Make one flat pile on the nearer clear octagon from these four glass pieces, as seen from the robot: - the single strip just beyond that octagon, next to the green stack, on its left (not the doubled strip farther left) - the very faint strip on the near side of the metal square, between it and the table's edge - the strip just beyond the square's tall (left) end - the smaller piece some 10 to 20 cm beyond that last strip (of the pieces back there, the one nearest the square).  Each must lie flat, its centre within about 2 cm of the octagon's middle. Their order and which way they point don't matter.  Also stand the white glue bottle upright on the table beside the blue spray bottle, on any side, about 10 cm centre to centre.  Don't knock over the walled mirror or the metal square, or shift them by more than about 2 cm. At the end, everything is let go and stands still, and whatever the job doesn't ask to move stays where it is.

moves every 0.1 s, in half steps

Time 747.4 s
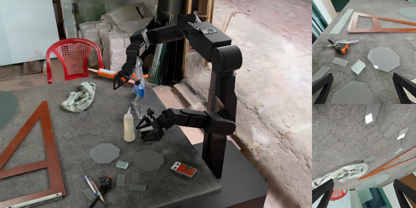C534 R441763686447583479481465408099e477712765 L478763578413538468466501594099e591774607

R501498496498500493500
R503498491495502483500
R497494484492504474500
R490488473490506469500e474462478
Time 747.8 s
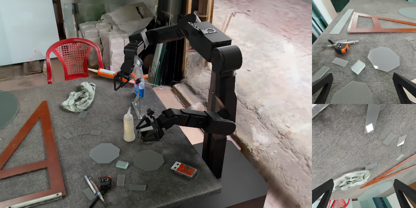C534 R444764684461589476475465410099e475711764 L478763578413538468466501594099e591774607

R490488462489506466500e468458470
R485492465494506468500
R494504458494508464500
R502506448492506461500
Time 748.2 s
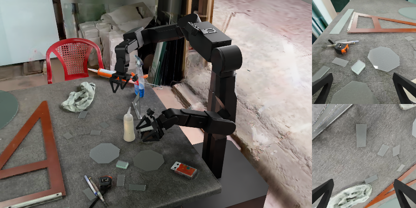C534 R445763676485595472464468412099e470706757 L478763578413538468466501594099e591774607

R499502438490508462500e467470444
R492500432489508464500e464462439
R490506437496506469500
R497516431496508469500
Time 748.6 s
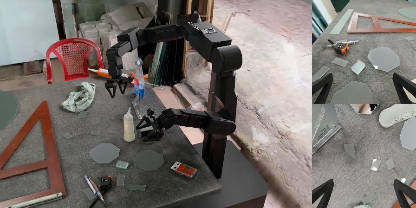C534 R446763663508593464453472416099e464702746 L478763578413538468466501594099e591774607

R506512447496506475500
R500508447495506477500e481478445
R504508440495506473500e480472436
R493508447500506481500
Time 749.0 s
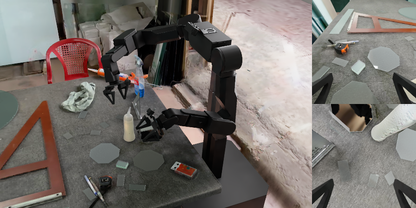C534 R448765651523589461447478418099e461701734 L478763578413538468466501594099e591774607

R507504432495504477500
R509508433495506471500
R503508444495508477500
R504504440496508475500e493482430
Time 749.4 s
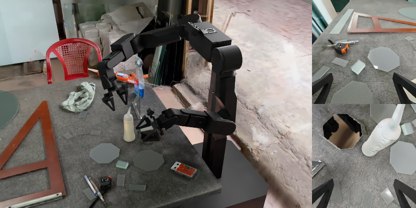C534 R451766639539580455441484421099e460702721 L478763578413538468466501594099e591774607

R509500444494506470500e496476428
R493504459502506484500
R497500461499506485500
R500502470498506480500
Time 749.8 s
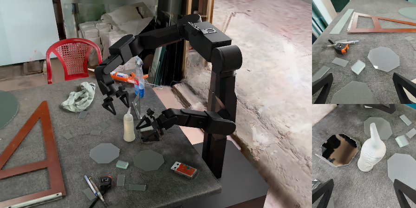C534 R453765630551570451437492423099e460700710 L478763578413538468466501594099e591774607

R499504472499506485500
R500504475500504489500
R499502485500502494500e502482469
R497508490501502496500e501480473
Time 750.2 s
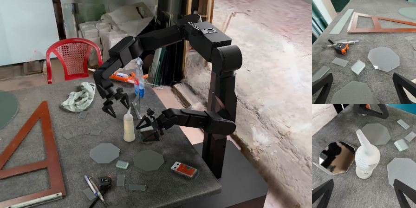C534 R454766626556565449435496424099e460699704 L478763578413538468466501594099e591774607

R499502491502502494500
R501500485500502494500
R507502481498502493500
R507506486500502494500
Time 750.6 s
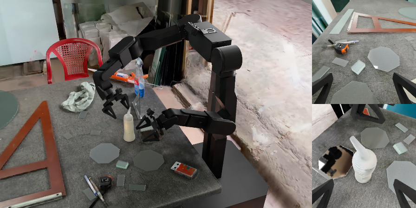C534 R455765623558562447434498425099e461698700 L478763578413538468466501594099e591774607

R505508491
R504508495e501492485
R505508498e502492488
R499506502
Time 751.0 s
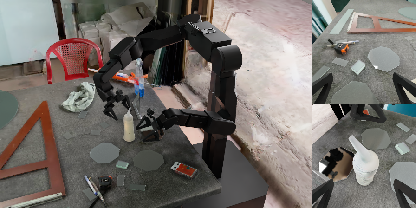C534 R456767623560560447433501426099e461698698 L478763578413538468466501594099e591774607

R495494496
R496494494
R498498495
R498498495
R498498495
R497498497
R497498497
R497498497
R497498497
R497498497
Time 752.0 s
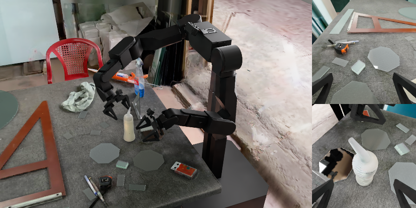C534 R456766623560560447433501425099e461698698 L478763578413538468466501594099e591774607

R497498497
hold
hold
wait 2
R513514488
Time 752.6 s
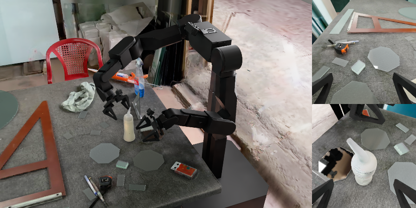C534 R456766622558562448433500425099e461698697 L478763578413538468466501594099e591774607

R524524479
R535528472
R540532478498500493500
R530526487498500493500
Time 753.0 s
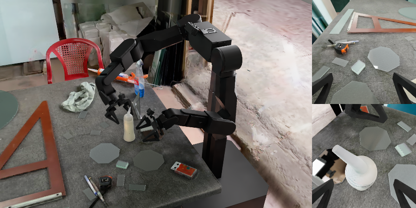C534 R459770618558563448434499425099e462700695 L478763578413538468466501594099e591774607

R522520491498500493485
R518518491499500496485
R520522492499500497493
R521524495
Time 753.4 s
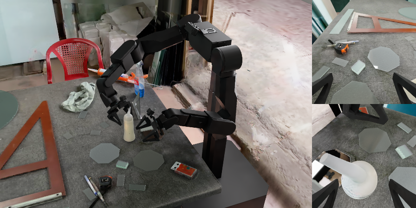C534 R461772616558562447433499425083e463701694 L478763578413538468466501594099e591774607

R523520495e503508491
R524518492e504506489
R524518498
R517508495
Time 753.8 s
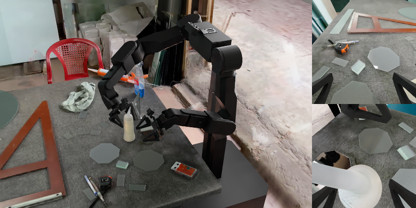C534 R463774615558562447433499426084e463702692 L478763578413538468466501594099e591774607

R513506500
R511504500
R511506500
R513506500
R513506500
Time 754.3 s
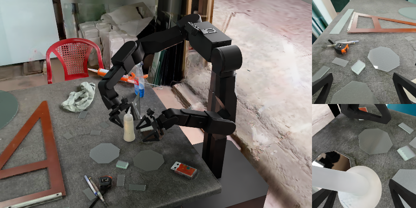C534 R463774615558561446433499426084e463702692 L478763578413538468466501594099e591774607

R511506500
R510506501
R511506500
R510506501
R510506501
R510506501
R510506501
R510506501
R510506501
R508506501
R508506503
R506504500
R504502499
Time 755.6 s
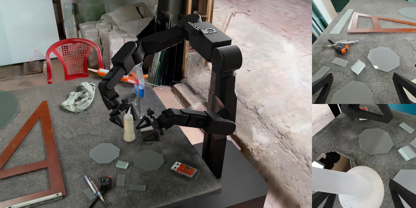C534 R463774615558561447433499426084e464703692 L478763578413538468466501594099e591774607

R504500499
R504502501
R504502501
R504500499
R504502501
R504502501
R504500499501500498460
R504500499501500498460
R502502501500500500460
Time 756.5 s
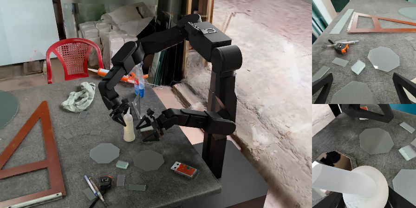C534 R463774615559561447433500426049e464703692 L478763578413538468466501594099e591774607

R503502499500500500460
R504502499500500500460
R503500499500500500460
R504500501501500498460
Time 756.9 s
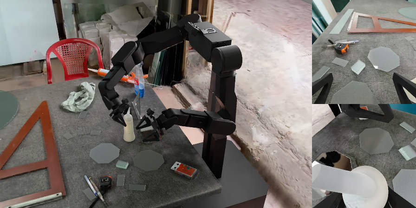C534 R463774615558562447433500426048e463703692 L478763578413538468466501594099e591774607

R501488504
R497476508
R489460532
R475446553
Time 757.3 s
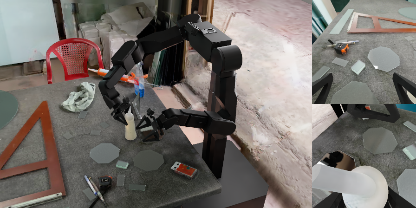C534 R464773619560562449434503425048e463702696 L478763578413538468466501594099e591774607

R458444566
R456446563494502504490
R470456561495498502490
R483468543
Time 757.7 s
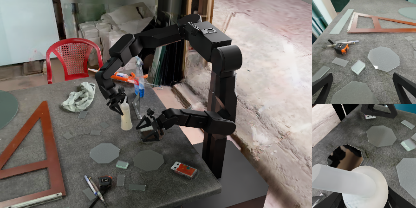C534 R458767632560561448433502426048e459697708 L478763578413538468466501594099e591774607

R478470543
R478470556e492462546
R472470573e493456557
R473478558
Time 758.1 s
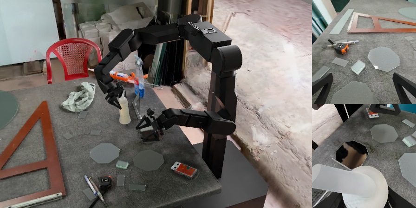C534 R455765642560560447433502426048e459693716 L478763578413538468466501594099e591774607

R481480555
R493480557
R489478573
R481480559
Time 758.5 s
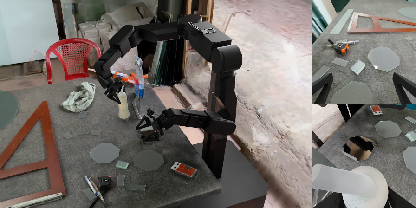C534 R453764654560560447433502426048e459692725 L478763578413538468466501594099e591774607

R487482555
R495482556
R497482573
R489486560
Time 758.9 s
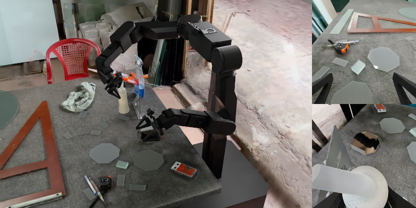C534 R452764666560560447433502426048e460690735 L478763578413538468466501594099e591774607

R491486554e507472541
R500488555e509474539
R499488574
R493490561
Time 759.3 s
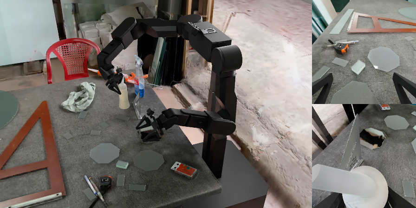C534 R452765678560560447433502426048e462687742 L478763578413538468466501594099e591774607

R496494558
R501492556
R501494570
R494496559
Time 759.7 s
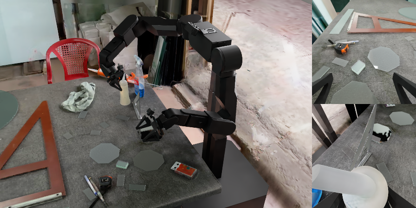C534 R453766689560560447433502426048e464686750 L478763578413538468466501594099e591774607

R496498554
R500502553
R501506564
R498504559
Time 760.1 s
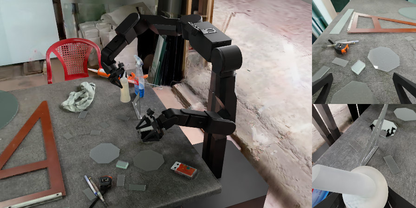C534 R453768700560561447433501425048e466686755 L478763578413538468466501594099e591774607

R499508544
R501510532
R501512532
R501514534
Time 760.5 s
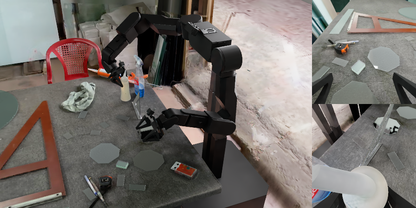C534 R453770705560561448434500425048e468686758 L478763578413538468466501594099e591774607

R499514532
R496508522
R493508519
R494510517
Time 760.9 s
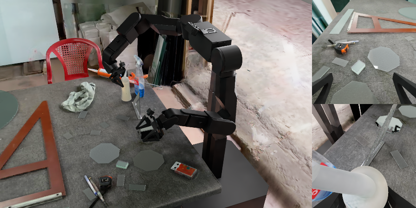C534 R454772707560560448435500424048e468687759 L478763578413538468466501594099e591774607

R495516520
R495516520
R494514517
R493506513
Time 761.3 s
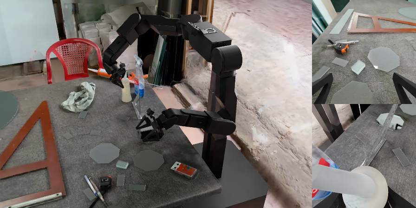C534 R454774708560560447434500425048e468688759 L478763578413538468466501594099e591774607

R494502511
R495500509
R495500509
R495500509
R493500508
R495500509
R495500509e505506510
R495500507
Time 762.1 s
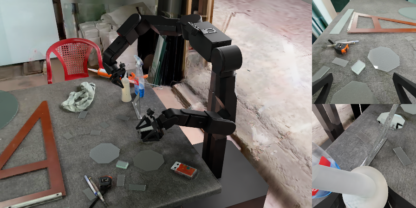C534 R454775709560561448435500424048e468689759 L478763578413538468466501594099e591774607

R495502507
R498500506
R498502506
R498500506
R498500506
R498500506
R498500506
R498500506
R498500506
R496500505
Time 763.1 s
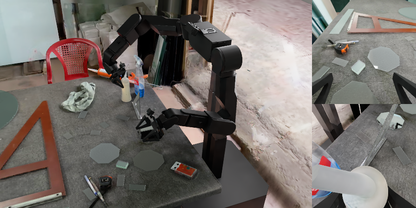C534 R453775709560561447434500425048e469689760 L478763578413538468466501594099e591774607

hold
hold
hold
R497502501500500500533
R497502501500500500533
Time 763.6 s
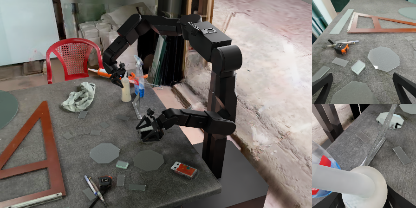C534 R453775710560560447434500425060e469689760 L478763578413538468466501594099e591774607

R499502502502500501530
R500500500502500501510
R501500498
hold
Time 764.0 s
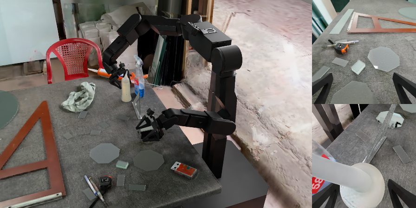C534 R453775710559561447433500426080e469689760 L478763578413538468466501594099e591774607

hold
R492494506
R482488515
R464494530501500504500
R458500534502502507500
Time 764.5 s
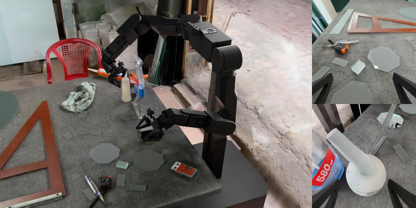C534 R450774714560560447433500425080e468689759 L478763578413538468466501594099e591774607

R456500529504502506500
R463498521
R471498509502500505500
R478496503
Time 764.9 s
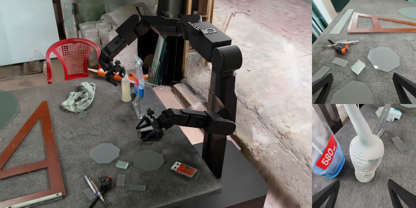C534 R445775719558561446432500427080e468690758 L478763578413538468466501594099e591774607

R482496504501500504500
R478498507
R482498504
R483502505502500505500
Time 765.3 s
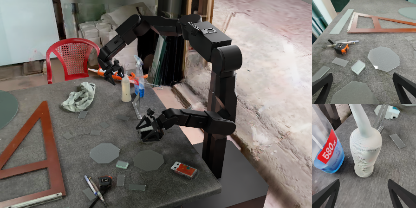C534 R443775721556562446431499428080e468690758 L478763578413538468466501594099e591774607

R486502504
R489500502
R489498500
R495500496
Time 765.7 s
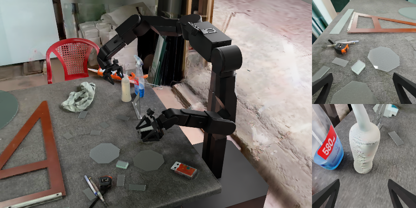C534 R441775722555563445430498428080e468690758 L478763578413538468466501594099e591774607

R498500493
R499500491
R498500493
R499500491
R498500495
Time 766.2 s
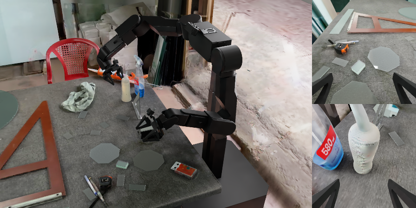C534 R441775722555563446431498428080e467690757 L478763578413538468466501594099e591774607

hold
hold
hold
hold
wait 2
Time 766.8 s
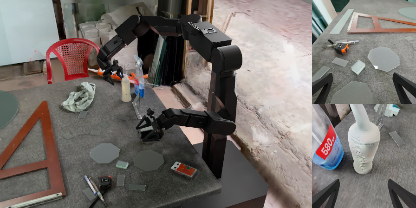C534 R441776722556563446431499427080e467690757 L478763578413538468466501594099e590774607

hold
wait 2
L492508487503494497477
L484518473508488494477
L471528456513480494488
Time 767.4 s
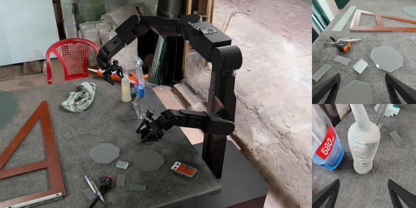C534 R441776722556563446431499427080e467690757 L477765575416541464461499592075e588774607

L460536450516474491500
L465536460514480490500
L463538461513480492500
L465546454517474489500
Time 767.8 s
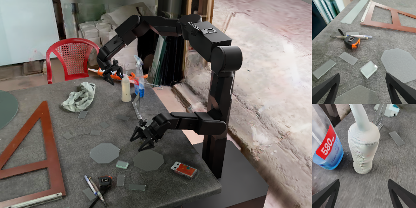C534 R441776722555564446431499427080e467690757 L471771565425549455446494584076e577774608

L466538469516480491500
L463534472516480491500e439490491
L465542460517474487500e433486487
L458544457518472485500
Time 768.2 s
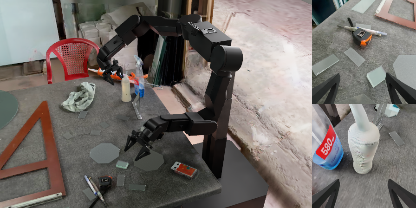C534 R441776722555564446431498427080e467690757 L466778556438559448431490571076e565772607

L458538464519470488500
L463538474522470486500
L468538476522472485500e423470483
L469530479522470486500e426466476
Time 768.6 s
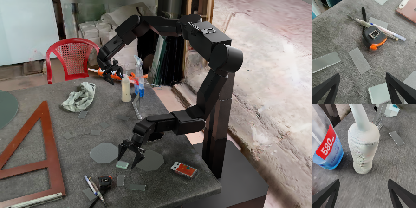C534 R441776722555564446431498427080e467690757 L461784549456571445415488551076e550768605

L474524478518472485500
L481516489510486489500
L484512490512484491500
L491518490517476489500
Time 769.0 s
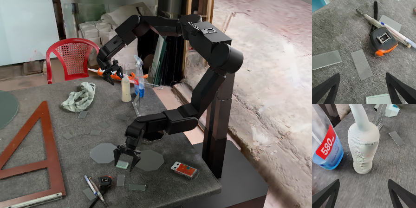C534 R441776722555564446431498427080e467690757 L459787545471579446407490536076e540762602

L484512497514484490500e456470480
L478500501513486494500e455466478
L489508496514480490500
L495508485510482489500
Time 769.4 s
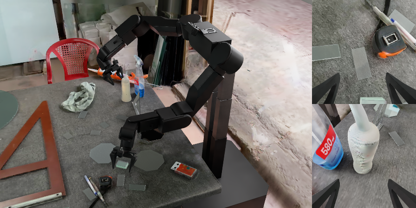C534 R441776722555564446431498427080e467690757 L457789545482585451403492523076e531756599

L492500487512480489500
L498504487515472486500
L497508490517474487500
L496506494514480490500
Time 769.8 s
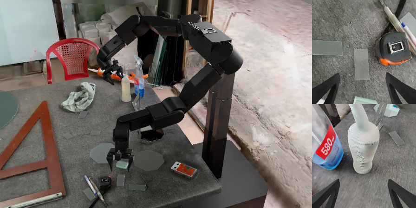C534 R441775722555564446431498427080e467690757 L456789543494590456400497507076e522747596

L504510495509490493500
L508512496505498493500e498488482
L507504492
L505498487
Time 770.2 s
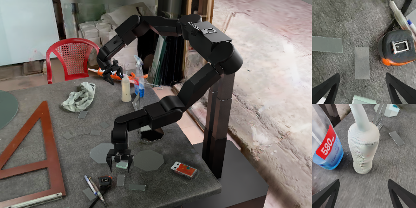C534 R441775722555564446431498427080e467690757 L456790544499592460400500502076e520744594

L505498491
L503498491
L503498491
L503498491
L503498491
L503498491
L503498491
L503496492
L499496496
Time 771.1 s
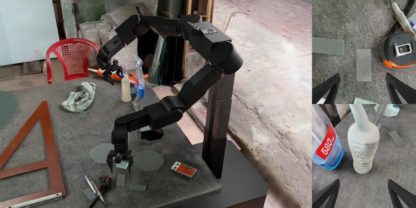C534 R441775722555564446431498427080e467690757 L457791543500592460400500502076e520744594

L498496499
L498496499
L498496499
L498496499
L498496499
L499496497
L498496499
L499496497
L498496499
L499496497
L499498497
hold
L496514501
L494528504
L497538516
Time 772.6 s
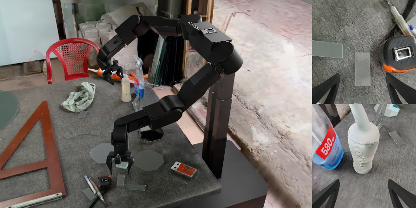C534 R441775722555564446431498427080e467690757 L456792541499590457400500502076e519743593

L498534518
L497530516
L493522514
L495518515
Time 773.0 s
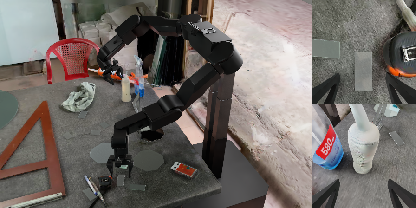C534 R441775722555564446431498427080e467690757 L456797541500591458400501502076e519742593

L497518516
L497518514
L495520515
L493518513
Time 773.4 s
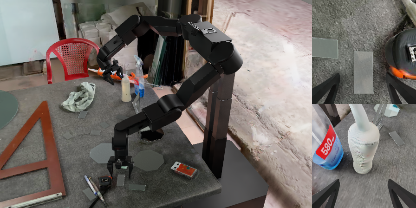C534 R441775722555564446431498427080e467690757 L456799542500591458400501502076e519742593

L495512515
L497506514
L496506511
L497506509
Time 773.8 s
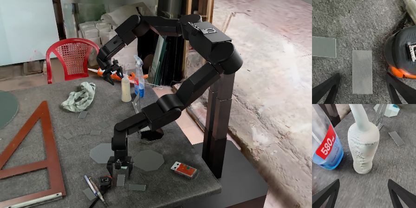C534 R441775722555564446431498427080e467690757 L456800542500591458400501502076e518742593

L498506512
L498506512
L496506511
L498506512
L498506512
L496506511
L498506512
L498506512
L498506512
L499506510
L496506511
L498506512
L498506512
L497506509
L498506512
L498506512
L498506512
L499506510
L498506512
L498506512
L498506512
L499508510
L499510510
L499510508
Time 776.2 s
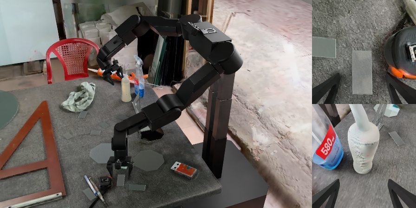C534 R441775722555564446431498427080e467690757 L456800542500591458400500502076e518742593

L499510510
L500510511
L500510513
L500510511
L500510511
L500510511
L500510511
L500510511
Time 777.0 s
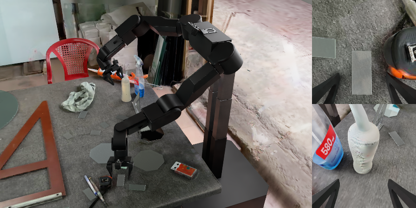C534 R441775722555564446431498427080e467690757 L456800542499591458400500502076e518742593

L500510511502500501460
L501510509502500501460
L499508510504502501460
L499508510504502499460
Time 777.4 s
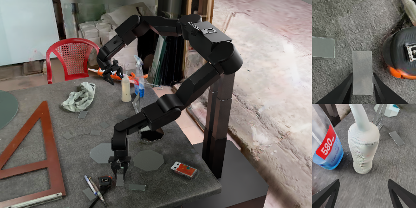C534 R441775722555564446431498427080e467690757 L455800542499591459400499502031e518741593

L502508507501500498469
L504508508501500498469
L505510510503502499469
L502494505
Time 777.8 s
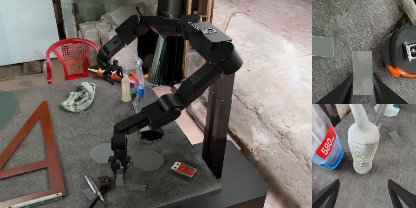C534 R441775722555564446431498427080e467690757 L455800543498592460400499502031e518741593

L504482501
L509468499
L506456500493500502490
L511446506490502505490
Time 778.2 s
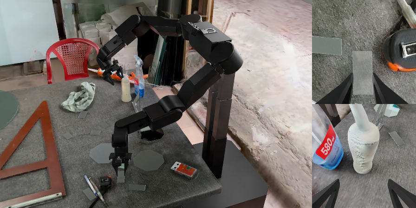C534 R441775722555564446431498427080e467690757 L457794543500592461400501502031e521745594

L517442519491506507490
L524448534488510511490
L530454540486512510490
L536470553488518511490e574562520
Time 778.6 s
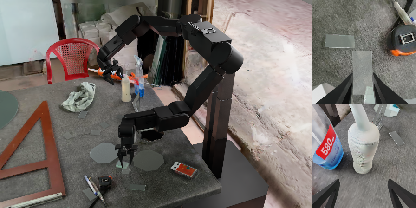C534 R441775722555564446431498427080e467690757 L463786549495590456400498508031e530754597

L540484561490522509490e581562522
L535492540489518507490
L540500531492516506490
L541504540497520503490
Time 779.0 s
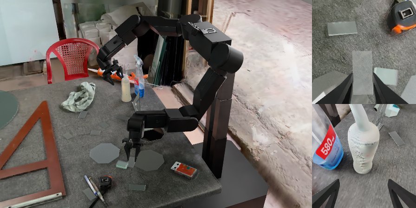C534 R441775722555564446431498427080e467690757 L469786559486588455403496523031e543763601

L553512548497524501490
L563520544499524497490
L561516538501522498490
L552508533501520498490e569526522
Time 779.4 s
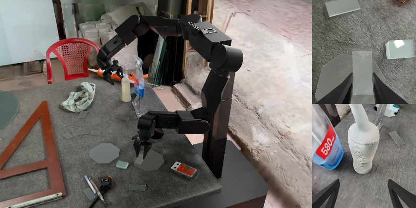C534 R441775722555564446431498427080e467690757 L480791568482590459408499539031e556770604

L536502523500514500490e547518523
L532508518502508501490
L524512521504508499490
L526516522503508497490
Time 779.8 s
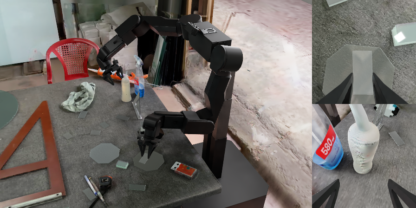C534 R441775722555564446431498427080e467690757 L484793571481590462410500544031e563772606

L526514518503506499490
L519510513500506500490
L513502505e516506514
L509504503e510504514
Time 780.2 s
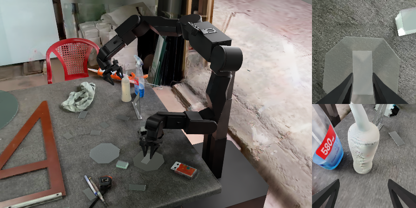C534 R441775722555564446431498427080e467690757 L487796573481591463413501548031e567773608

L509508503
L509514512
L508518513504500499490
L506516513
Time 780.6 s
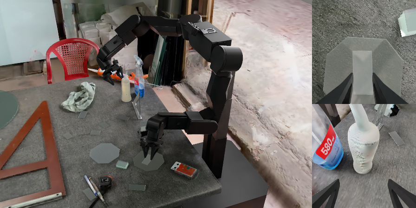C534 R441775722555564446431498427080e467690757 L488797573480591463412500548031e568773608

L505512510
L505510510
L507510511
L507508511
L507508511
L505508510
L505508510
L505508510
L505508510
L505508510
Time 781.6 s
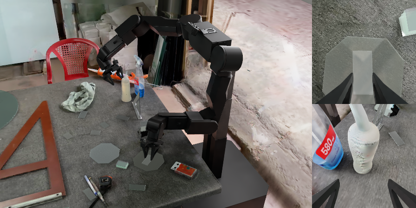C534 R441775722555564446431498427080e467690757 L488797573480591463412500548031e568773609

L505506510
L502504505
hold
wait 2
L500498500500500500518
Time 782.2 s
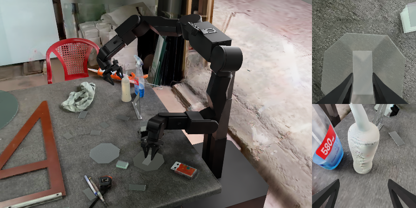C534 R441775722555564446431498427080e467690757 L489798574480591464412500548031e568774609

L500500500500500500518
L500498500500500500517
hold
hold
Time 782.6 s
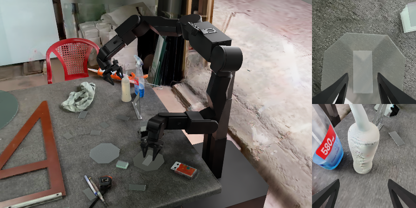C534 R441775722555564446431498427080e467690757 L489798574480591464412500548048e569774609

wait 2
L501486504501502503500
L502474511502506505500
L502466524505512510500
L504462536508516513500
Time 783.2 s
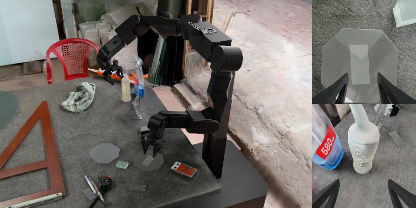C534 R441775722555564446431498427080e467690757 L489795578476592470415495553048e571774610

L505460551511522517530
L504456561514526522530
L505466540507518515518
L506466538505518515500
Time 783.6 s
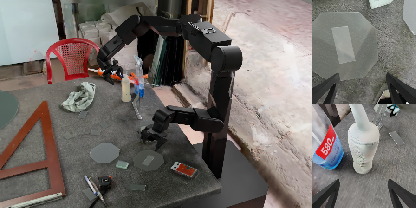C534 R441775722555564446431498427080e467690757 L490790589463591484425481563077e577775612

L499462551509526518500
L504466542505520515500
L505466540504518512500e521498476
L499460551505524515500e516496467
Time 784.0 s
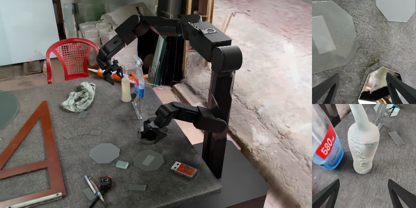C534 R441775722555564446431498427080e467690757 L489785600453588497437469571077e580775612

L500462542502524513500
L502464543502522511500
L498462552504524514500
L498460552504524514500e504496470
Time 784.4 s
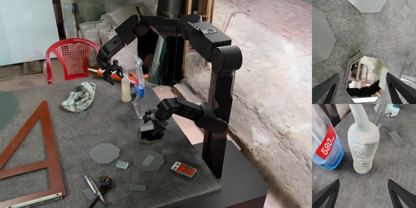C534 R441775722555564446431498427080e467690757 L488778611446584510452460578077e581775610

L500462555502524511500e499494466
L498460554498526512500
L492454559501526515500
L491452562501526515500e475494476
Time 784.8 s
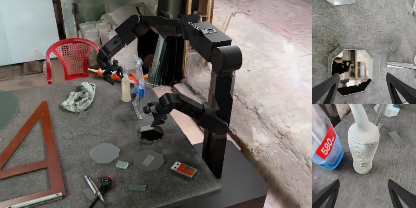C534 R441775722555564446431498427080e467690757 L488773623444580521468456584077e581774607

L487452566500524513500e463492472
L486450563495526513500
L487462536494516511500
L492468542495516509500
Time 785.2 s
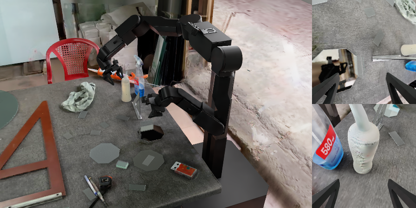C534 R441775722555564446431498427080e467690757 L487767634444578528482455588077e575774605

L488468557492518510500e452490479
L484458575493522513500e437488480
L487466548492518512500
L492482542491514507500
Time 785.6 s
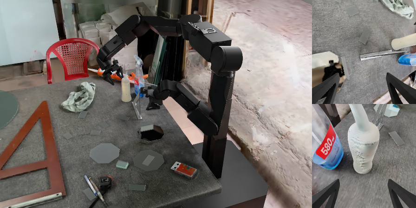C534 R441775722555564446431498427080e467690757 L486763646444576532495458591077e567772604

L495490557485514505500e451490500
L491486573488518504500e437486503
L488502570482516504500
L490520564478508501500
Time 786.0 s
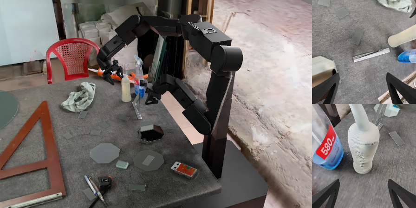C534 R441775722555564446431498427080e467690757 L485762658444578528503468595077e559771606

L501526562484510497500
L502536549482504498500e472494520
L502550541475500498500e479496518
L503554546476504496500
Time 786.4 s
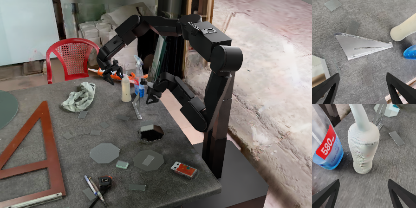C534 R441775722555564446431498427080e467690757 L486770667446582519504481598077e556771612

L503556539480498495500
L509560529480496495500
L518568528482498490500
L514558522486498493500
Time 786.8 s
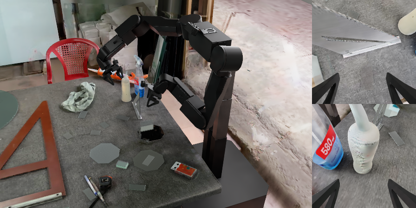C534 R441775722555564446431498427080e467690757 L486780672448585507501492600077e557772618

L507536517491498497500
L509530512492498497500
L507528509494498498500
L508528507492498497500
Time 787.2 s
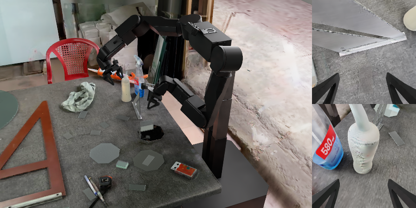C534 R441775722555564446431498427080e467690757 L487785674448586502499497600077e558772621

L506524506494500498500
L506520506496500499500
L507518505e514504514
L508520507497500497500e516504516
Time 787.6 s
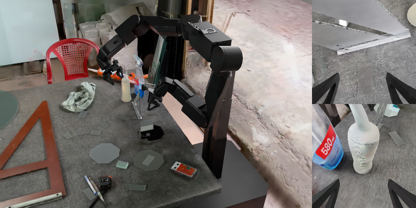C534 R441775722555564446431498427080e467690757 L488788675449586500499499600077e559773622

L506518506497498497500
L500512500
L501506498
hold
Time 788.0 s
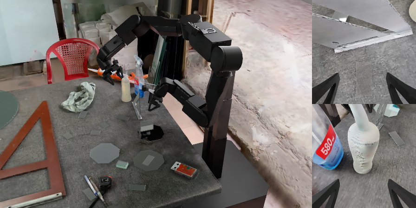C534 R441775722555564446431498427080e467690757 L488790676449586499498500600077e560773624

hold
L501520498
L503534499
L508544496
L509538493497498497500
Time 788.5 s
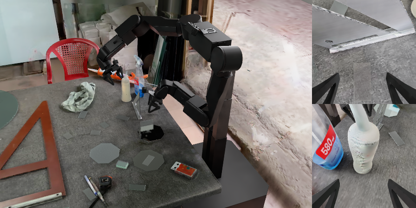C534 R441775722555564446431498427080e467690757 L488794677448585500498499600077e562773624

L505530491
L505528491
L505526491
L503524491
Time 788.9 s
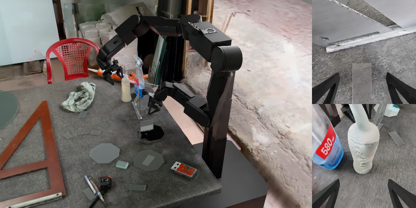C534 R441775722555564446431498427080e467690757 L488797677448585499498500600077e563774624

L505524491
L506524489e493498485
L507524492e491498482
L502516488494502500500
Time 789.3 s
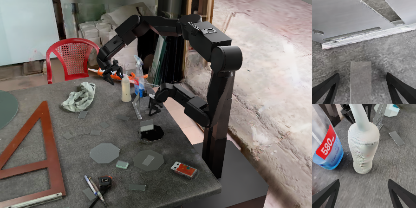C534 R441775722555564446431498427080e467690757 L489799677448586500496498600078e563774624

L498512487
L499512485
L499512485
L499512485
L499512485
L499512485
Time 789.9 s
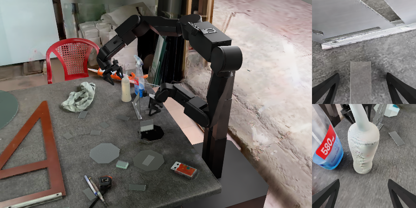C534 R441775722555564446431498427080e467690757 L489799677448586500497499600078e562773624

L498512487
L498512487
L500512487
L500512487497500497460
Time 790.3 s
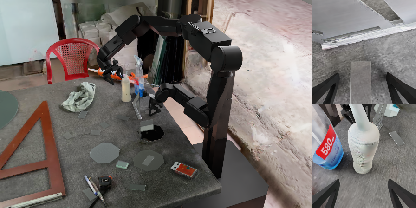C534 R441775722555564446431498427080e467690757 L489799677448585499497499600071e562773623

L498512487497500497460
L500512494499500497460
L502508494499500497460
L506508494499500497467
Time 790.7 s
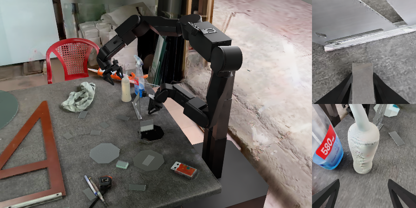C534 R441775722555564446431498427080e467690757 L488799676448586499497500600033e561773622

L506508496499500497467
L504508495498500499467
L506488496
L510470495
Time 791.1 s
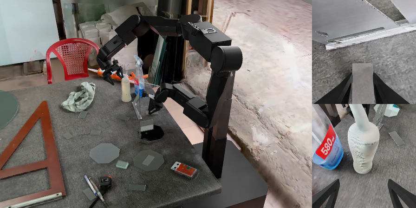C534 R441775722555564446431498427080e467690757 L489799675450587498497501600033e561773622

L516450480
L519434464504502508490
L514434443506502513490
L512440436505502515490
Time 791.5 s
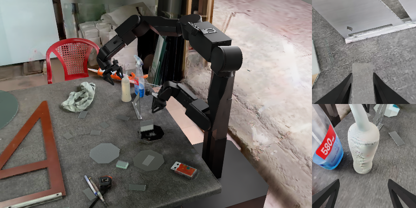C534 R441775722555564446431498427080e467690757 L494792668450586498498501600033e564773615

L511444434504500512490e536500447
L503454456505500510490e533502473
L499458455507498509490
L504466446505500504490
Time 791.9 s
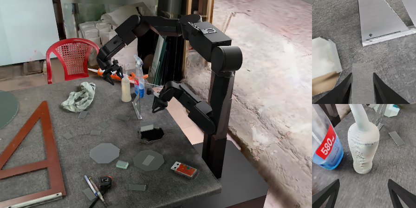C534 R441775722555564446431498427080e467690757 L495785658446584500499499600033e568773607

L498464423502498505490
L492466446504498508490e520496469
L483462447503498510490e515496476
L484468443504496506490
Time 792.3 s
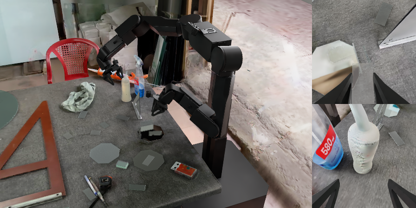C534 R441775722555564446431498427080e467690757 L493781646445584500498499600033e570772599

L487472430503496503490
L487476442
L478472441499496508490
L481478440501498504490
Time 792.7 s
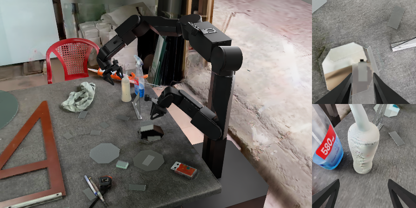C534 R441775722555564446431498427080e467690757 L492781636447585501497497600033e571769591

L481482417499496504490
L482478438498496506490e506484460
L484482443498496506490
L486486444
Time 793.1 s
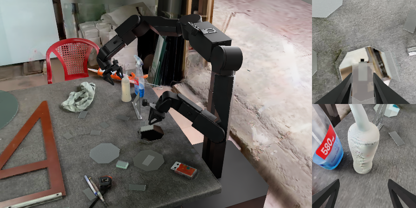C534 R441775722555564446431498427080e467690757 L489780624447585500495497600033e573766583

L484492418497496503490
L485490433495494502490
L486494444
L487502440e508470452
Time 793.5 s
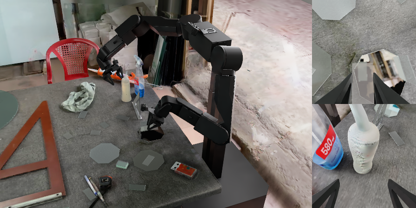C534 R441775722555564446431498427080e467690757 L487781614446584500495496600033e575762575

L489508411496494501490e512460441
L491502429492494499490
L490504444
L490508445499500502490
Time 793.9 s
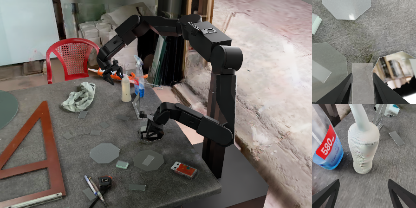C534 R441775722555564446431498427080e467690757 L486783602447585498493498600033e578756567

L494514415496494499490
L496510433496494499490
L495512441
L494518445500498500490
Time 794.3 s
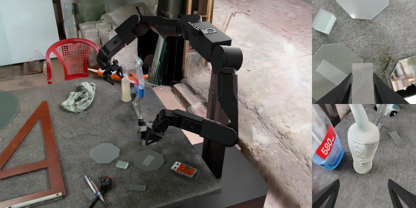C534 R441775722555564446431498427080e467690757 L485787590448585497492499600033e581752562

L501524424497494497490
L502520439
L501518456
L501518468
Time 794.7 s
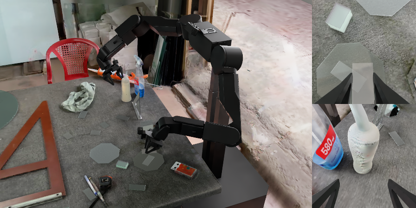C534 R441775722555564446431498427080e467690757 L485791580449586495490500600033e583749559

L503518467
L504516470499498497490
L504514478
L500506487
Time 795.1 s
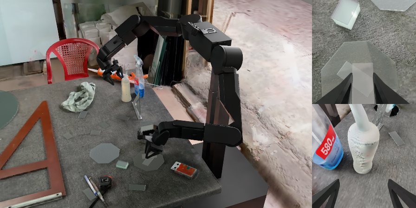C534 R441775722555564446431498427080e467690757 L485795575450587494489500599033e584748558

L501504490
L501506492
L501510490
L501512490
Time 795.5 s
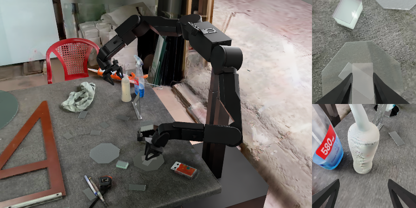C534 R441775722555564446431498427080e467690757 L485796574450586494490501599033e584748558

L503510491
L504506495
hold
hold
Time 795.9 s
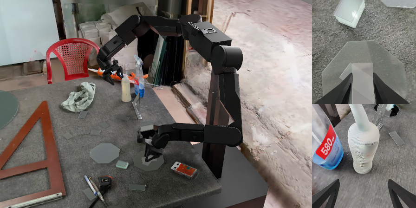C534 R441775722555564446431498427080e467690757 L485797573450586494489501599033e584748558

hold
hold
hold
hold
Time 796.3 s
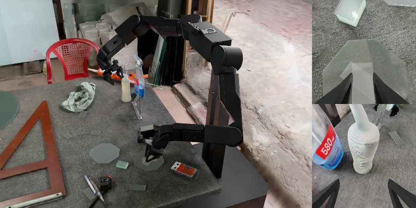C534 R441775722555564446431498427080e467690757 L486798573450586494489501599033e585748558

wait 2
L500498500500500500518
L500498500500500500518
L500498500500500500517
hold
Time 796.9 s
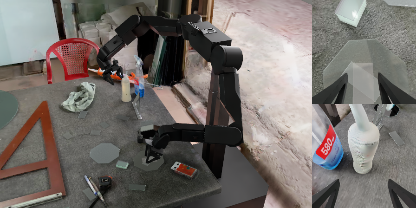C534 R441775722555564446431498427080e467690757 L486798573450586494489501599050e585748558

hold
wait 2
L494486506
L490474511501502498500
L468462529501508492500
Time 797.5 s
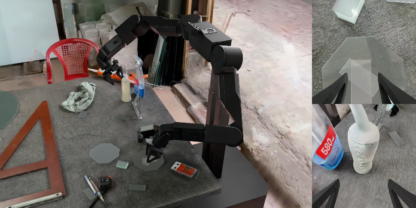C534 R441775722555564446431498427080e467690757 L487797574455589495490501599050e584748558

L447454543500512487500
L445460536501508498500
L447476549503510497540
L460494558503512484540
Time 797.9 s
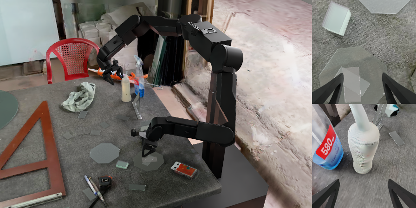C534 R441775722555564446431498427080e467690757 L481791580462593498496500600074e574747558

L435480570503516484536
L442478550503510492516
L454488545501510490506
L462500554500512483500e418478509
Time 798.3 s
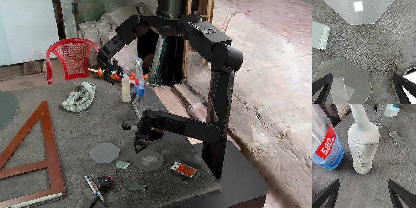C534 R441775722555564446431498427080e467690757 L474789590472596502503498600099e561747561

L443492571502514484500e395470514
L450482552499512491500
L459490549501510490500
L467500558500512483500
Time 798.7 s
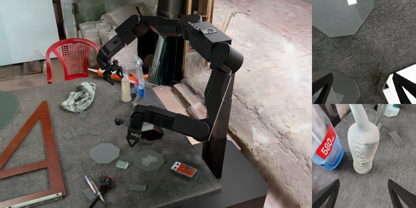C534 R441775722555564446431498427080e467690757 L468788599483598505511497599099e547743563

L453496579500516483500e402462531
L447484585500516487500e397452534
L453486566493516489500
L460496571496512486500
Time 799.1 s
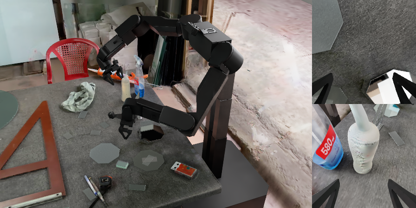C534 R441775722555564446431498427080e467690757 L461786613494600506520495598099e531737569

L474500556500508489500e437468533
L471494558498508493500e436458530
L469490546491512495500
L465494570494512492500
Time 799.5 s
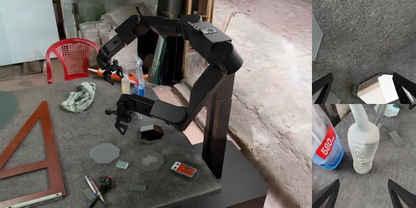C534 R441775722555564446431498427080e467690757 L457787623501600506526494597099e521732575

L476494568498510493500
L475496563497508497500e443460546
L474496556494508498500e442452545
L467492563488510498500
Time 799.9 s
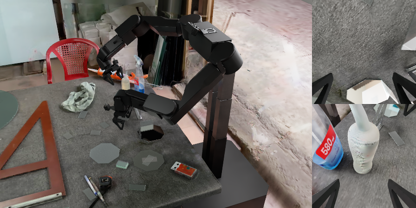C534 R441775722555564446431498427080e467690757 L455788635507600504531494595099e512727584

L475490563496508499500
L482498564496506501500
L479502552493504502500e460462554
L478502556493506502500e456454559
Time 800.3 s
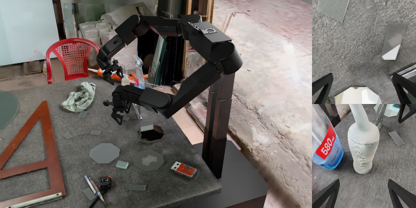C534 R441775722555564446431498427080e467690757 L453789647509600504534493594099e506725594

L474490550489508507500
L478490532494504506500
L485502524494502504500
L484504520494502504500e478468532
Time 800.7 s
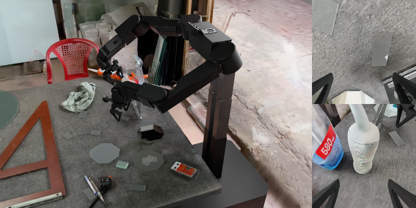C534 R441775722555564446431498427080e467690757 L451790653507600502536496593099e502721600

L487502525495502502500e475462536
L481494517489504507500
L479492518495502507500
L485498518496502505500
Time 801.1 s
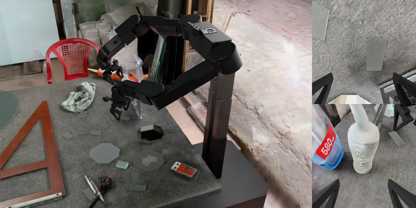C534 R441775722555564446431498427080e467690757 L450791656506600500537498593099e500718605

L485498518496502505500e486476529
L487498519496502505500e484472528
L487490508494502504500
L483488505496502505500
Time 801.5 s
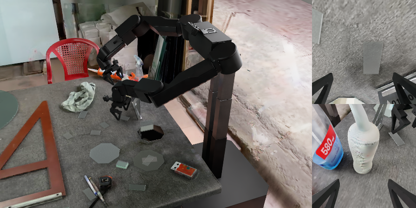C534 R441775722555564446431498427080e467690757 L450792658506600499537499593099e498716607

L486490504
L486490504
L488488504
L488488504
L488488504
L487488506
L487488506
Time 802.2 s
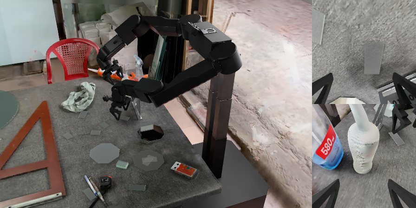C534 R441775722555564446431498427080e467690757 L449792658505600499537499593099e498716607

L492490506
L494494506
L494494504
L494494504
L494494504
L494494504
L494494504
L494494506
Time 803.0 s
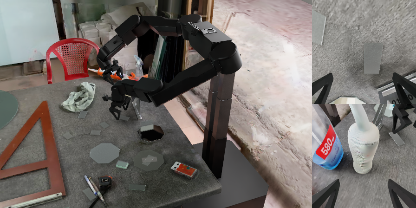C534 R441775722555564446431498427080e467690757 L449791659505600498538500593099e498715608

L494496504
hold
L497500497
hold
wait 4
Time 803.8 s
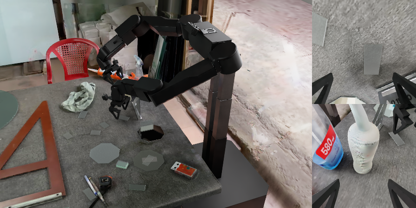C534 R441775722555564446431498427080e467690757 L448791659504600498538500593099e498715609

hold
L499516504
L500530506
L504540506499502497500
L511542504
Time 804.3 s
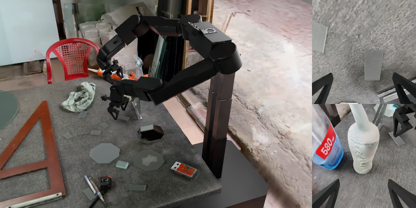C534 R441775722555564446431498427080e467690757 L446793660502600498539501592099e498715611

L514534503
L512528502
L509526503e500504511
L514530503e500506511
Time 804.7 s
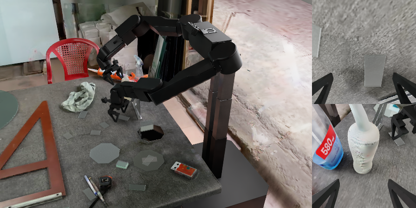C534 R441775722555564446431498427080e467690757 L447797660503600497539501592099e498716613

L513524500
L506518500
L510522501
L511524504
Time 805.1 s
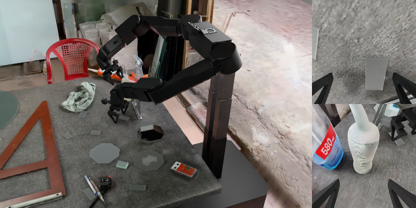C534 R441775722555564446431498427080e467690757 L446799659502600497539502592099e498716614

L515524505
L515520505
L513514505
L513514505
L513514505
L513514505
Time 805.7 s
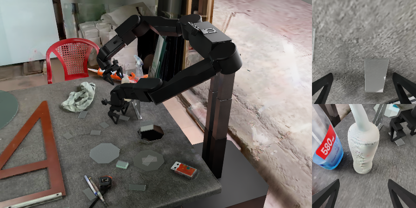C534 R441775722555564446431498427080e467690757 L446800659503600497539501592099e498717615

L513514505
L509510503
L509510503
L509510503501500498460
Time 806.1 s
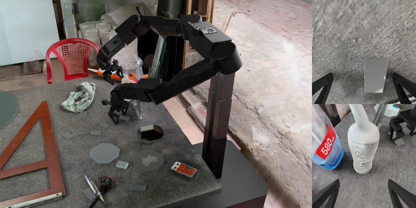C534 R441775722555564446431498427080e467690757 L447800660503600497539501592092e498717615

L509510503501500498460
L509510499501500498460
L505510491501498498460
L505508491499498497460
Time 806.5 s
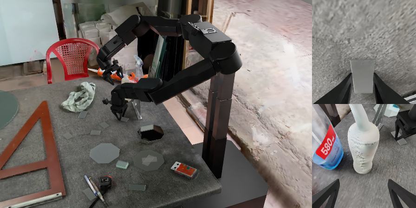C534 R441775722555564446431498427080e467690757 L447800662503600498540500592034e498717616

L506508489499498497466
L504508489499498497467
L504508489499498497467
L504508489
L502490482
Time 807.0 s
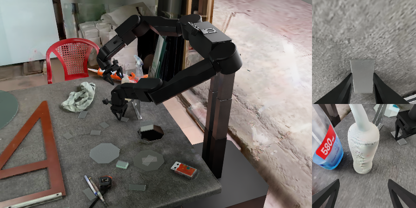C534 R441775722555564446431498427080e467690757 L447800661504600498540500592033e498717615

L498470476
L496452456
L490438437
L493442423
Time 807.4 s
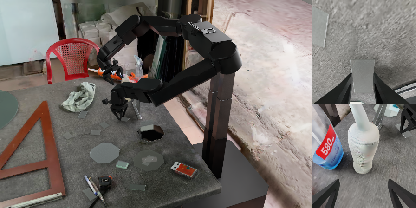C534 R441775722555564446431498427080e467690757 L448794653505600496539502592033e498714607

L498456423
L506464428
L502470452
L503470450e508466448
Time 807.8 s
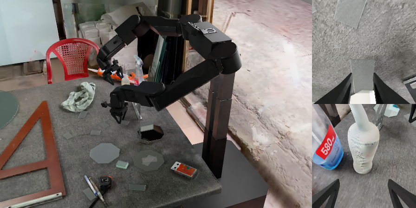C534 R441775722555564446431498427080e467690757 L450790641506600497538501592033e500711594

L505472443e512462441
L508470418
L505480432
L511486440
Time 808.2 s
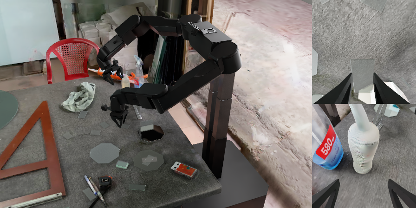C534 R441775722555564446431498427080e467690757 L451788629505600497538501593033e503707584

L517484445
L522482427502502505490
L513484433
L519486439e521470452
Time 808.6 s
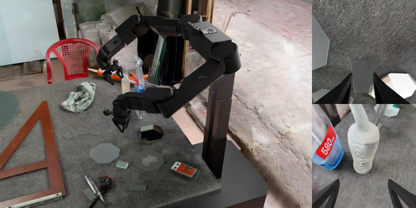C534 R441775722555564446431498427080e467690757 L455788617504600498538500593034e509705574

L524488449e522468457
L532486433
L522490438
L528494444
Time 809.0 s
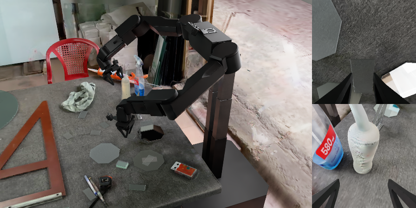C534 R441775722555564446431498427080e467690757 L461788607504600498538500593034e514702566

L534492451
L547494440
L535496444
L536496453
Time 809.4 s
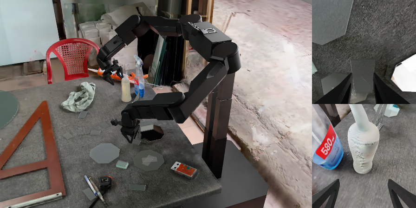C534 R441775722555564446431498427080e467690757 L467789597504600498538501592034e521701558

L542498460
L555500445
L541500449
L541504455
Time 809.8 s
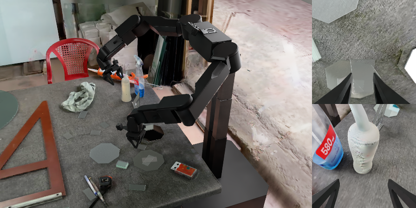C534 R441775722555564446431498427080e467690757 L474789588503600497538501592034e528699552

L544508460
L556510450
L549510452
L537512467
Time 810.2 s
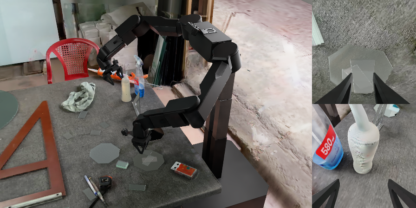C534 R441775722555564446431498427080e467690757 L481791579503600497539501592034e535699547

L528514480
L531516479501500498490e529514485
L530514475e529512485
L521510482
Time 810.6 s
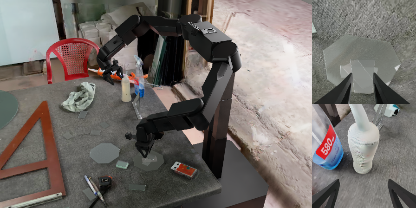C534 R441775722555564446431498427080e467690757 L486795576504600497540501592034e538700545

L509500486
L506502489
L508508488
L509512486
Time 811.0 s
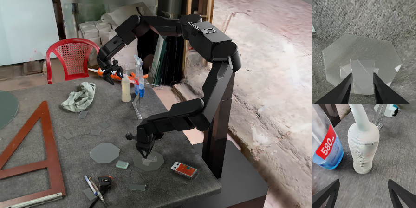C534 R441775722555564446431498427080e467690757 L486796576504600498540500591033e539701545

L510514484
L507512486
L508506488
L507502492
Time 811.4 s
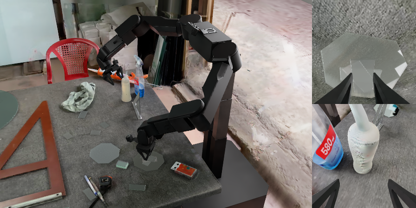C534 R441775722555564446431498427080e467690757 L487797575503600498540501592033e539702545

L506500494
L505500493
L506500494
L506500494
L506500494
L506500494
L507500492
L506500494
L503500497
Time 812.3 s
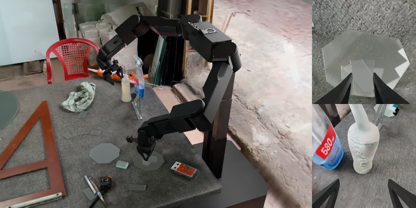C534 R441775722555564446431498427080e467690757 L487797574504600498539501592033e540702545

hold
hold
L502500501500500500518
L502500501500500500518
L502500501501500498517
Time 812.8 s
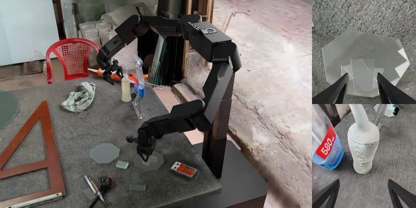C534 R441775722555564446431498427080e467690757 L487797574504600498539501592049e540702545

hold
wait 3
L494488504501500503500
L490474509
L473464529504506506500
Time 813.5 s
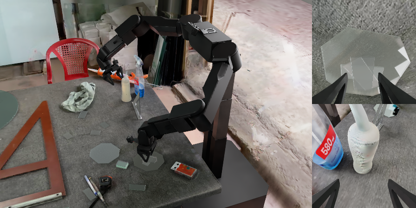C534 R441775722555564446431498427080e467690757 L488797574505600497539501592050e539701545

L454454547507512511500
L455460537505510510500
L449468554507512511531
L446476564509514510531
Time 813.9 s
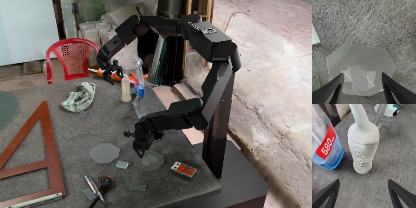C534 R441775722555564446431498427080e467690757 L482793580501600500544499590070e537700546

L432474571511516512518
L445476548505510510500
L445478540503508510500e474508518
L441482547506510513500e470512523
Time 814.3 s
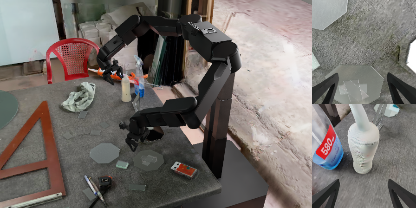C534 R441775722555564446431498427080e467690757 L473790589495600505551498586080e531701550

L430486564510512514500
L460496552506510506500
L459498545504508506500
L451498548506508508500
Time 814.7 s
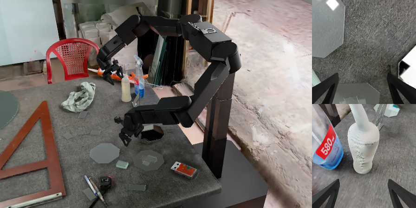C534 R441775722555564446431498427080e467690757 L464789598490599510557498582080e525703555

L437496563507510511500
L456496552504510506500
L459498545504508506500
L450498546506508508500e473518535
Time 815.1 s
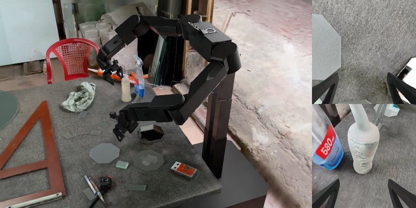C534 R441775722555564446431498427080e467690757 L456789606487598514562498578080e519705561

L441498560505510510500e464522547
L459500556506506506500
L461500550504506506500
L453500549506508506500
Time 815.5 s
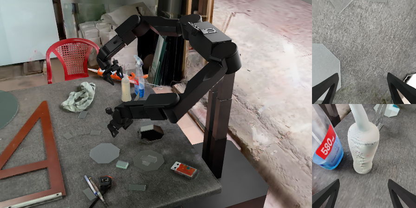C534 R441775722555564446431498427080e467690757 L448789615483597518566498575080e514707568

L443500560506508508500
L459496551504506508500
L462496548504506506500
L455498550506506508500
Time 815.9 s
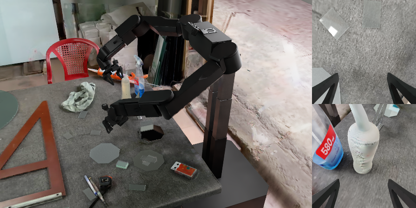C534 R441775722555564446431498427080e467690757 L440790624480595522570498571080e508708576

L442498562505506510500
L463496557504508506500
L466496549504506506500
L462496542504504506500e481510546
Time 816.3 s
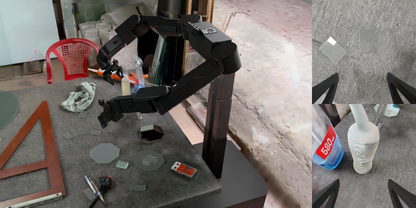C534 R441775722555564446431498427080e467690757 L432790633477594526574499568080e503709586

L461496545502502505500
L469494557507502505500
L480498544505504504500
L482500526503502503500
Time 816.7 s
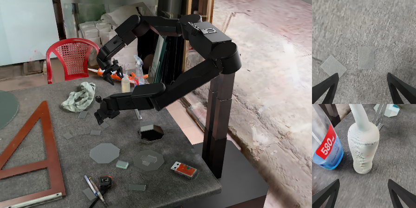C534 R441775722555564446431498427080e467690757 L427789641475592529575500566080e500710594

L486502521501502503500
L488502528
L491502531501504503500
L492502529
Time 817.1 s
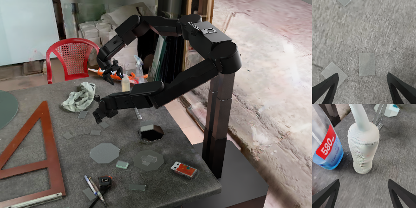C534 R441775722555564446431498427080e467690757 L425789643474592530575500566080e499710598

L494502523503502503500
L494502523
L496502522
L498500523
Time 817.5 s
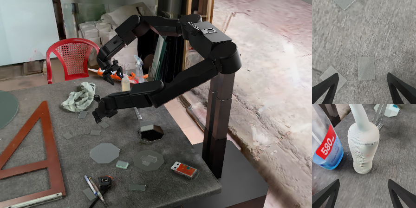C534 R441775722555564446431498427080e467690757 L424790645473591531575500566080e498710600

L500498517
L500500513
L500500513
L500500511
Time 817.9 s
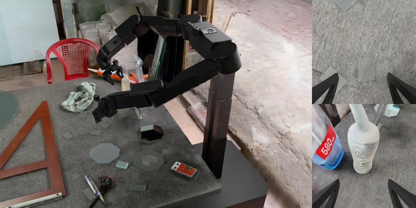C534 R441775722555564446431498427080e467690757 L424790645472591531575500566080e498710601

L502498513
L501498515
L503498516
L501498515
L503498516
L501498515
L501498515
L501498515
L501498515
L501498515
L501498515
L501498515
L502498513
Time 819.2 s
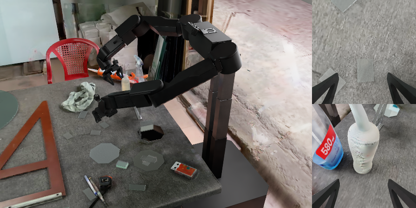C534 R441775722555564446431498427080e467690757 L424790646473591531576500565080e498710601

L501500509
L501500504
L501500503
L502518505
L502532507
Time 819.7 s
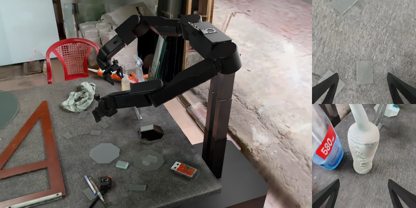C534 R441775722555564446431498427080e467690757 L423791647472590532576501565080e498711602

L504542508
L501534503
L498518495
L497512490
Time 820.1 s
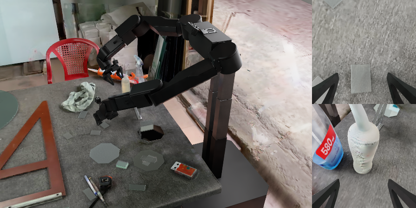C534 R441775722555564446431498427080e467690757 L424796649473591532576500565080e498714608

L498514493
L501518498
L501516503
L500514500
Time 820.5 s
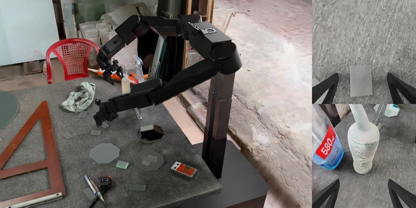C534 R441775722555564446431498427080e467690757 L424799649473591532576500565080e497714610

L499512496
L498514493
L499512496
L501510496
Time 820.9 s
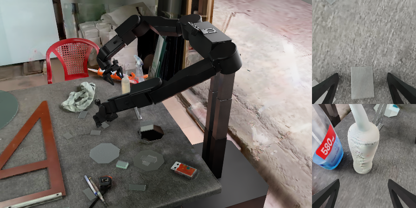C534 R441775722555564446431498427080e467690757 L423800649473590533577500564080e497714613

L503510497
L505510498
L505510498
L505510498
L504512495
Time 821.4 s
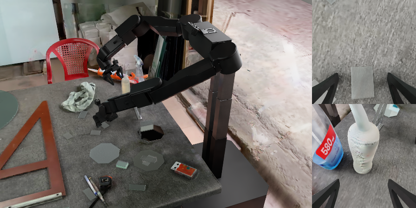C534 R441775722555564446431498427080e467690757 L423800649473591532577500564080e497714613

L504512495
L505512498
L505510498498498499460
L505512498498498499460
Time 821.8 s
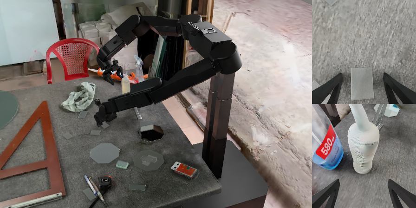C534 R441775722555564446431498427080e467690757 L423800650472590533577500564057e497714613

L506510494498498499460
L504510489498498499460
L506510489499500497466
L505510485499500497466
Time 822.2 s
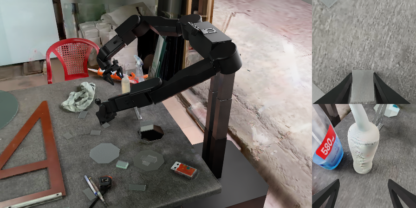C534 R441775722555564446431498427080e467690757 L423800650472590533577500564034e497715613

L503510484498498499466
L502498484
L500484487
L501462473
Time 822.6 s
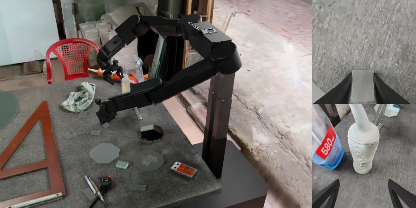C534 R441775722555564446431498427080e467690757 L425799650473591531577500564034e497714610

L497442461502500501490
L500434441503504503490
L503438431503506503490
L512450430503506503490
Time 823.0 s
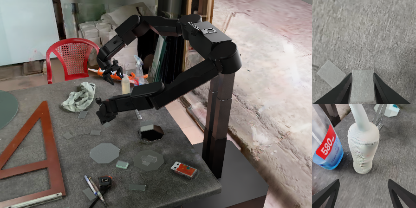C534 R441775722555564446431498427080e467690757 L427792640475591532578499562034e500711596

L522466431
L530472434501504503490
L535474436
L538476435501504503490e546500419
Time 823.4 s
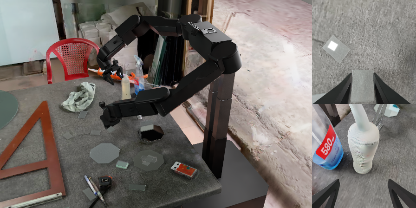C534 R441775722555564446431498427080e467690757 L434790628476592533580499560034e506710581

L542476436e550502418
L544484441506500502490
L559500447
L561500447
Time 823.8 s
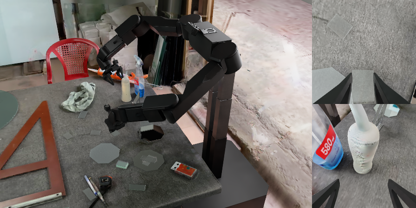C534 R441775722555564446431498427080e467690757 L442788616476591534580499560034e515710568

L559496447
L558496444
L562498445
L564498446
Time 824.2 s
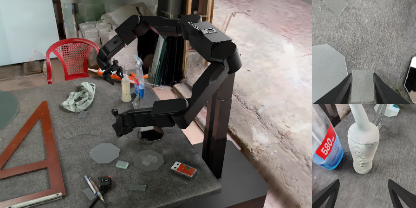C534 R441775722555564446431498427080e467690757 L453788606476591534580499560034e525709557

L564498446
L562498445e566502451
L561500447e567502456
L562500450
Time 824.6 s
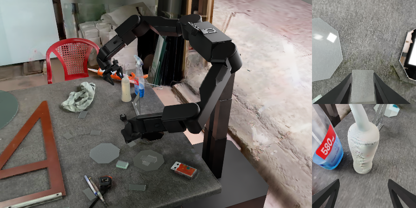C534 R441775722555564446431498427080e467690757 L465789597476591534580499560034e536709549

L559496447
L557494446
L560500445
L561506447497498501490
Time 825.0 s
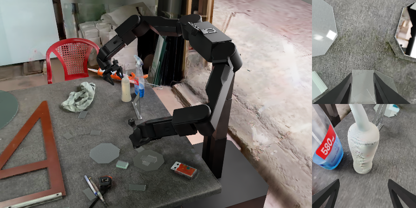C534 R441775722555564446431498427080e467690757 L475790587476591534580499559034e546707543

L556506450
L541502468
L530504475
L527508478
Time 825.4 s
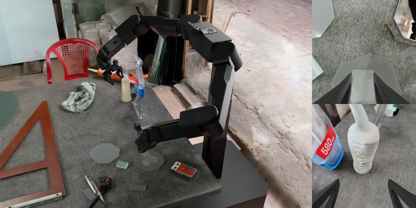C534 R441775722555564446431498427080e467690757 L481791581475591533580500560034e553706540

L530512475e531506490
L526510473e531506492
L519506477
L507498479
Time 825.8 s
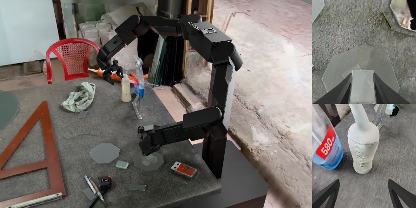C534 R441775722555564446431498427080e467690757 L486794579476591534581499559034e556708539

L505500480
L506506483
L509512482
L509514482
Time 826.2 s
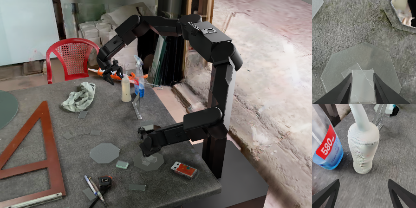C534 R441775722555564446431498427080e467690757 L486795578475591534581500559034e556708539

L507510481
L503504484
L502500488
L501498490
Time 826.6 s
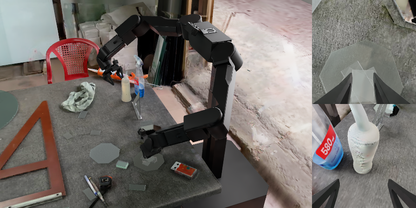C534 R441775722555564446431498427080e467690757 L487796578475591534581500559034e556708539

L501498490
L503500491
L503500491
L503500491
L501498490
L503500491
L503500491
L503500491
L503498491
L503498491
L503500492
L501500496
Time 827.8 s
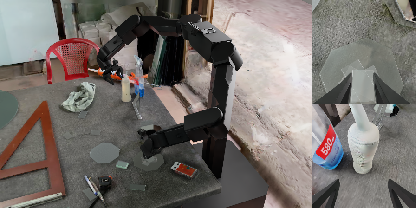C534 R441775722555564446431498427080e467690757 L487796577475591533580500560034e557708539

L501500496
L501500496
L501500496
L501500496
L499500496
L501500496
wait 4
L500498500500498500518
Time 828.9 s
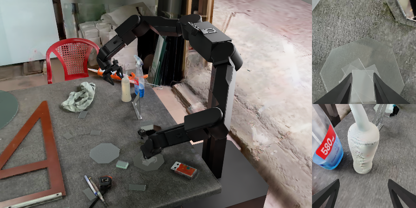C534 R441775722555564446431498427080e467690757 L487797576475591533580500560034e557708539

L500498500500498500518
L499498502502500501517
L499498504
L499498504
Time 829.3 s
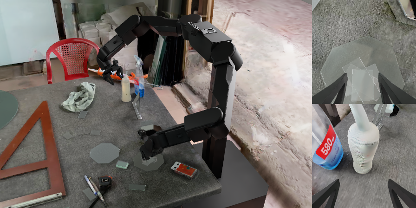C534 R441775722555564446431498427080e467690757 L487797576475591533580500560051e557708539

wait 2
L499488504
L499478504
L497442503
L492412506
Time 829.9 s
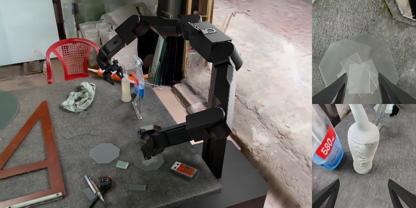C534 R441775722555564446431498427080e467690757 L489793575478592532579497561051e559706538

L479398505499502508500
L475408506499502508500
L488446511502504505500
L490472509502504505500
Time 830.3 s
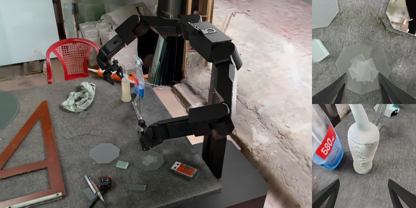C534 R441775722555564446431498427080e467690757 L487781575476591532579499561051e562700536

L494486506
L492486506
L492486506
L492486506
L492486506
L492486506
L494488504
L496492505
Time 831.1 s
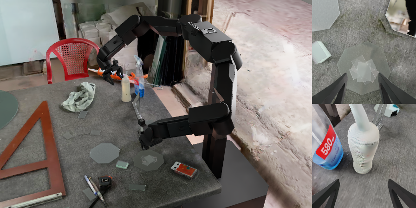C534 R441775722555564446431498427080e467690757 L487780576475591533579500561051e562700536

L497496501
hold
hold
hold
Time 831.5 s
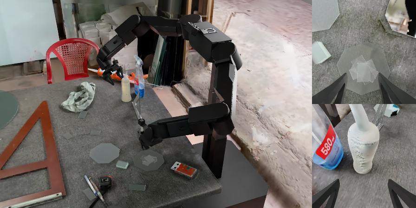C534 R441775722555564446431498427080e467690757 L487780576475591533580500561051e562700536

hold
hold
hold
hold
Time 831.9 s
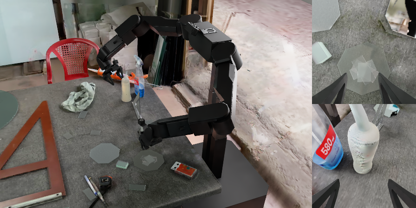C534 R441775722555564446431498427080e467690757 L486779576475591533580500561051e562700536

hold
hold
hold
hold
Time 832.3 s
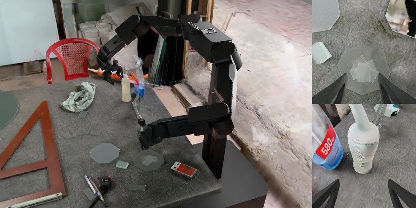C534 R441775722555564446431498427080e467690757 L486779576475591533580500561051e562700536

done
